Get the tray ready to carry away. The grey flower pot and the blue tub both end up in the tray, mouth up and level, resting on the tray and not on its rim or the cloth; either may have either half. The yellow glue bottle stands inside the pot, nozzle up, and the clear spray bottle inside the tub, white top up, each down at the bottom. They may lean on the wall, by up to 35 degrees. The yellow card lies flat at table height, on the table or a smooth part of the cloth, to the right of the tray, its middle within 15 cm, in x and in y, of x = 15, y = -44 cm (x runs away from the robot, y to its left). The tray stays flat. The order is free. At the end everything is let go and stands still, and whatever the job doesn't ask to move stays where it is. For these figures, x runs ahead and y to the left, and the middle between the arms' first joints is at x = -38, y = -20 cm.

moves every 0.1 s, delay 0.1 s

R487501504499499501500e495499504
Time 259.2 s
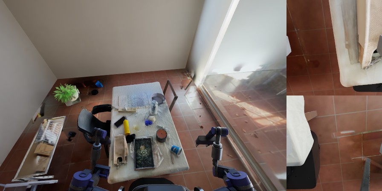C546 R629803361500600500600500497090e635787306 L390800367500600503600500500090e385787310

R454503514499495504500e484497515
R416503521497490508500e470493526
R394500520495487508500e461488534
R393497513495488506500e459485535
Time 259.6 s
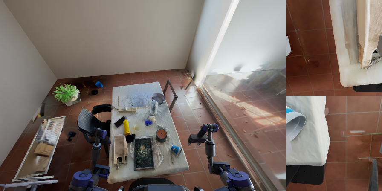C546 R600804367491599494599509507090e627785312 L390800367500600502600500500090e385787310

R411495505496490503500e466485529
R445495501498494501500e479488519
R479497501e492495508
R497499502
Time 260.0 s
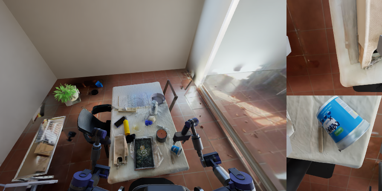C546 R574802368489599489598513516090e616780321 L390800367500600502600500500090e385787310

R501500502
R501500502
R502500502
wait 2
R492502502500499500500e496499502
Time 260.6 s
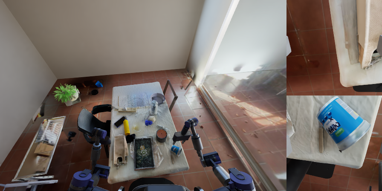C546 R574802369489599489598513516090e615780322 L390800367500600502600500500090e385787310

R469506506500497501500e486496505
R440512508501494502500e473492509
R414516507502492502500e462488512
R397520503503492501500e453483513
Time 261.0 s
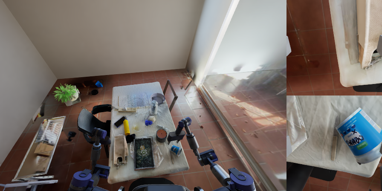C546 R552808372488599489596514523090e606777325 L390800367500600502600500500090e385787310

R390523498504492500500e448478513
R393526494506492499500e447474511
R403526494509494498500e448472509
R417525497511496497500e451471506
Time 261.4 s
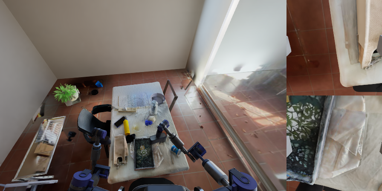C546 R508819371490599497594510533090e586767329 L390800367500600502600500500090e385787310

R433523503511498497500e456471504
R450517508511499497500e464474502
R467511511510500498500e474480500
R482506508506500499500e485489500
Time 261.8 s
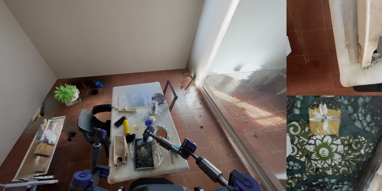C546 R485827374494599513594501535090e571757331 L390800367500600502600500500090e385787310

R493502503e494496500
hold
hold
hold
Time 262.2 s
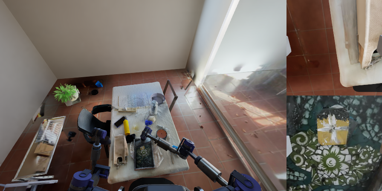C546 R484828375495599514594500535090e567755330 L390800367500600502600500500090e385787310

hold
R497510503e497500497
R493530507e488500491
R494534507500501500500e487499490
R497518503e493500495
R499504500
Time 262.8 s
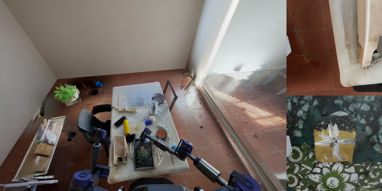C546 R483838378495599514594500533090e564755328 L390800367500600502600500500090e385787310

hold
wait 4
R500501500
R499503500500500500495
R499505500500500500495
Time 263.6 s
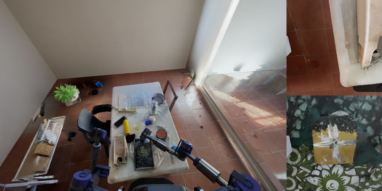C546 R482838378495599514594500534087e564755328 L390800367500600502600500500090e385787310

R499505499500499500491
R500505499500499500491
R500505500500500500491e497504493
R499504500500500500491e496504492
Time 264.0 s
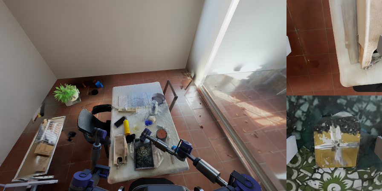C546 R482840378495599514594500534075e563755327 L390800367500600502600500500090e385787310

R499504499500500500491
R500503500500500500491
R500501500500500500491
R500500500500500500491
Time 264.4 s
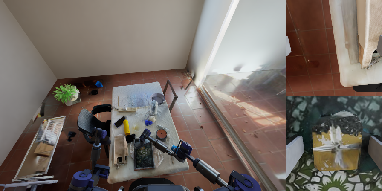C546 R482841378495599514594500534061e562756325 L390800367500600502600500500090e385787310

R500500500500500500491
R500500500500500500491
R500500500500500500491
R500500500500500500491
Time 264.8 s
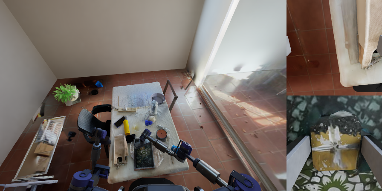C546 R482841378495599514594500534049e562756325 L390800367500600502600500500090e385787310

R500501499500500500494
R500500500500500500495
R500500500500500500495
R500497500500500500506
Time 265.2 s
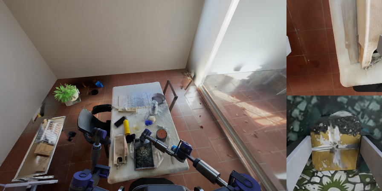C546 R482841378495599514594500534049e562756325 L390800367500600502600500500090e385787310

R500492500
R500489500
R500487500
R500486500
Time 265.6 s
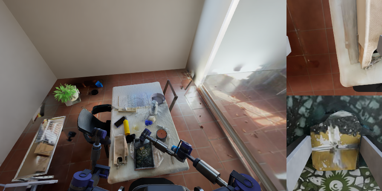C546 R481837377495599514594500535049e563756326 L390800367500600502600500500090e385787310

R500489501
R500489501
R501487500e499502497
R500486500e499502497
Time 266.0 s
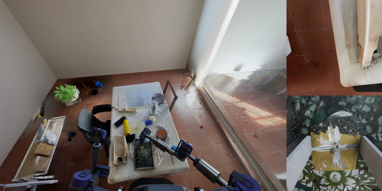C546 R481831378494599515594500535049e563755327 L390800367500600502600500500090e385787310

R500487499
R500487500
R500487500
R500493501
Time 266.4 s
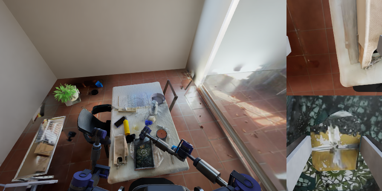C546 R481826377495599514594500535049e563755327 L390800367500600502600500500090e385787310

hold
hold
hold
R501500497500499500500e502504498
R502501491499496501500e506512494
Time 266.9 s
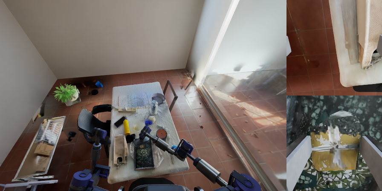C546 R481825377494599514594500535049e564756326 L390800367500600502600500500090e385787310

R506501485498494503500e511522488
R514501483498493504500e517532481
R525501487498493504500e521537475
R539501494499496504500e524539470
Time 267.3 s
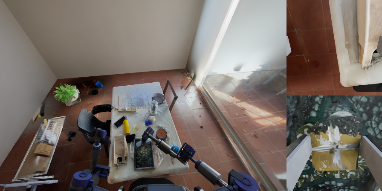C546 R486825371488599511589506545049e570767319 L390800367500600502600500500090e385787310

R556502501e527540465
R574505505501503500500e528538462
R586508507501506498500e529534461
R592511504500508496500e528529464
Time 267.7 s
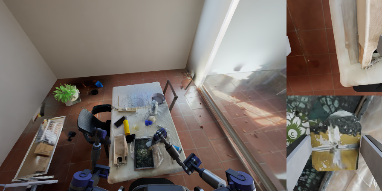C546 R515825373487598513590506544049e580781305 L390800367500600502600500500090e385787310

R586511500500509496500e524523468
R570510497500508496500e519516474
R544506496500505497500e511509484
R518503498e504503494
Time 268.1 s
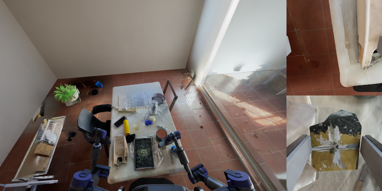C546 R544829373494599514594501534049e587788295 L390800367500600502600500500090e385787310

R504501500
hold
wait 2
R500504500
R500507500
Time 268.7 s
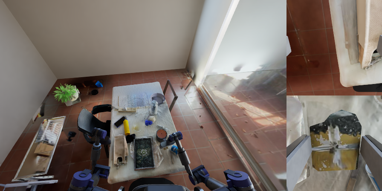C546 R545829372494599514594501534049e589789294 L390800367500600502600500500090e385787310

R500510500
R500511500e509502503
R500510499e510502504
R501509500
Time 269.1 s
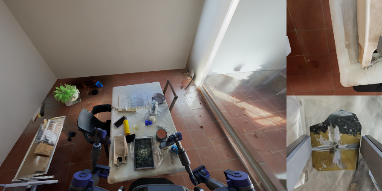C546 R545833372494599514594501534049e590790293 L390800367500600502600500500090e385787310

R500508500
R500507500
R500506500
R500506500
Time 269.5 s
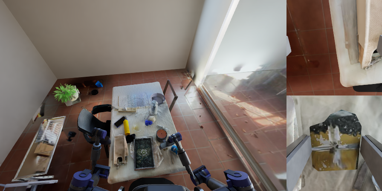C546 R545836372494599514594501534049e592791293 L390800367500600502600500500090e385787310

R500506500e507501504
R500505500e508501505
R501504500
R500504500
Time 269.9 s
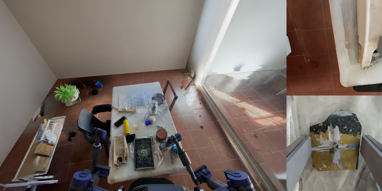C546 R545839372494599514594501534049e594791293 L390800367500600502600500500090e385787310

R500504500
R500504500
R500503500
R500503500
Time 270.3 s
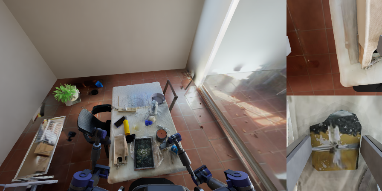C546 R545840372494599515594500534049e594791293 L390800367500600502600500500090e385787310

R500503500
R500503500e504500504
R500502500e505500505
hold
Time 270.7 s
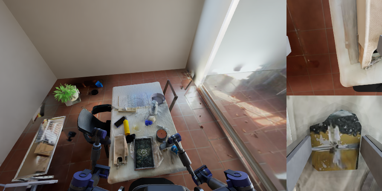C546 R545841372494599514594501534049e595792293 L390800367500600502600500500090e385787310

R500501500
R500502500
R500503500
R500503500
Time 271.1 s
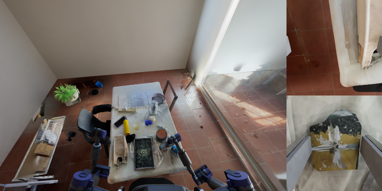C546 R545842372494599514594501534049e596792293 L390800367500600502600500500090e385787310

R500503500
R500503500
hold
hold
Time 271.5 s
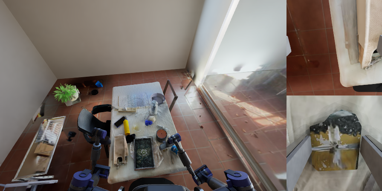C546 R545843372494599514594501534049e596792293 L390800367500600502600500500090e385787310

hold
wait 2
R500500500500500500514
R500500500500500500513
hold
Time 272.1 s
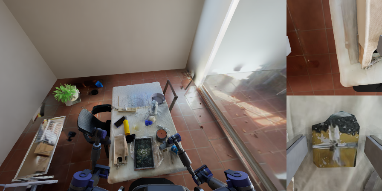C546 R545843372494599514594501534063e596792293 L390800367500600502600500500090e385787310

hold
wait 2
R500496499
R500492499
R501488498
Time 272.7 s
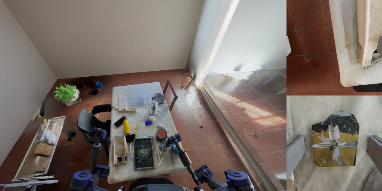C546 R545841372494599514594500534062e596792294 L390800367500600502600500500090e385787310

R501486498
R500486499
R500489499
R500489499
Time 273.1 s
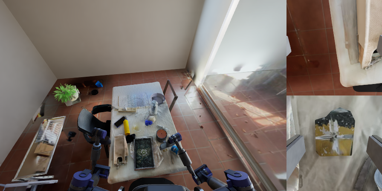C546 R545837371495599514594500534062e596791294 L390800367500600502600500500090e385787310

R500487500
R500486500
R501488500
R500489500
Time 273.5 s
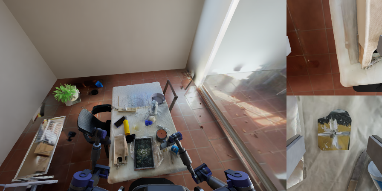C546 R546831371495599514594500534062e595790296 L390800367500600502600500500090e385787310

R500489500
R500493500e502498507
R500498500e503499506
hold
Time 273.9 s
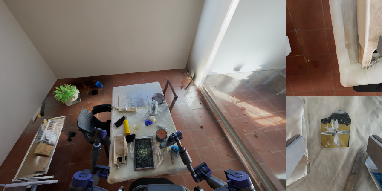C546 R545828371494599514594501534062e595790297 L390800367500600502600500500090e385787310

hold
hold
R500498500499499500500e498499501
R500495500498498502500e497499500
R500491500498496506500e496499498
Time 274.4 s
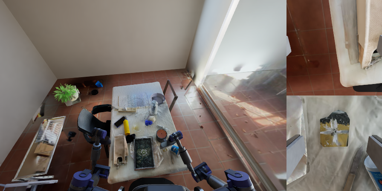C546 R546828371493599513594502535062e595790298 L390800367500600502600500500090e385787310

R502487499497494509500e495500495
R505484499497493511500e493499494
R508481500498492513500e492499494
R511480499499492514500e492499493
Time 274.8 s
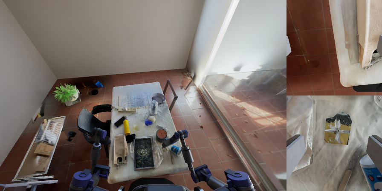C546 R548821371477597508587517545062e592789296 L390800367500600502600500500090e385787310

R516480499500492515500e492499493
R520482499501491516500e492499493
R524484499503492516500e492499493
R528486498505494515500e493499492
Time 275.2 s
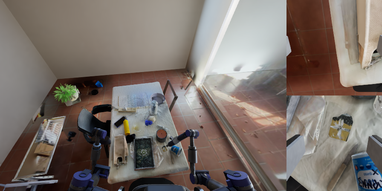C546 R556813371454589506574534557062e589789293 L390800367500600502600500500090e385787310

R530488496507495513500e494499492
R530491495507496512500e495500492
R529494494507497510500e496500494
R526496493507498508500e497500494
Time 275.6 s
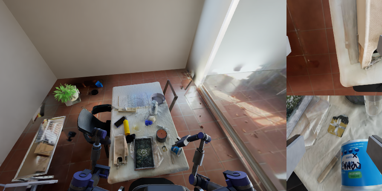C546 R570808369438577512563539567062e587789290 L390800367500600502600500500090e385787310

R522498493506498506500e497500494
R517500494505499504500e498500496
R510500497503500502500e499500497
R503500499e499500499
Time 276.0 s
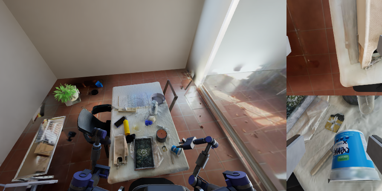C546 R576808367434573516560538570062e586789289 L390800367500600502600500500090e385787310

hold
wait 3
R502501499501499501500e500500500
R506504499503498502500e502501498
R511508500506496502500e504502496
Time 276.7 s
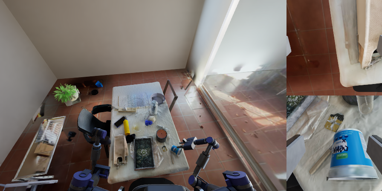C546 R577809366432572517557536574062e587789288 L390800367500600502600500500090e385787310

R516511499510494503500e506503495
R521513499512494504500e506503493
R525514498513495504500e508504493
R527514497515495503500e508504492
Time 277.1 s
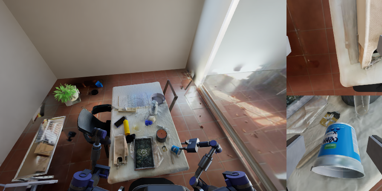C546 R586814365427564523548523585062e589790285 L390800367500600502600500500090e385787310

R528514496515496502500e508504492
R527513496514497501500e508504493
R525511496513498501500e507503494
R519509496510499500500e505502495
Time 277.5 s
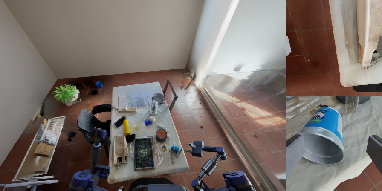C546 R596819364425558533543505590062e591791282 L390800367500600502600500500090e385787310

R512506498505499500500e504501497
R504502499e502501499
hold
hold
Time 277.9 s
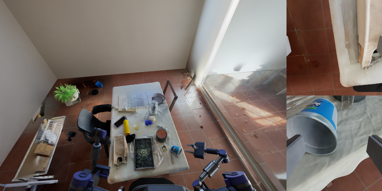C546 R598820364425557534543503590062e592792282 L390800367500600502600500500090e385787310

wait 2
R499502501
R497504501
R494507502500501500490
R492510503500502500490e500502486
R492509503e503503485
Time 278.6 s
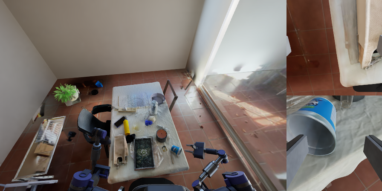C546 R596823365425556535544503590054e592792280 L390800367500600502600500500090e385787310

R493510502500501500492
R492510503500501500492
R492510503
R492510503e503502489
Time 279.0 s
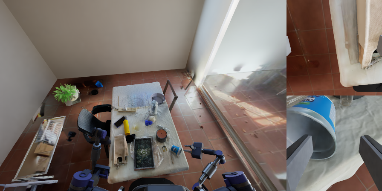C546 R593827366426556536545503589046e591792276 L390800367500600502600500500090e385787310

R491510504e505503487
R493508502500501500500
R493508503
R492509504
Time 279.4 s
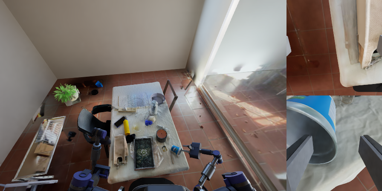C546 R590830368426556537546503589046e592793273 L390800367500600502600500500090e385787310

R494507503e508503491
R495506502e511504489
R495508502
R494507502
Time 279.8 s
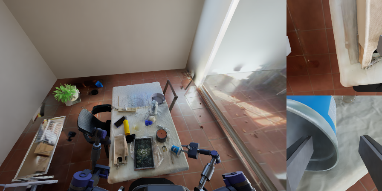C546 R587833369426556537546503589046e593794270 L390800367500600502600500500090e385787310

R495505502
R496505502e509503493
R497503501500500500460e509503493
R501502499500500499460
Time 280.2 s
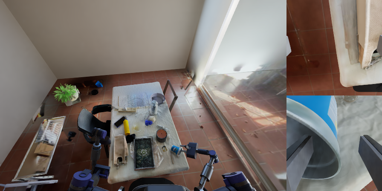C546 R585835369426556537546502589028e594794269 L390800367500600502600500500090e385787310

R500500500500500500472
R500500500500500500489
R500500500500500500490
R500500500500500500490
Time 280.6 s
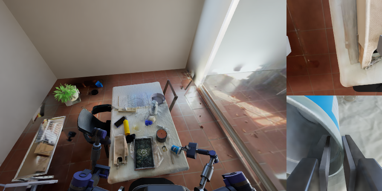C546 R585835369426556537546503589011e595794269 L390800367500600502600500500090e385787310

R500497500
R500494500
R500490501
R500487500e510503496
R500487500e512503494
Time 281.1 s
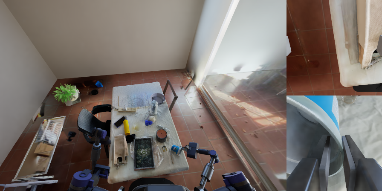C546 R585831370426556537546503589011e595794268 L390800367500600502600500500090e385787310

R501490499
R501491500
R500495500
Re505501498
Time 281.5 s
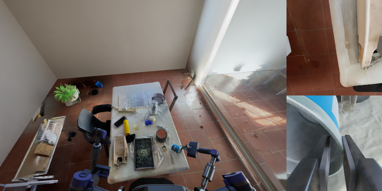C546 R586828369426557537546503589011e598795267 L390800367500600502600500500090e385787310

Re505501498
hold
hold
hold
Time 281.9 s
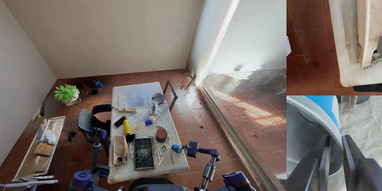C546 R585828370426556537546502589011e598795267 L390800367500600502600500500090e385787310

R498500500e500500501
R494498501499500501490e499500502
R487496502497499502490e499500504
R480495503495499504490e498500507
R474493504494499505490e496499508
R469490504493499505490e495499509
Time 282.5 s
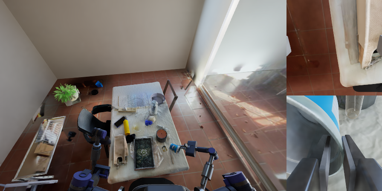C546 R578826371423555533545511589011e598795269 L390800367500600502600500500090e385787310

R464489503492498506490e494498510
R460487502491497506490e493498512
R456486501489497506490e493497514
R453485499488497505490e492497515
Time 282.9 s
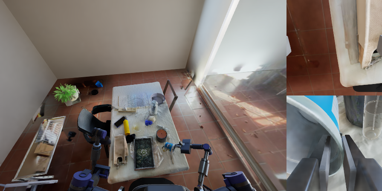C546 R562821372417552523541528587011e595794274 L390800367500600502600500500090e385787310

R451484497486497505490e492496515
R449483495485496504490e491496517
R449482493485496503490e491495518
R449482490484496501490e490495518
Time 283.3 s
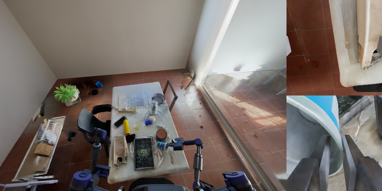C546 R540814370413550508535549580011e592792281 L390800367500600502600500500090e385787310

R450483487483495499490e490494519
R451484485483495498490e491493520
R453485483483496496490e491493519
R456487480483497494490e490492518
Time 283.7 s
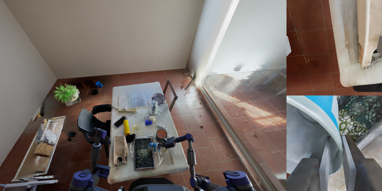C546 R520807364415551489533568566011e588790289 L390800367500600502600500500090e385787310

R460489479483497492490e491492519
R463491478484497490490e491491520
R467494478485498488490e491490519
R471497478485500486490e491490519
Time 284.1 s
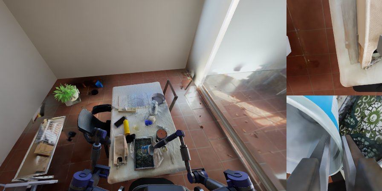C546 R502804354425559471544578545011e584785298 L390800367500600502600500500090e385787310

R475499479486501485490e492490519
R480501480488501484490e492489519
R484503481489502482490e492489518
R487504483491504481490e493489518
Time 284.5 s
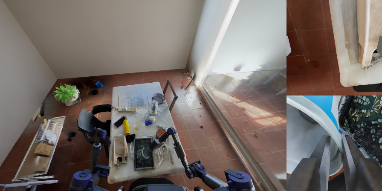C546 R495804346438568462561573530010e581782305 L390800367500600502600500500090e385787310

R491506486492505482490e494489517
R494508488493505482490e494489516
R497508491495506482490e494489516
R500508493496507482490e495489515
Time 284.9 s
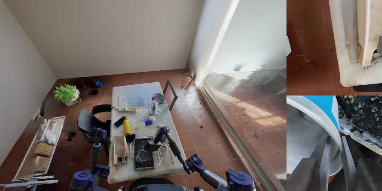C546 R492807341454578458581556516010e578777311 L390800367500600502600500500090e385787310

R502509496497508482490e495489514
R503509498498508484490e495490513
R505508499499507485490e496491511
R506507500500507486490e497491511
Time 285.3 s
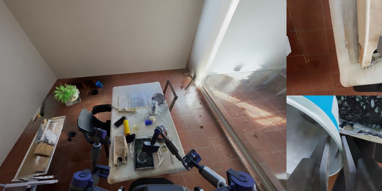C546 R493811339469586459594535503010e577773317 L390800367500600502600500500090e385787310

R505506501501507488490e497492510
R505506502501506489490e498493508
R505505502500505491490e497494507
R504503502500504493490e498495505
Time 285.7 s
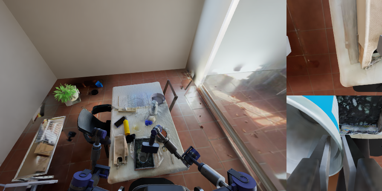C546 R495813340480590462598519494010e576770320 L390800367500600502600500500090e385787310

R503503502501503495490e500497503
R502502501501502498490e500499502
Re501500500
hold
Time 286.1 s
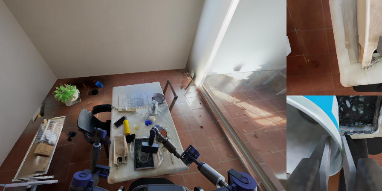C546 R496814340483591463599515492010e575769321 L390800367500600502600500500090e385787310

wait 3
R500503501
R501506502499500500490
R501507502
R501504501
R500504501499500500490
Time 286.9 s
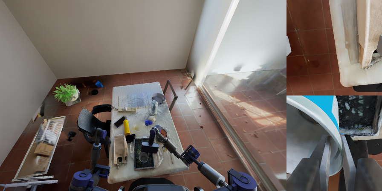C546 R496816341483591462599515491010e576769321 L390800367500600502600500500090e385787310

R500505501
R501505501
R501504501499500500490e504498505
R500504501e504498506
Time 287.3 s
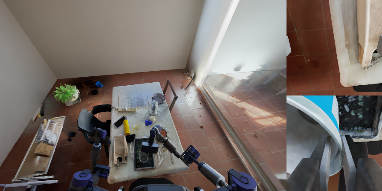C546 R497818341483590461599514491010e576769321 L390800367500600502600500500090e385787310

R501504502
R501503501
R500503501499500500490
R500503500
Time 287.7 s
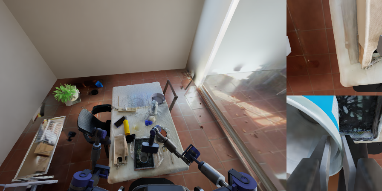C546 R497820341483590460599514491010e577769322 L390800367500600502600500500090e385787310

R500502500
R500502501
R500502501
R500502500
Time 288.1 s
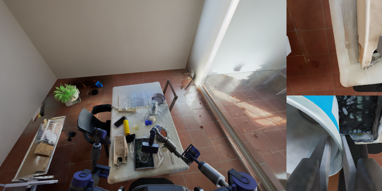C546 R497820342483590460599514490010e577769322 L390800367500600502600500500090e385787310

R500502500
R500502500
R500503500
R500503500
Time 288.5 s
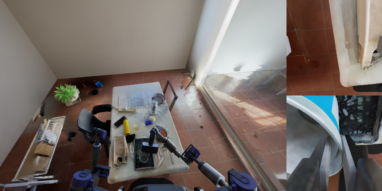C546 R497821342483590460599514491010e577769323 L390800367500600502600500500090e385787310

R500502500
R500502500e503499504
Re503498504
hold
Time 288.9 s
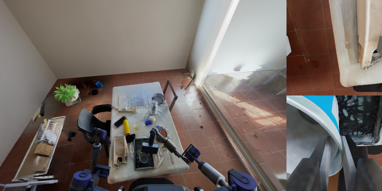C546 R497822341483590460599514491010e578769323 L390800367500600502600500500090e385787310

hold
hold
R500500500499500500518
R501500500499500500518
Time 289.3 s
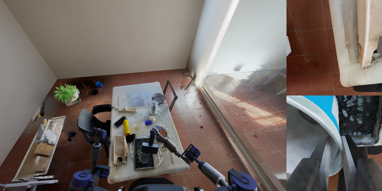C546 R497822342484590459599514491018e578769323 L390800367500600502600500500090e385787310

R500500500500500500509
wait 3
R501498501
R501496502
R501492504
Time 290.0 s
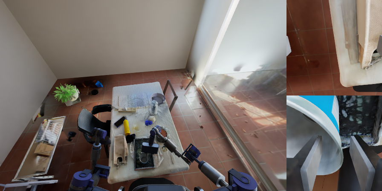C546 R497822342483590459599514491028e578769324 L390800367500600502600500500090e385787310

R502488506
R502490505
R502490505
R502488505
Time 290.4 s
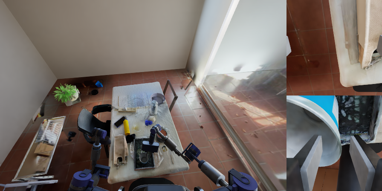C546 R498817344483590459599514491028e578767326 L390800367500600502600500500090e385787310

R502487506
R501492504
R501494503
R502493503
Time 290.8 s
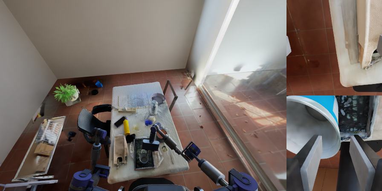C546 R499813346483590459599514491028e578766327 L390800367500600502600500500090e385787310

R501495502
hold
hold
hold
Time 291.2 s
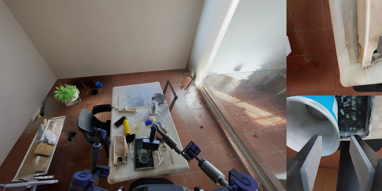C546 R499813346483590459599514491028e579766328 L390800367500600502600500500090e385787310

R500500502500500502500e503502500
R502501507501498507500e512507500
R505500515503496514500e524514498
R511500522506496520500e537522495
R518498529510496524500e548526492
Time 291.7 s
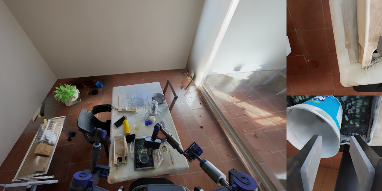C546 R500812352468587463594533497028e588770326 L390800367500600502600500500090e385787310

R527495533514495525500e557528488
R536489535519495525500e563527483
R545484535523495524500e568525478
R553480531527495520500e571520474
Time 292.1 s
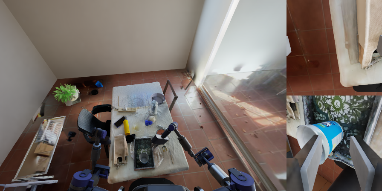C546 R514806366439577482575563520028e612781320 L390800367500600502600500500090e385787310

R558476524529494516500e571515471
R557472516529494513500e567509470
R553471509528494509500e562503470
R545472502527494505500e555499473
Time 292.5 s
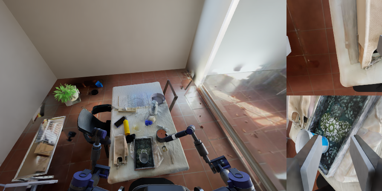C546 R537794374425566507558560555028e638785308 L390800367500600502600500500090e385787310

R536475497522494503500e545496477
R526481494516495502500e533496482
R515489496510498501500e519497489
R506497498504499500500e507499495
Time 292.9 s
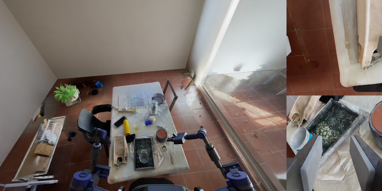C546 R548786372422560518552546572028e653784301 L390800367500600502600500500090e385787310

hold
hold
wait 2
R501502503501500500500e502500499
R506508509506500499500e508499494
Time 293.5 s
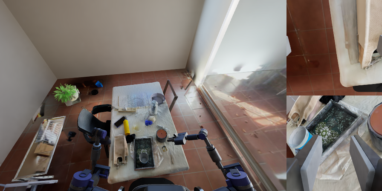C546 R548786373422560519552545573028e656784298 L390800367500600502600500500090e385787310

R513516517513499498500e517497488
R521523522517498496500e524495483
R527527525519498494500e527493481
R530528524519499493500e527492481
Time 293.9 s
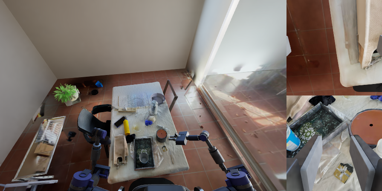C546 R556793381424558531551523583028e663782293 L390800367500600502600500500090e385787310

R530526521517499493500e525492481
R526521516514499494500e520493485
R517513509509499496500e512495491
R507506503503500498500e505498496
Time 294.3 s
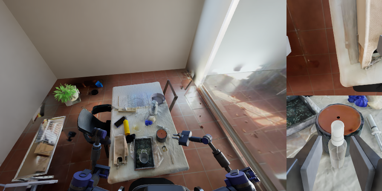C546 R566802388429557542551500586028e670780287 L390800367500600502600500500090e385787310

hold
hold
hold
hold
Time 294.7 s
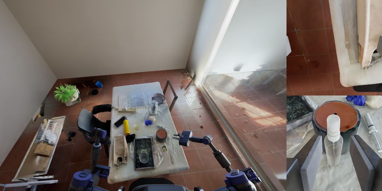C546 R566802388429557542551500586028e671780287 L390800367500600502600500500090e385787310

R499502500500500500505
R498504500500500500505
R496508502500500500516
R494511503500500500514
R495508502
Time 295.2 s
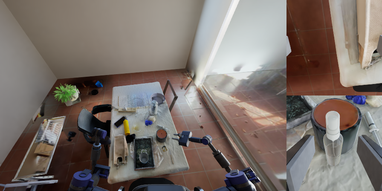C546 R565806389430557542551500586046e670780287 L390800367500600502600500500090e385787310

R495508502500500500514
R493511503500500500514
R494510502
R494509502500500500508
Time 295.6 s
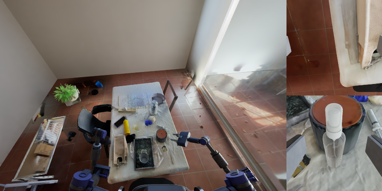C546 R563809390429557542551500586060e667782287 L390800367500600502600500500090e385787310

R493511503500500500508
R494508503
R495508503
R494510504
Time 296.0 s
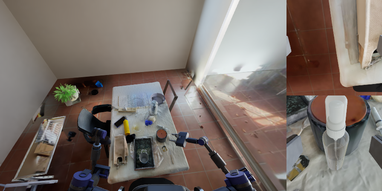C546 R561813391430557542551500586068e665783287 L390800367500600502600500500090e385787310

R495508503
R495508503
R494510503
R495506502
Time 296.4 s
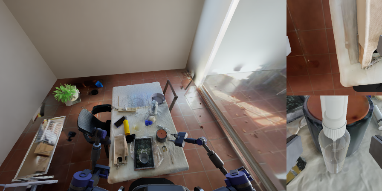C546 R558817392430557542551500586068e662785288 L390800367500600502600500500090e385787310

R495507503
R493510504
R495507502
R497504501
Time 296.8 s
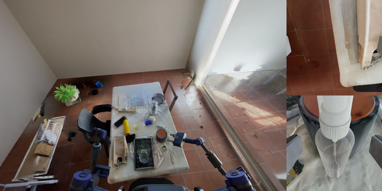C546 R556820393429557542551501586068e660786288 L390800367500600502600500500090e385787310

R497504502
R498503502500500500495
R499501501500500500495
R500500500500499500491
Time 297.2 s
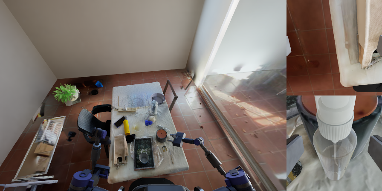C546 R556821394430557542551501586064e659786289 L390800367500600502600500500090e385787310

R500500500500499500491
R500500500500500500491
R500500500500500500491
R500500500500500500491
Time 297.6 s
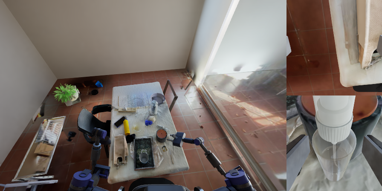C546 R555821394429557542551500586050e659786289 L390800367500600502600500500090e385787310

R500500500500500500491
R500500500500500500491
R500500500500500500491
R500500500500500500491
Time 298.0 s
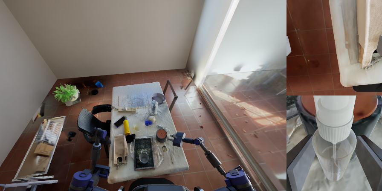C546 R555821394429557542551500586037e659786289 L390800367500600502600500500090e385787310

R500500500500500500491
R500500500500500500495
R500500500500500500495
R500496500500500500495
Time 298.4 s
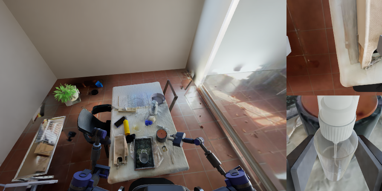C546 R555821394429557542551500586036e659786289 L390800367500600502600500500090e385787310

R500492500500500500506
R500488500
R500486500
R500486500
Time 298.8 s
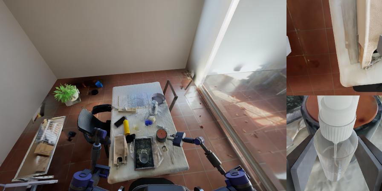C546 R555817393429557541550501586036e659786290 L390800367500600502600500500090e385787310

R500488501
R500488501
R500486501
R500485500
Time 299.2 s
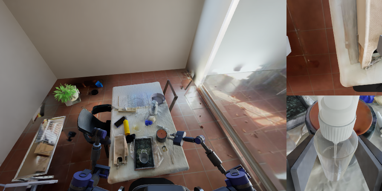C546 R555812394429557541550501586036e660785291 L390800367500600502600500500090e385787310

R500486500
R500486501
R500485501
R500485501
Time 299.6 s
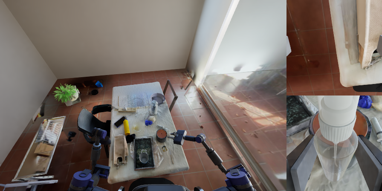C546 R555806394429557541550501586036e661784293 L390800367500600502600500500090e385787310

R501485500
R501485500
R500486501
R500486501
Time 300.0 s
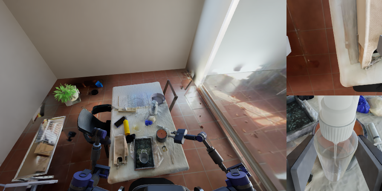C546 R555800394429557541550501586036e661782296 L390800367500600502600500500090e385787310

R500485500
R500485500
R500485501
R500486501
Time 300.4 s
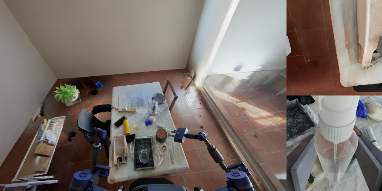C546 R555794394429557541550501586036e662781298 L390800367500600502600500500090e385787310

R500486500
R500485500
R500485501
R500485501
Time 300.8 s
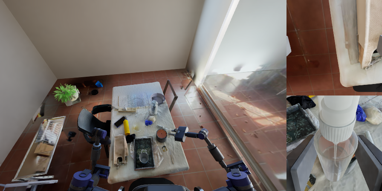C546 R555788394429557541550501586036e662780301 L390800367500600502600500500090e385787310

R500486500
R500486500
R500486501
R500491501
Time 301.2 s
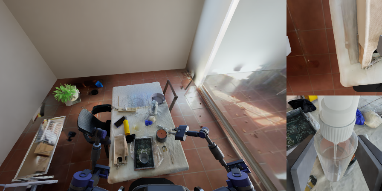C546 R555783394429557541550500586036e662779304 L390800367500600502600500500090e385787310

R500497500
hold
hold
R483504492500496500500e491503504
R439513469498486501500e466511512
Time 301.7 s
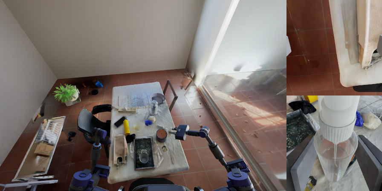C546 R553782393429557540549500587036e656780306 L390800367500600502600500500090e385787310

R389518437496473502500e437516522
R362513408498464502500e417514528
R415503439500477501500e447506517
R426498435501477500500e448501515
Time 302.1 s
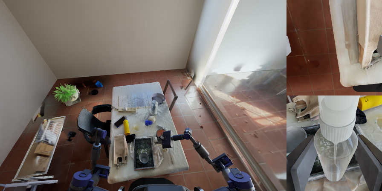C546 R506788363418557505508503600036e632784314 L390800367500600502600500500090e385787310

R417499418503472500500e438498516
R433497427502477500500e449497511
R475497472501491500500e479498505
R495499495
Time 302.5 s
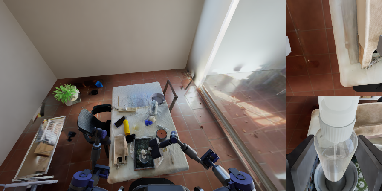C546 R485787342419557486483501599036e618783318 L390800367500600502600500500090e385787310

hold
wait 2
R502503501
R504506501
R504510501
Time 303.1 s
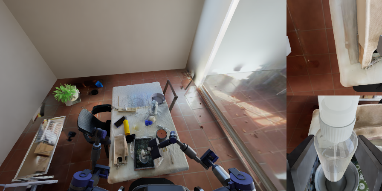C546 R486788342419557486483500599036e618784318 L390800367500600502600500500090e385787310

R503513500
R503513500
R501514500
R500514500
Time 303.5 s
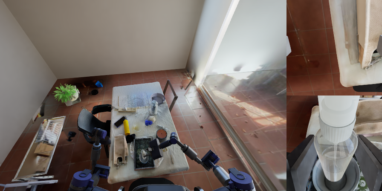C546 R487794343419557486484500599036e620785315 L390800367500600502600500500090e385787310

R500515500
R500512500
R500512499
R500513499
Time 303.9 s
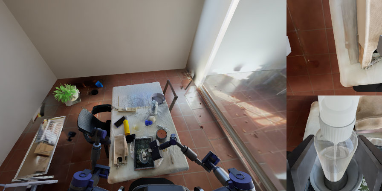C546 R487799343419557486483500599036e621786313 L390800367500600502600500500090e385787310

R500513500
R500512500
R500511500
R500510500
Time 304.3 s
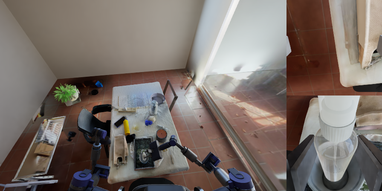C546 R487805343419557486484500599036e621787311 L390800367500600502600500500090e385787310

R500509499
R500508499
R500507500
R500507500
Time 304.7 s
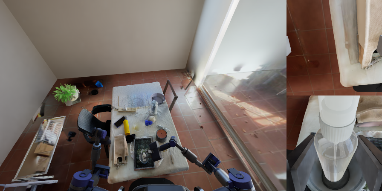C546 R487808343419557486484500599036e622788310 L390800367500600502600500500090e385787310

R500505499
R500504499
R500504500
R500505500
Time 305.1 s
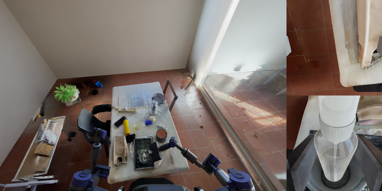C546 R487810343419557486484500599036e622788309 L390800367500600502600500500090e385787310

R500504500
R500504500
R500503500
R500503500
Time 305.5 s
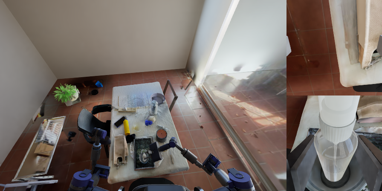C546 R487811343419557487484500599036e622789309 L390800367500600502600500500090e385787310

R500503500
R500503500
R500502500
R499502500
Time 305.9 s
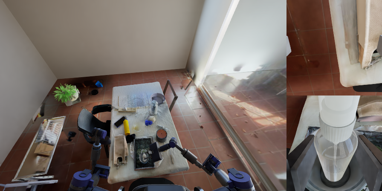C546 R488813343419558487484500599036e622789308 L390800367500600502600500500090e385787310

R499502500
R500502499
R500502499
R500503500
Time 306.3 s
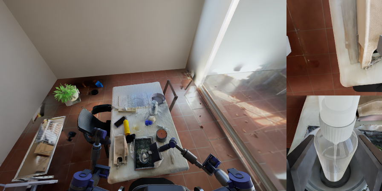C546 R487813343419557487484500599036e622789308 L390800367500600502600500500090e385787310

R500502500
R500502500
R500502500
hold
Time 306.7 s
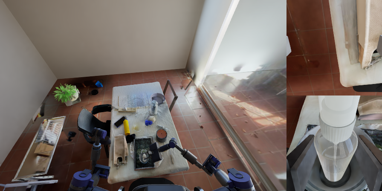C546 R488814343419558487484500599036e622789308 L390800367500600502600500500090e385787310

hold
hold
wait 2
R500500500500500500514
R500500499500500500511
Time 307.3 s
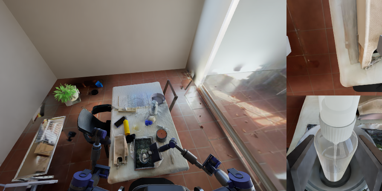C546 R488814343419557487484500599045e622789308 L390800367500600502600500500090e385787310

hold
hold
hold
hold
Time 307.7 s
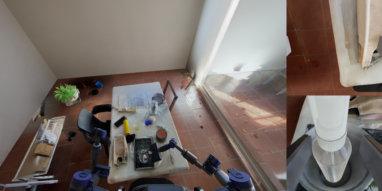C546 R488815343419557487484500599047e623789308 L390800367500600502600500500090e385787310

hold
R502499501
R504497501
R508494502
R511493502
R510494502
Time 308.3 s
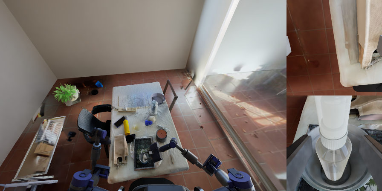C546 R490812343419557486483500599047e624789308 L390800367500600502600500500090e385787310

R510494502
R511492502
R512492503
R508495502
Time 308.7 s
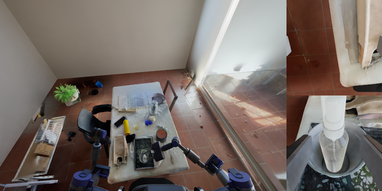C546 R494809344419557486483500599047e627788308 L390800367500600502600500500090e385787310

R506492501
R506488501
R506488502
R503488501
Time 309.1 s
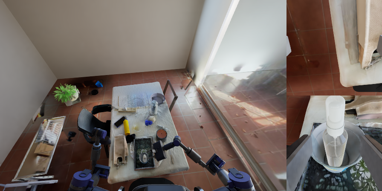C546 R497806344419557486483500599047e629788309 L390800367500600502600500500090e385787310

R501488500
R500493500
hold
hold
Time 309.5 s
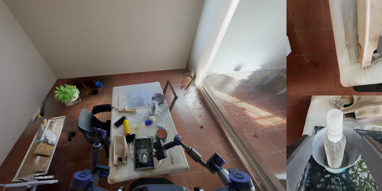C546 R497803344419557486483500599047e629787311 L390800367500600502600500500090e385787310

hold
R500502502502499499500e498499503
R499506509508495496500e491496510
R499511519516489492500e482491519
R500513528522485488500e474486527
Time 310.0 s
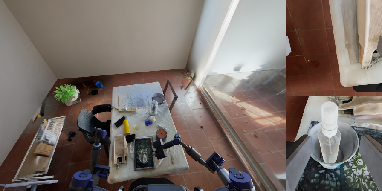C546 R497805348424564487475490596047e626784315 L390800367500600502600500500090e385787310

R503512536526482484500e469480532
R506509544528479481500e464475536
R510502549527478479500e462470536
R514495551525479477500e462467534
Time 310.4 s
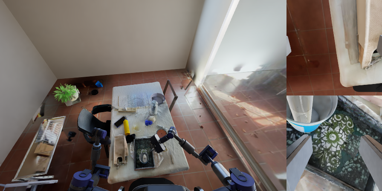C546 R501810366448585497442467575047e613775328 L390800367500600502600500500090e385787310

R517487549523480477500e464466531
R518481545519482478500e468467526
R517479537515485480500e473470521
R514481528511489485500e480476515
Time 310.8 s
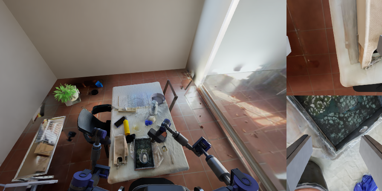C546 R509804384477596513415474546047e601763339 L390800367500600502600500500090e385787310

R508487516506494491500e488486508
R503494506502498497500e495494503
hold
hold
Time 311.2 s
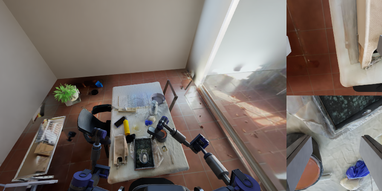C546 R511801388483597516411478540047e596759342 L390800367500600502600500500090e385787310

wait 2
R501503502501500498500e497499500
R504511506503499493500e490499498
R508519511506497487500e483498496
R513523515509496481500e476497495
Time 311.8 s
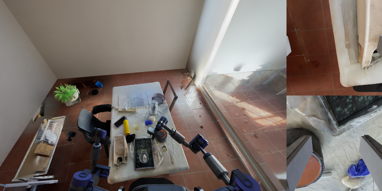C546 R514806392497597522408489536047e591758341 L390800367500600502600500500090e385787310

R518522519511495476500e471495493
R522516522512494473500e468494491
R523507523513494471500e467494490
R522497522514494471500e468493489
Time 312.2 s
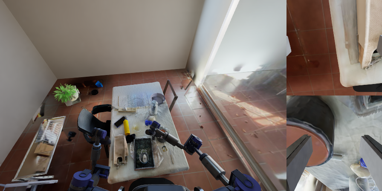C546 R523812400528588537406517530047e581756338 L390800367500600502600500500090e385787310

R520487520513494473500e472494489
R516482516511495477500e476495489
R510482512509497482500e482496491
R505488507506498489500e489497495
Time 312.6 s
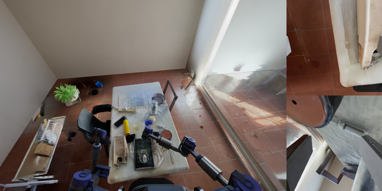C546 R530806407552567553415544528047e572754334 L390800367500600502600500500090e385787310

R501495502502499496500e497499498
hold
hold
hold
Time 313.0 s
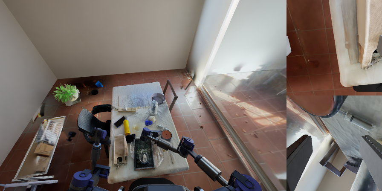C546 R531805407554564554416547528047e570753333 L390800367500600502600500500090e385787310

hold
R501500501500501501500e501500501
R504501501500504504500e502500501
R507503501499509508500e503500502
R511504502499513511500e504499503
R513505502498517514500e505499504
R516506502498521516500e506498505
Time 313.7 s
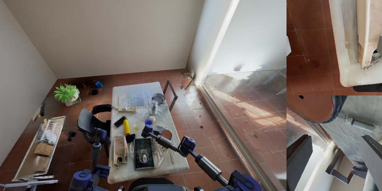C546 R534806408552573544416534543047e571753335 L390800367500600502600500500090e385787310

R518507502497525517500e507497506
R518508502497527519500e508497507
R518507501496530520500e511497508
R518506500495532520500e511495509
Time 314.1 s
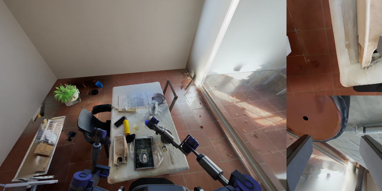C546 R542809408541590518437513577047e575751338 L390800367500600502600500500090e385787310

R517506500494533519500e512495509
R516505500493535518500e513494510
R514502500493536518500e515494510
R512500500492535518500e516496509
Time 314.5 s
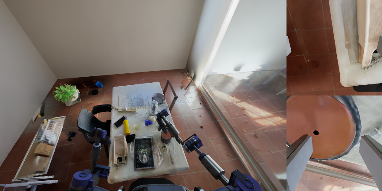C546 R548811408522598496475509596047e580749341 L390800367500600502600500500090e385787310

R511498501491534517500e516495509
R510497501490532515500e516494510
R508495501489530514500e517493509
R507493502489528513500e516494509
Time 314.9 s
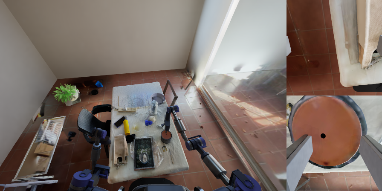C546 R552809408489597477523525594047e587747345 L390800367500600502600500500090e385787310

R506491503489525512500e515494508
R505491503490522510500e514495507
R504491504491519509500e513497505
R504492504493515507500e510498504
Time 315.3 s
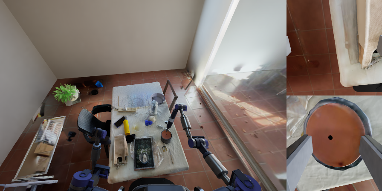C546 R553806409469591471544540580047e592745347 L390800367500600502600500500090e385787310

R503494502495510505500e507499502
R501497501497506503500e504500501
R501499501499503501500e502500501
hold
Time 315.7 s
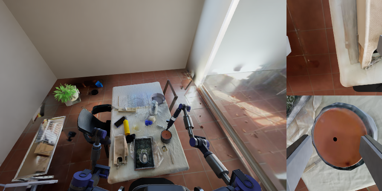C546 R554804410462588470549546574047e594745348 L390800367500600502600500500090e385787310

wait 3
R500502500
R501504499
R503509499500501500516
R504513498500501500516
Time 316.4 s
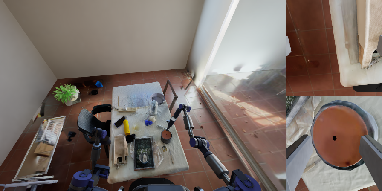C546 R555806409462588470550546573059e594746347 L390800367500600502600500500090e385787310

R503510498500500500505
R502509498500501500515
R503511499500501500515
R503512498
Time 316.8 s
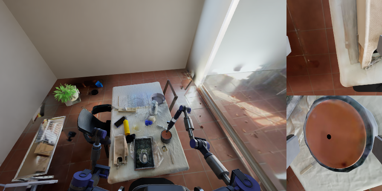C546 R556811409462588471551546572078e595749346 L390800367500600502600500500090e385787310

R503512499500501500509
R503514499500501500509
R502511499
R501510499
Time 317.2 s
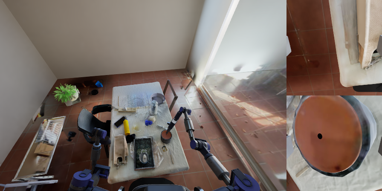C546 R557816408462588471552546572087e596751345 L390800367500600502600500500090e385787310

R500512499
R500511500
R500508500
R498505496502501499488
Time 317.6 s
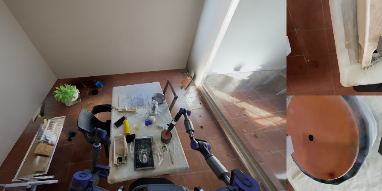C546 R557820408462588471552546572087e596753344 L390800367500600502600500500090e385787310

R494503492503501498488
R494501492503500498494
R497498495503499498500
R497496495503500498495
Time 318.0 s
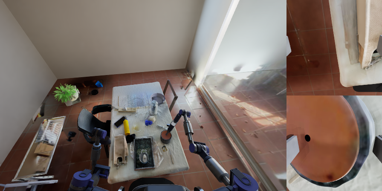C546 R556820406464590476554541574075e593757339 L390800367500600502600500500090e385787310

R496495495503500498500
R494495494504500498494
R494494494505501498495
R493494492506501498493
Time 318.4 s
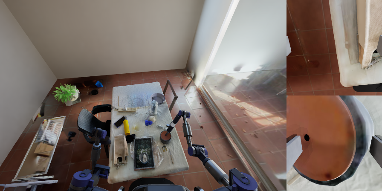C546 R554817404467593483556533576066e589763333 L390800367500600502600500500090e385787310

R493493491506500498494
R492492491506500498492
R491492491506500498494
R494495494504500499500
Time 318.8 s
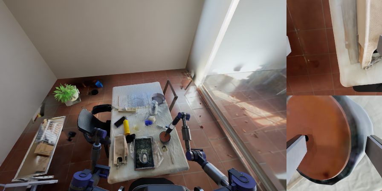C546 R552814402470595491557525578058e586767327 L390800367500600502600500500090e385787310

R495496494506500498495
R493495492510501495495
R493497491508500496500
R492498491508500496495
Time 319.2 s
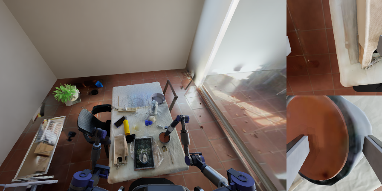C546 R549812399475597502559514580054e583772320 L390800367500600502600500500090e385787310

R493496491510500495500e502516481
R492498491508500496500e505513486
R494498492508500495495
R492497490510500494500
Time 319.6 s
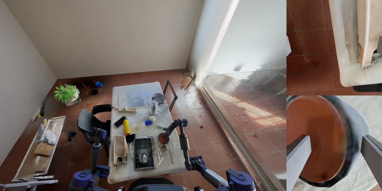C546 R547811396482597515560499580048e583778313 L390800367500600502600500500090e385787310

R493498491508499496500
R493499491508499496500e508512486
R492498491510500495500e510513485
R494500493507499496500
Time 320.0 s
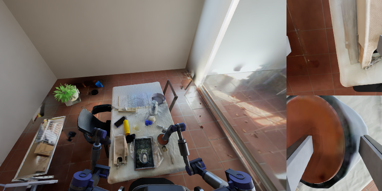C546 R543809393488595528559484579046e584782306 L390800367500600502600500500090e385787310

R494500493506499497500
R493499491508500496500
R494500492506500497500e509507494
R494501492506499497495e512507496
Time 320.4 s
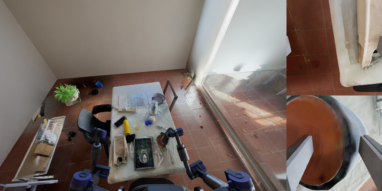C546 R540809389493593537557474578046e585785301 L390800367500600502600500500090e385787310

R493500491508499496495
R494500493506499497500
R494500493507499496500
R493500491510500494500e510507491
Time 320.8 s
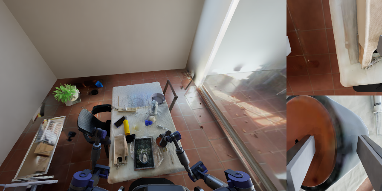C546 R538809386499588547555461574042e589788297 L390800367500600502600500500090e385787310

R494501492507499496500e511505497
R495501494509499495500
R494500492513499493500
R495501492508499494500
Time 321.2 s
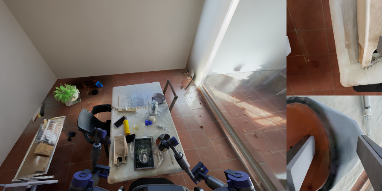C546 R535810383505580559550446568042e591791294 L390800367500600502600500500090e385787310

R496501494503499498506
R495501493502499501506e508502500
R495503493500499502506e508502502
R496504494498499503500
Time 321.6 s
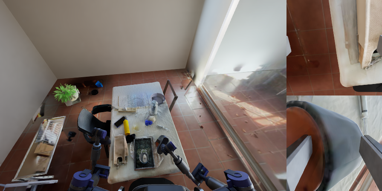C546 R533810380504579561549446568050e593792292 L390800367500600502600500500090e385787310

R496504494497500503505
R496504494497500502500
R496504495498500501506
R496505495499500501505e504500503
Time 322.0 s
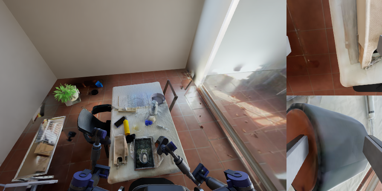C546 R532811378501581558551449570058e593792292 L390800367500600502600500500090e385787310

R496504495499500501505e505500504
R498504496
R498503497500500500505
R498503497
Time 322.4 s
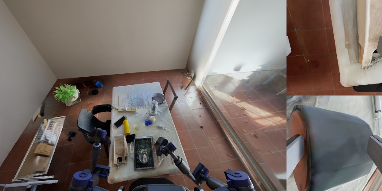C546 R530813376500582557552451570066e594792292 L390800367500600502600500500090e385787310

R498502497
R498501498
R498500497e503499505
R497500496e504499506
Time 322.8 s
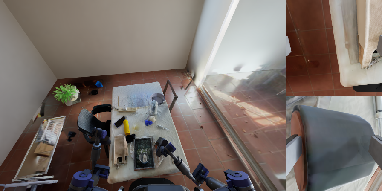C546 R529814375501582557552451570067e594792292 L390800367500600502600500500090e385787310

R496499496
R496499495
R496494495498500501500
R497490495496500503500
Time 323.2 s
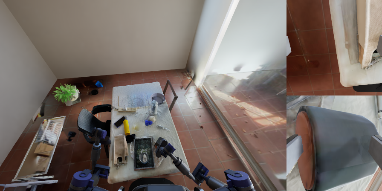C546 R529814373501583556552451570067e594792293 L390800367500600502600500500090e385787310

R497487497496500504500
R498486498496500503500e498495513
R498485499495500503500e498494516
R499486500496500504500
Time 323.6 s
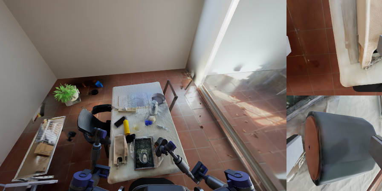C546 R527807372496586550555460574067e591790296 L390800367500600502600500500090e385787310

R499486500497500503500
R499486499
R499485500499500501500
R499485499498500501500e498494514
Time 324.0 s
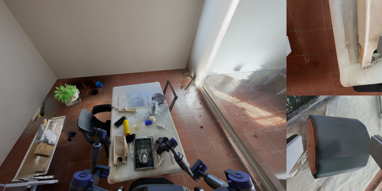C546 R527802372494588547556464575067e590788301 L390800367500600502600500500090e385787310

R500485500498500501500e499493515
R499487501499499501500
R499488500
R500486500
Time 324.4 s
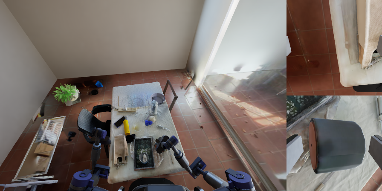C546 R527797372493588546556465576067e588785304 L390800367500600502600500500090e385787310

R500485500
R499485500e499493514
R499485500e500492516
R500485501
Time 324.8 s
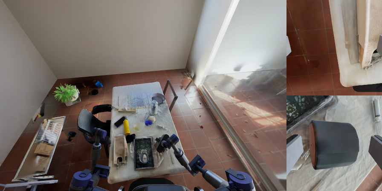C546 R527791372492589546555466576067e587783308 L390800367500600502600500500090e385787310

R500485500
R500490500
R500490500
R500487500
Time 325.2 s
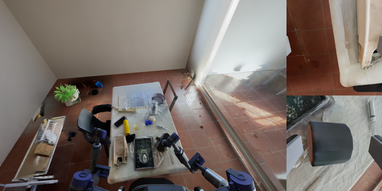C546 R527786372493588546556465575067e586780313 L390800367500600502600500500090e385787310

R499485500e499490515
R499488500e502492515
R500494501
hold
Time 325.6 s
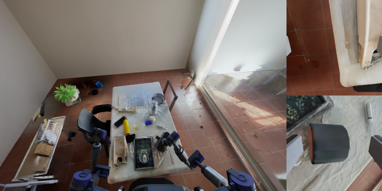C546 R527781372492588546555465576067e585778316 L390800367500600502600500500090e385787310

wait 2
R501502501499501501500e500501499
R504505505496502502500e501500499
R508510510492504503500e501500500
R512516515488506505500e502500500
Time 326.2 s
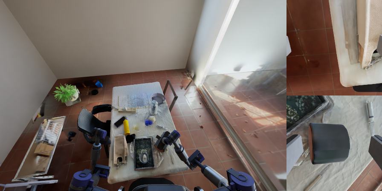C546 R528783374491591541559471576067e585778316 L390800367500600502600500500090e385787310

R516521517484508508500e503500500
R519525518482509510500e504500500
R521529517480510512500e505500501
R522531516478511514500e506500501
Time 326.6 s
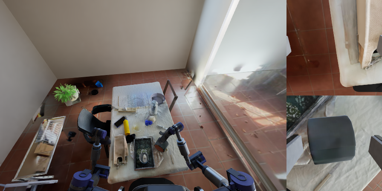C546 R537795382479597515572505570067e587778317 L390800367500600502600500500090e385787310

R521531513476511517500e506499502
R520530511476512520500e508500502
R518529508477512522500e510500502
R516526506478513524500e511501502
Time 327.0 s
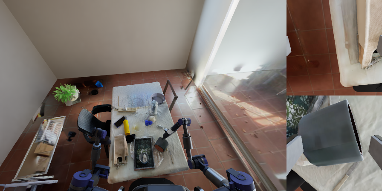C546 R544806385455589491574543551067e590777317 L390800367500600502600500500090e385787310

R514522506479513525500e511501502
R513517506480513526500e512500503
R511511506482514526500e512501502
R510506507485514525500e512502500
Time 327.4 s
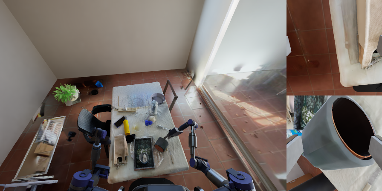C546 R549813388420557482554582516067e596778318 L390800367500600502600500500090e385787310

R510503508487513524500e512502500
R510500509489512522500e511502500
R510498508492511519500e510502500
R508498507494509515500e508502499
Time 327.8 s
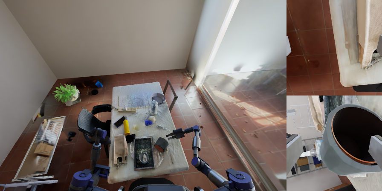C546 R553813391405530489530595498067e599778319 L390800367500600502600500500090e385787310

R506498506495507511500e506501500
R504498504498504506500e503500500
R502499502e502500500
hold
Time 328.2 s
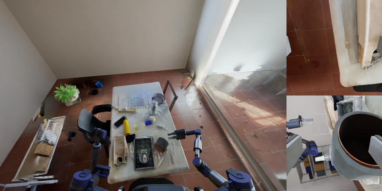C546 R555813393402519495520598493067e601779318 L390800367500600502600500500090e385787310

hold
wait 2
R497501499499500501500
R495502498
R491503497498499502489
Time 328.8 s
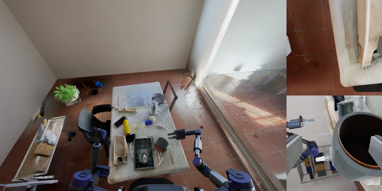C546 R554814392402519494519598492064e601779318 L390800367500600502600500500090e385787310

R488504497497499502489
R488504497497499502500
R488503497498499501491
R487503496498499501492
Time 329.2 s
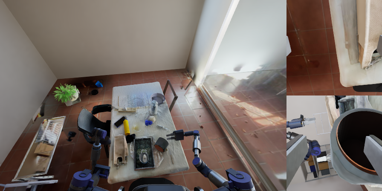C546 R549815391402516492517598488051e600779318 L390800367500600502600500500090e385787310

R487503496
R487503496499500501500
R486503496498500501500
R489502497
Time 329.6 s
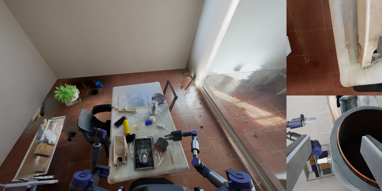C546 R543816390401514492515598487050e597779317 L390800367500600502600500500090e385787310

R489502497
R488502497
R490501497
R490501497
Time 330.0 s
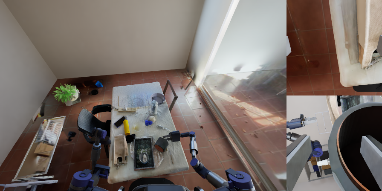C546 R540816389401514492515598486050e595779316 L390800367500600502600500500090e385787310

R488502496
R491501497
R494500498
R493501498
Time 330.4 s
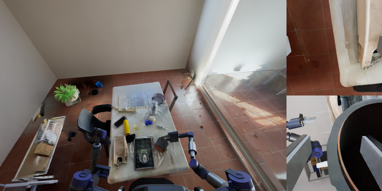C546 R536817388401514492515598486050e593779315 L390800367500600502600500500090e385787310

R495501499500500501460
R499500500500500501460
R500500500500500500468
R500500500500500500482
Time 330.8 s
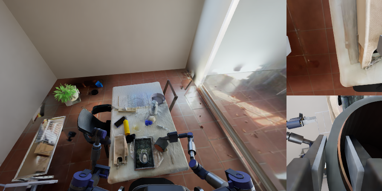C546 R534817387401513492514598487018e592779314 L390800367500600502600500500090e385787310

R500500500500500500483
R500500500500500500483
R500496499
R500493500
R500489500
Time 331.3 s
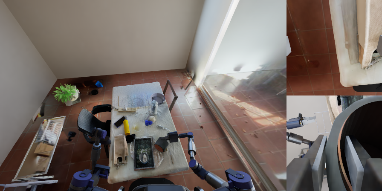C546 R535817387401514492515598487018e591779314 L390800367500600502600500500090e385787310

R499487499
R499485500
R499489500
R500489500
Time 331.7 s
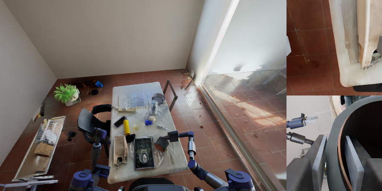C546 R535811387401514492515598486018e589779313 L390800367500600502600500500090e385787310

R500487500
R500485500e500501498
R499486500e501502498
R500488500
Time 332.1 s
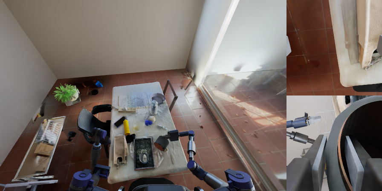C546 R534806387401514491515598486017e588779312 L390800367500600502600500500090e385787310

R500488500
R500492500
R500497500
hold
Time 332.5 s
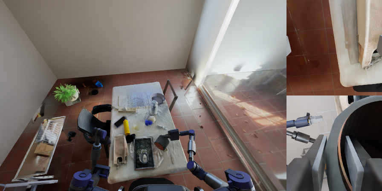C546 R535803387401514492515598486017e587779312 L390800367500600502600500500090e385787310

hold
R498498500501499500490e500499501
R493496500506497499490e500499502
R486493501512495498490e499498503
R479490501518493498490e499498504
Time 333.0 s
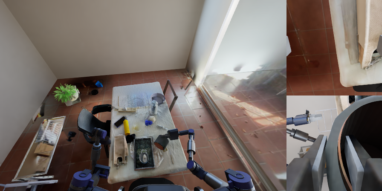C546 R532802387402516489517599496017e587778313 L390800367500600502600500500090e385787310

R473488499523491498490e499497505
R469487497527488498490e500497506
R465488494530486498490e501496508
R463490491532484498490e501496508
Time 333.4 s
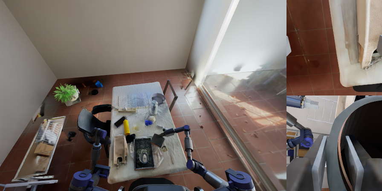C546 R517796386406527480516589543017e587777315 L390800367500600502600500500090e385787310

R462493487533482499490e501496508
R462497483533481499490e502496508
R464502481533480499490e503497508
R467508478532478500490e504497509
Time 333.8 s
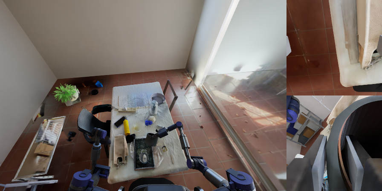C546 R503796379413539470501562578017e587776318 L390800367500600502600500500090e385787310

R471512478530478500490e504497509
R475517478528478500490e505497509
R480520478526479500490e506498508
R486521480523480501490e506499507
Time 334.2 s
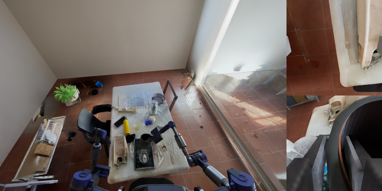C546 R491804368425555462469522593017e590775322 L390800367500600502600500500090e385787310

R490522482520482501490e506498506
R494521485517484500490e506498506
R497518488513487500490e504498506
R498513492509490500490e503498504
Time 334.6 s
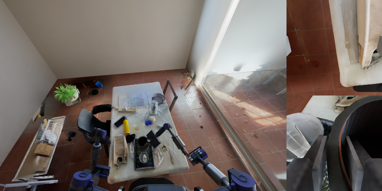C546 R489811363433562460451503587017e591774324 L390800367500600502600500500090e385787310

R499508496506494500490e502499503
R500503499503498501490e501500501
hold
hold
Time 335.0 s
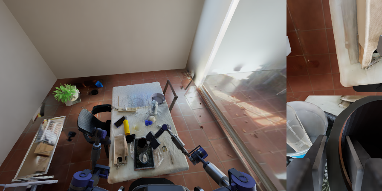C546 R489813361435564460447499585017e592774324 L390800367500600502600500500090e385787310

hold
hold
R500502501
R500504501
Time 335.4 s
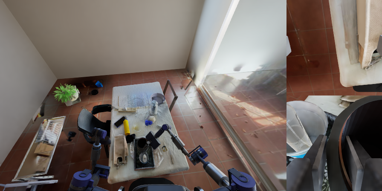C546 R489814362434564460447499585017e592774324 L390800367500600502600500500090e385787310

R501505500
R501505500
R501504500
R501503500
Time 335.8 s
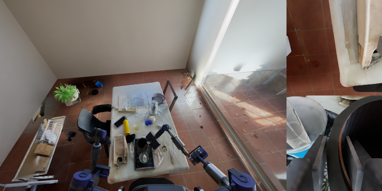C546 R489815362434564460447499585017e593775324 L390800367500600502600500500090e385787310

R501503500
R501504500
R500503500
R500503500
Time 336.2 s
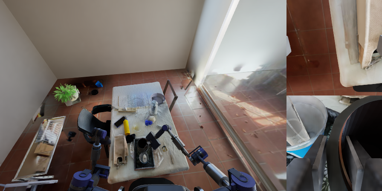C546 R489817362434564460447499585017e593775324 L390800367500600502600500500090e385787310

R500503500
R500502500
R500502500
R501503500
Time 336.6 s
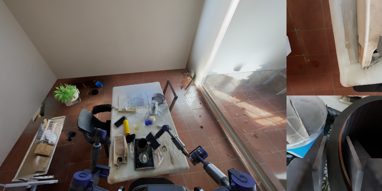C546 R489817362434564460447499585017e593775324 L390800367500600502600500500090e385787310

R501503500
hold
R500501500
R500502500
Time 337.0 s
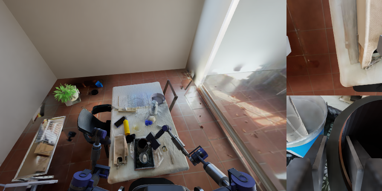C546 R489818362434564460447499585017e593775324 L390800367500600502600500500090e385787310

R500503499
R500502499
hold
hold
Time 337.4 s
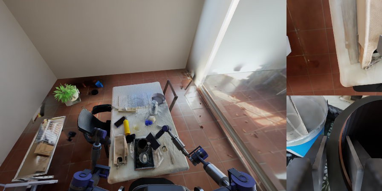C546 R489819362434564460447498585017e593775323 L390800367500600502600500500090e385787310

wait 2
R500500500500500500516
R500501500500500500516
R500501500500500500509
hold
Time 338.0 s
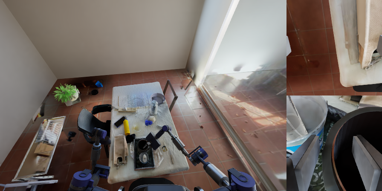C546 R489819362434564460447498585033e593775324 L390800367500600502600500500090e385787310

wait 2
R502498501
R503496502
R506494505
R509492506
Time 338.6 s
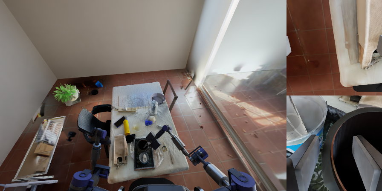C546 R490817363434564460447497585033e594775324 L390800367500600502600500500090e385787310

R509492505
R509492505
R509491506
R509491506
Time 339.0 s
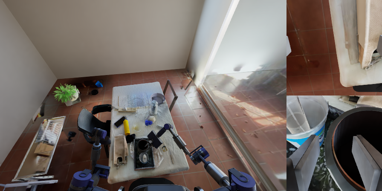C546 R495813365434564460447497585033e596774326 L390800367500600502600500500090e385787310

R507494504
R506495504
R506494504
R503496502
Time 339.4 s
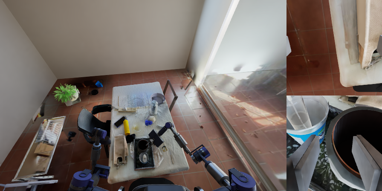C546 R497811367434564461447497585033e597774327 L390800367500600502600500500090e385787310

hold
hold
hold
R515497507e507498505
R552489525499500499500e528494514
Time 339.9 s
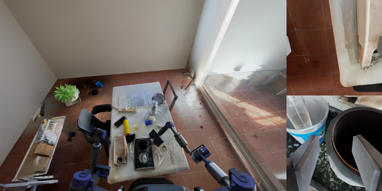C546 R499810368434564460447498585033e602773329 L390800367500600502600500500090e385787310

R596476541e552489522
R625463546e569484523
R631456539e574480519
R614457526e564480513
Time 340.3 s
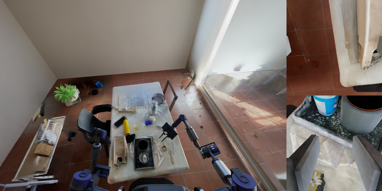C546 R546796383435564459447499585033e621768335 L390800367500600502600500500090e385787310

R574470513e542486506
R530488504e517495501
R506498501
hold
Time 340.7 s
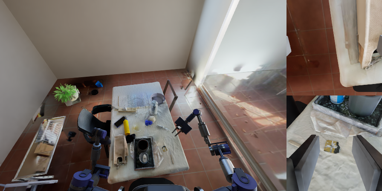C546 R565788387434564460447499585033e635764337 L390800367500600502600500500090e385787310

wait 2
L502501505e500499502
L508503518501500499500e501497507
L517505534503500498500e501494513
L525508549504501497500e502490518
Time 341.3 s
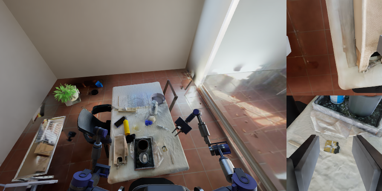C546 R565788387434564460447499585033e635764337 L394802374501600504600499500090e385785313

L531511560505500496500e502487523
L535512567506499495500e502484527
L537513571506498494500e502481529
L537514572505496493500e503478530
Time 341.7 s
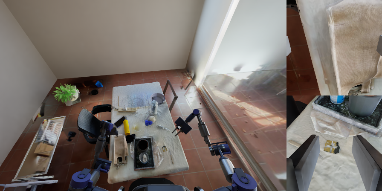C546 R565788387434564460447499585033e635764337 L411808405510599513599490502090e387778325

L535514570505494493500e503477530
L530513567506493493500e502476528
L523512562505492493500e502476526
L516510556505491494500e502477524
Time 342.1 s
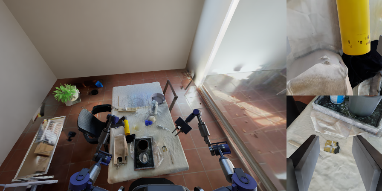C546 R565788387434564460447499585033e635764337 L422814429518596520597480510090e388770335

L510507549505491494500e501479520
L505506540504492495500e501482516
L502504530503493497500e501485513
L501501517501496498500e501491508
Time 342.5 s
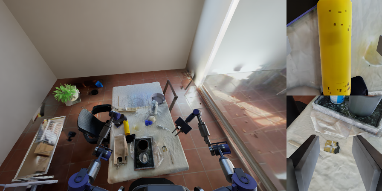C546 R565788387434564460447499585033e635764337 L426817447521594528594472521090e388763342

L500500506e501496503
L500499502
hold
hold
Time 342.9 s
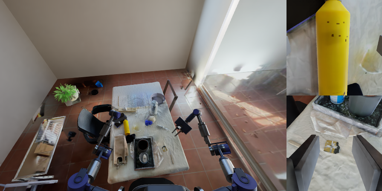C546 R565788387434564460447499585033e635764337 L425817448521594528594472522090e388761343

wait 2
L501503500
L501506500
L502510501
L503513501
L503513501
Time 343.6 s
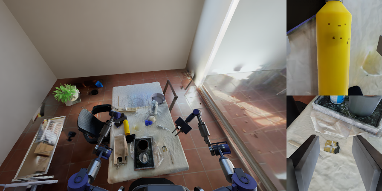C546 R565788387434564460447499585033e635764337 L426820448522593528593472522090e389762343

L503513501
L504514501
L503513501
L503513502
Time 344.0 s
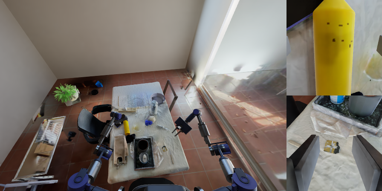C546 R565788387434564460447499585033e635764337 L427825449522593528593472522090e391762342

L503513503
L503510503500501500500
L502510503
L503512504
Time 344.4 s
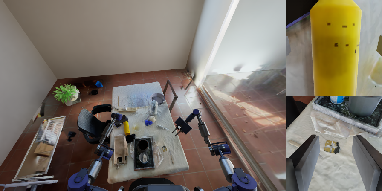C546 R565788387434564460447499585033e635764337 L428831450522594528594472521090e393762343

L503509503
L503508503
L502511503
L502509503
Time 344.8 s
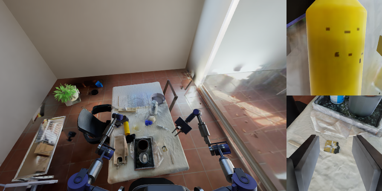C546 R565788387434564460447499585033e635764337 L429835451522594528594472521090e394761344

L502507502
L502506502
L501504501500500500492
L501501501500500500492
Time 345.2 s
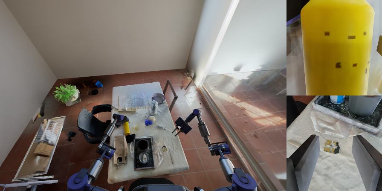C546 R565788387434564460447499585033e635764337 L429838452522594528594472521085e396761344

L500500501500500500484
L500500500501500500484
L500500500500500500484
L500501499500500500484
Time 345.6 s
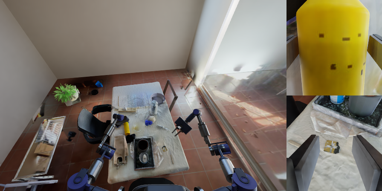C546 R565788387434564460447499585033e635764337 L430838452522593528594472521063e396760344

L500499501500500500488
L500500500500500500491
L500500500500500500492
L500499500500500500492
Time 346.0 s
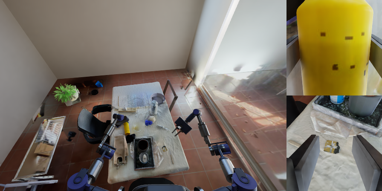C546 R565788387434564460447499585033e635764337 L430837452522593528594472521062e396760344

L500496500
L500493500
L500489500
L501487500
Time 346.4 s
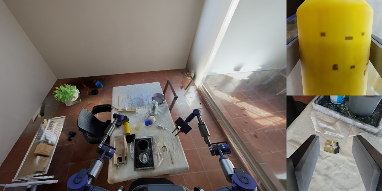C546 R565788387434564460447499585033e635764337 L431835452522593528594471521062e396760344

L500486500
L499488500
L499488500
L500488500
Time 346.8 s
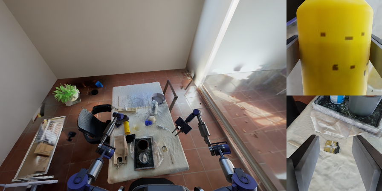C546 R565788387434564460447499585033e635764337 L431830452522593528594472521062e395760345

L500492500
L500498500
hold
hold
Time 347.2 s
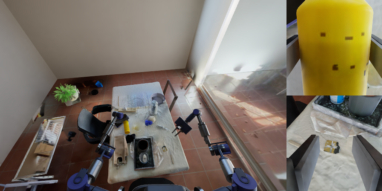C546 R565788387434564460447499585033e635764337 L431828452522593528594472521062e394760345

L500498502501501500490e498501499
L504494507505503500490e495502498
L509488513509507499490e491504496
L514482518513511498490e487504494
L519476520517514497490e482505492
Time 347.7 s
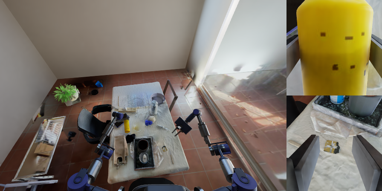C546 R565788387434564460447499585033e635764337 L434822457527589537595468508062e391761343

L526470519521517497490e479507490
L533465514523519497490e476507488
L541461506525521496490e474506487
L547459496526523496490e471506486
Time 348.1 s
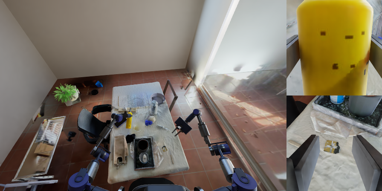C546 R565788387434564460447499585033e635764337 L449807463545571555589467469062e381763339

L553458483527523496490e470505485
L557458469527523495490e470504483
L557462454525522494490e469503482
L555465443524520493490e469501482
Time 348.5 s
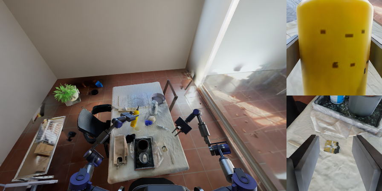C546 R565788387434564460447499585033e635764337 L473788451569543558570482431062e369765333

L550468433522519492490e470500481
L543472426519516490490e471499481
L534475424516513489490e472498481
L526481424513510490490e473496482
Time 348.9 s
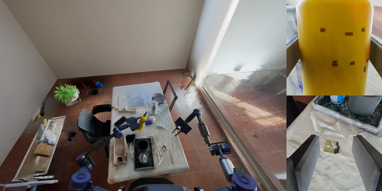C546 R565788387434564460447499585033e635764337 L493774416588512547547499412062e356764324

L516483429509507490490e475495483
L509486434508504491490e477495483
L503490442506502492490e480496484
L499491447501500491490e481494486
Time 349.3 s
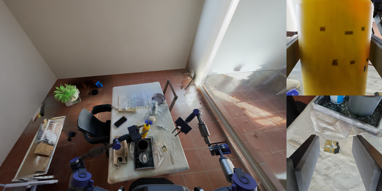C546 R565788387434564460447499585033e635764337 L496768393590497543543502410062e348763319

L496496458501499494490e484495488
L494497471500498496490e488496491
L495498479500498498490e491496494
L496500489e495498496
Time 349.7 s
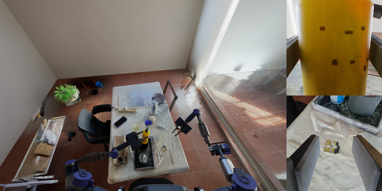C546 R565788387434564460447499585033e635764337 L494767378589491544544501410061e342761315

L498500497e498499498
L500501499
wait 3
L500504501499500501490
L499508502499500502490
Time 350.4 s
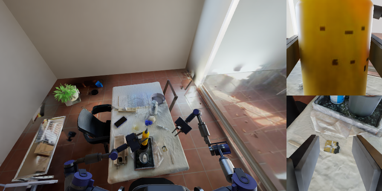C546 R565788387434564460447499585033e635764337 L494768378589492545545500411061e341760314

L499512501
L499514501499500501490
L500514500
L500509500e502507493
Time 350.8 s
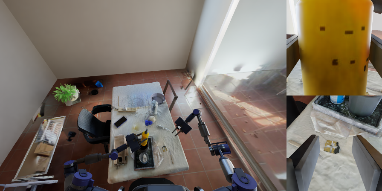C546 R565788387434564460447499585033e635764337 L493773379589494545545500411061e341761313

L500510500e502508492
L499513499
L499514499
L499512499
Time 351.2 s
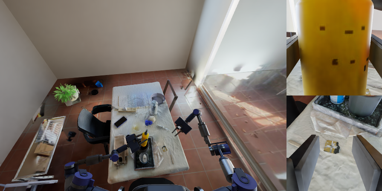C546 R565788387434564460447499585033e635764337 L493778378589494545545499411061e342763312

L499511500
L499513500
L500514499
L500511499
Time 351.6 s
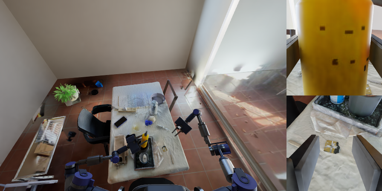C546 R565788387434564460447499585033e635764337 L492784378589494545545499411061e343763313

L499511500
L499513500
L499513500e503504498
L500511499e503504497
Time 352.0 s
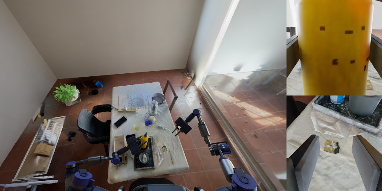C546 R565788387434564460447499585033e635764337 L492789378589494545545500411061e344764313

L500511499
L499510500
L499509499
L500508499
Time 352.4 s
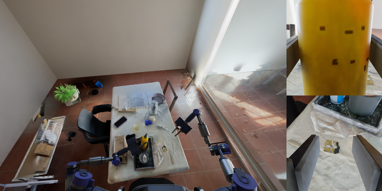C546 R565788387434564460447499585033e635764337 L491793378589495545545500411061e345765313

L500507500
L500506500
L500504500
L500504500
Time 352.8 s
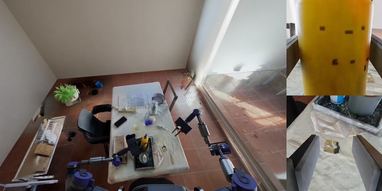C546 R565788387434564460447499585033e635764337 L491796378589494545545500411061e346765313

L500505500
L500504500
L500504500
L500504500
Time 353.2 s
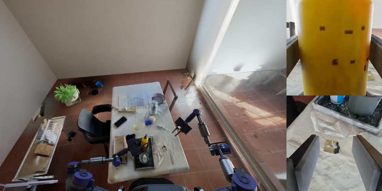C546 R565788387434564460447499585033e635764337 L491797378589494545545500411061e346765313

L500503500
L500502500
L500502500
L500502500
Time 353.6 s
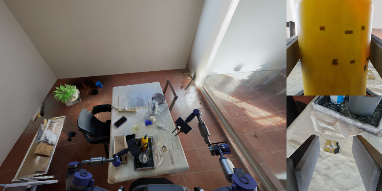C546 R565788387434564460447499585033e635764337 L491799378589494545545500411061e347766314

L500503500
L500503500
L500502500
hold
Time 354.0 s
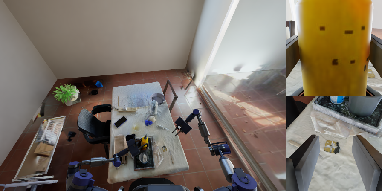C546 R565788387434564460447499585033e635764337 L491800378589494545545500411061e347766314

L500501500
L500502500
L500503500
L500502500
L500502500
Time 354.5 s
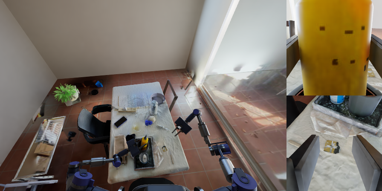C546 R565788387434564460447499585033e635764337 L491801378589494545545500411061e347766314

hold
hold
hold
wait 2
L500500500500500501525
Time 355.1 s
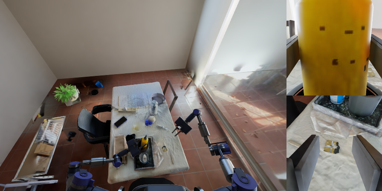C546 R565788387434564460447499585033e635764337 L491801378589494545545500411061e348766314

L500500500500500501525
L500500500500500500513
hold
hold
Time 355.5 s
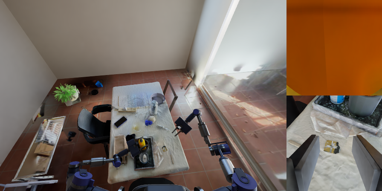C546 R565788387434564460447499585033e635764337 L491801378589494545545500411086e348766314

hold
L497500498
L494501497
L491501495
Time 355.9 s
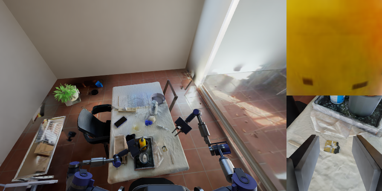C546 R565788387434564460447499585033e635764337 L491801377589494545545500411086e347766313

L488501494
L487501493
L492501496
L492501496
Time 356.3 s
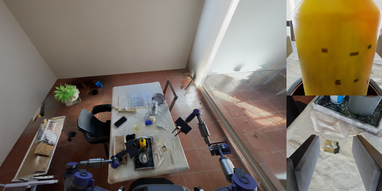C546 R565788387434564460447499585033e635764337 L486801375589494545545500411086e343764312

L489500494
L487501494
L490501495
L490498495
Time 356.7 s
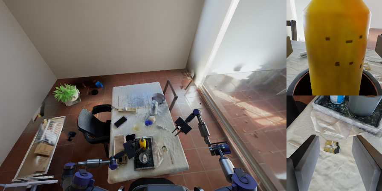C546 R565788387434564460447499585033e635764337 L482801373589494545545500411086e340762310

L489495494
L490496495
L495492498
L498488499
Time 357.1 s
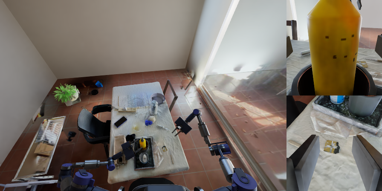C546 R565788387434564460447499585033e635764337 L479799371589494545545500411086e337760309

L499486500
L500489500
L500489500
L500487500
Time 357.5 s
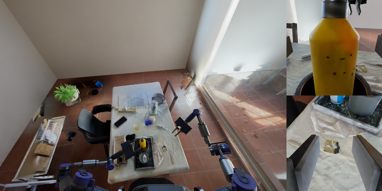C546 R565788387434564460447499585033e635764337 L479793370589494545545500411086e335758308

L499486501
L499488500
L500488500
L500487500e496501493
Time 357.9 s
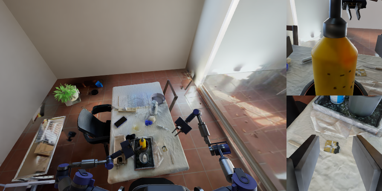C546 R565788387434564460447499585033e635764337 L478788371589494545545500411086e333756307

L500486500e496501492
L500490500
L500490500
L500489500
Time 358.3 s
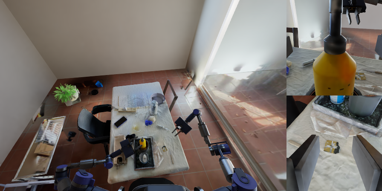C546 R565788387434564460447499585033e635764337 L478783371589494545545500411086e332756305

L500493500
hold
hold
hold
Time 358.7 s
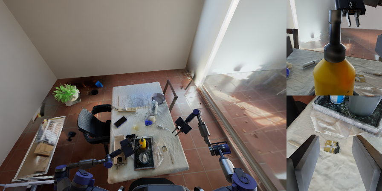C546 R565788387434564460447499585033e635764337 L478781371589494545545500411086e330755304

L497502503500500501500e499499499
L491505509499499504500e495497495
L482508516498498507500e491495490
L472510523497497510500e488493486
L463512527497496512500e485490483
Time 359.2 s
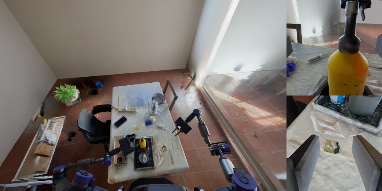C546 R565788387434564460447499585033e635764337 L472784377588504547547502412086e327753301

L454514528495496514500e483488481
L446513527494496516500e482485479
L439510524494496516500e481484477
L434508519494496516500e482482477
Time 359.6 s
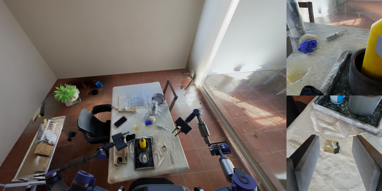C546 R565788387434564460447499585033e635764337 L450790389582527551551509414086e320748293

L434502512491496514500e483481478
L435500508493498515500e485481480
L440497503493498513500e487483482
L447495498493498511500e489484484
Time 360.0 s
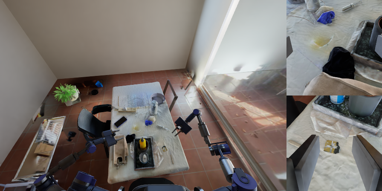C546 R565788387434564460447499585033e635764337 L420790393571551549552509415086e313740284

L456494496494499509500e491486487
L468494496496500506500e494490491
L481496497498500503500e496494495
L493499499e499498498
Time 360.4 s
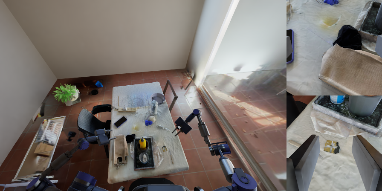C546 R565788387434564460447499585033e635764337 L409788392567558547552509415086e311737281

hold
hold
hold
hold
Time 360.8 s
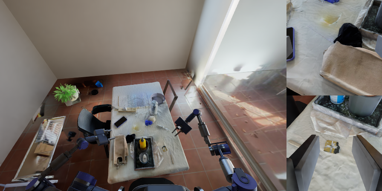C546 R565788387434564460447499585033e635764337 L409788392566558547552509415086e311736280

hold
hold
hold
hold
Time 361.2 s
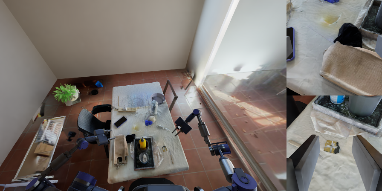C546 R565788387434564460447499585033e635764337 L409788392566558547552509415086e311736280

hold
hold
hold
hold
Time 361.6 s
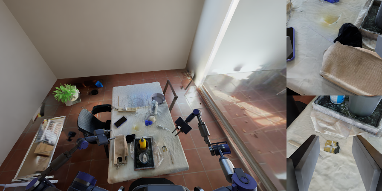C546 R565788387434564460447499585033e635764337 L409788392566558547552509415086e311736280

hold
hold
hold
hold
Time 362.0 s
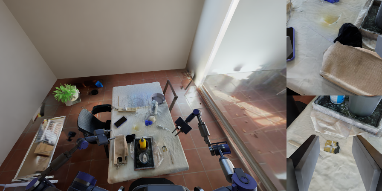C546 R565788387434564460447499585033e635764337 L409788392566558547552509415086e311736280

done
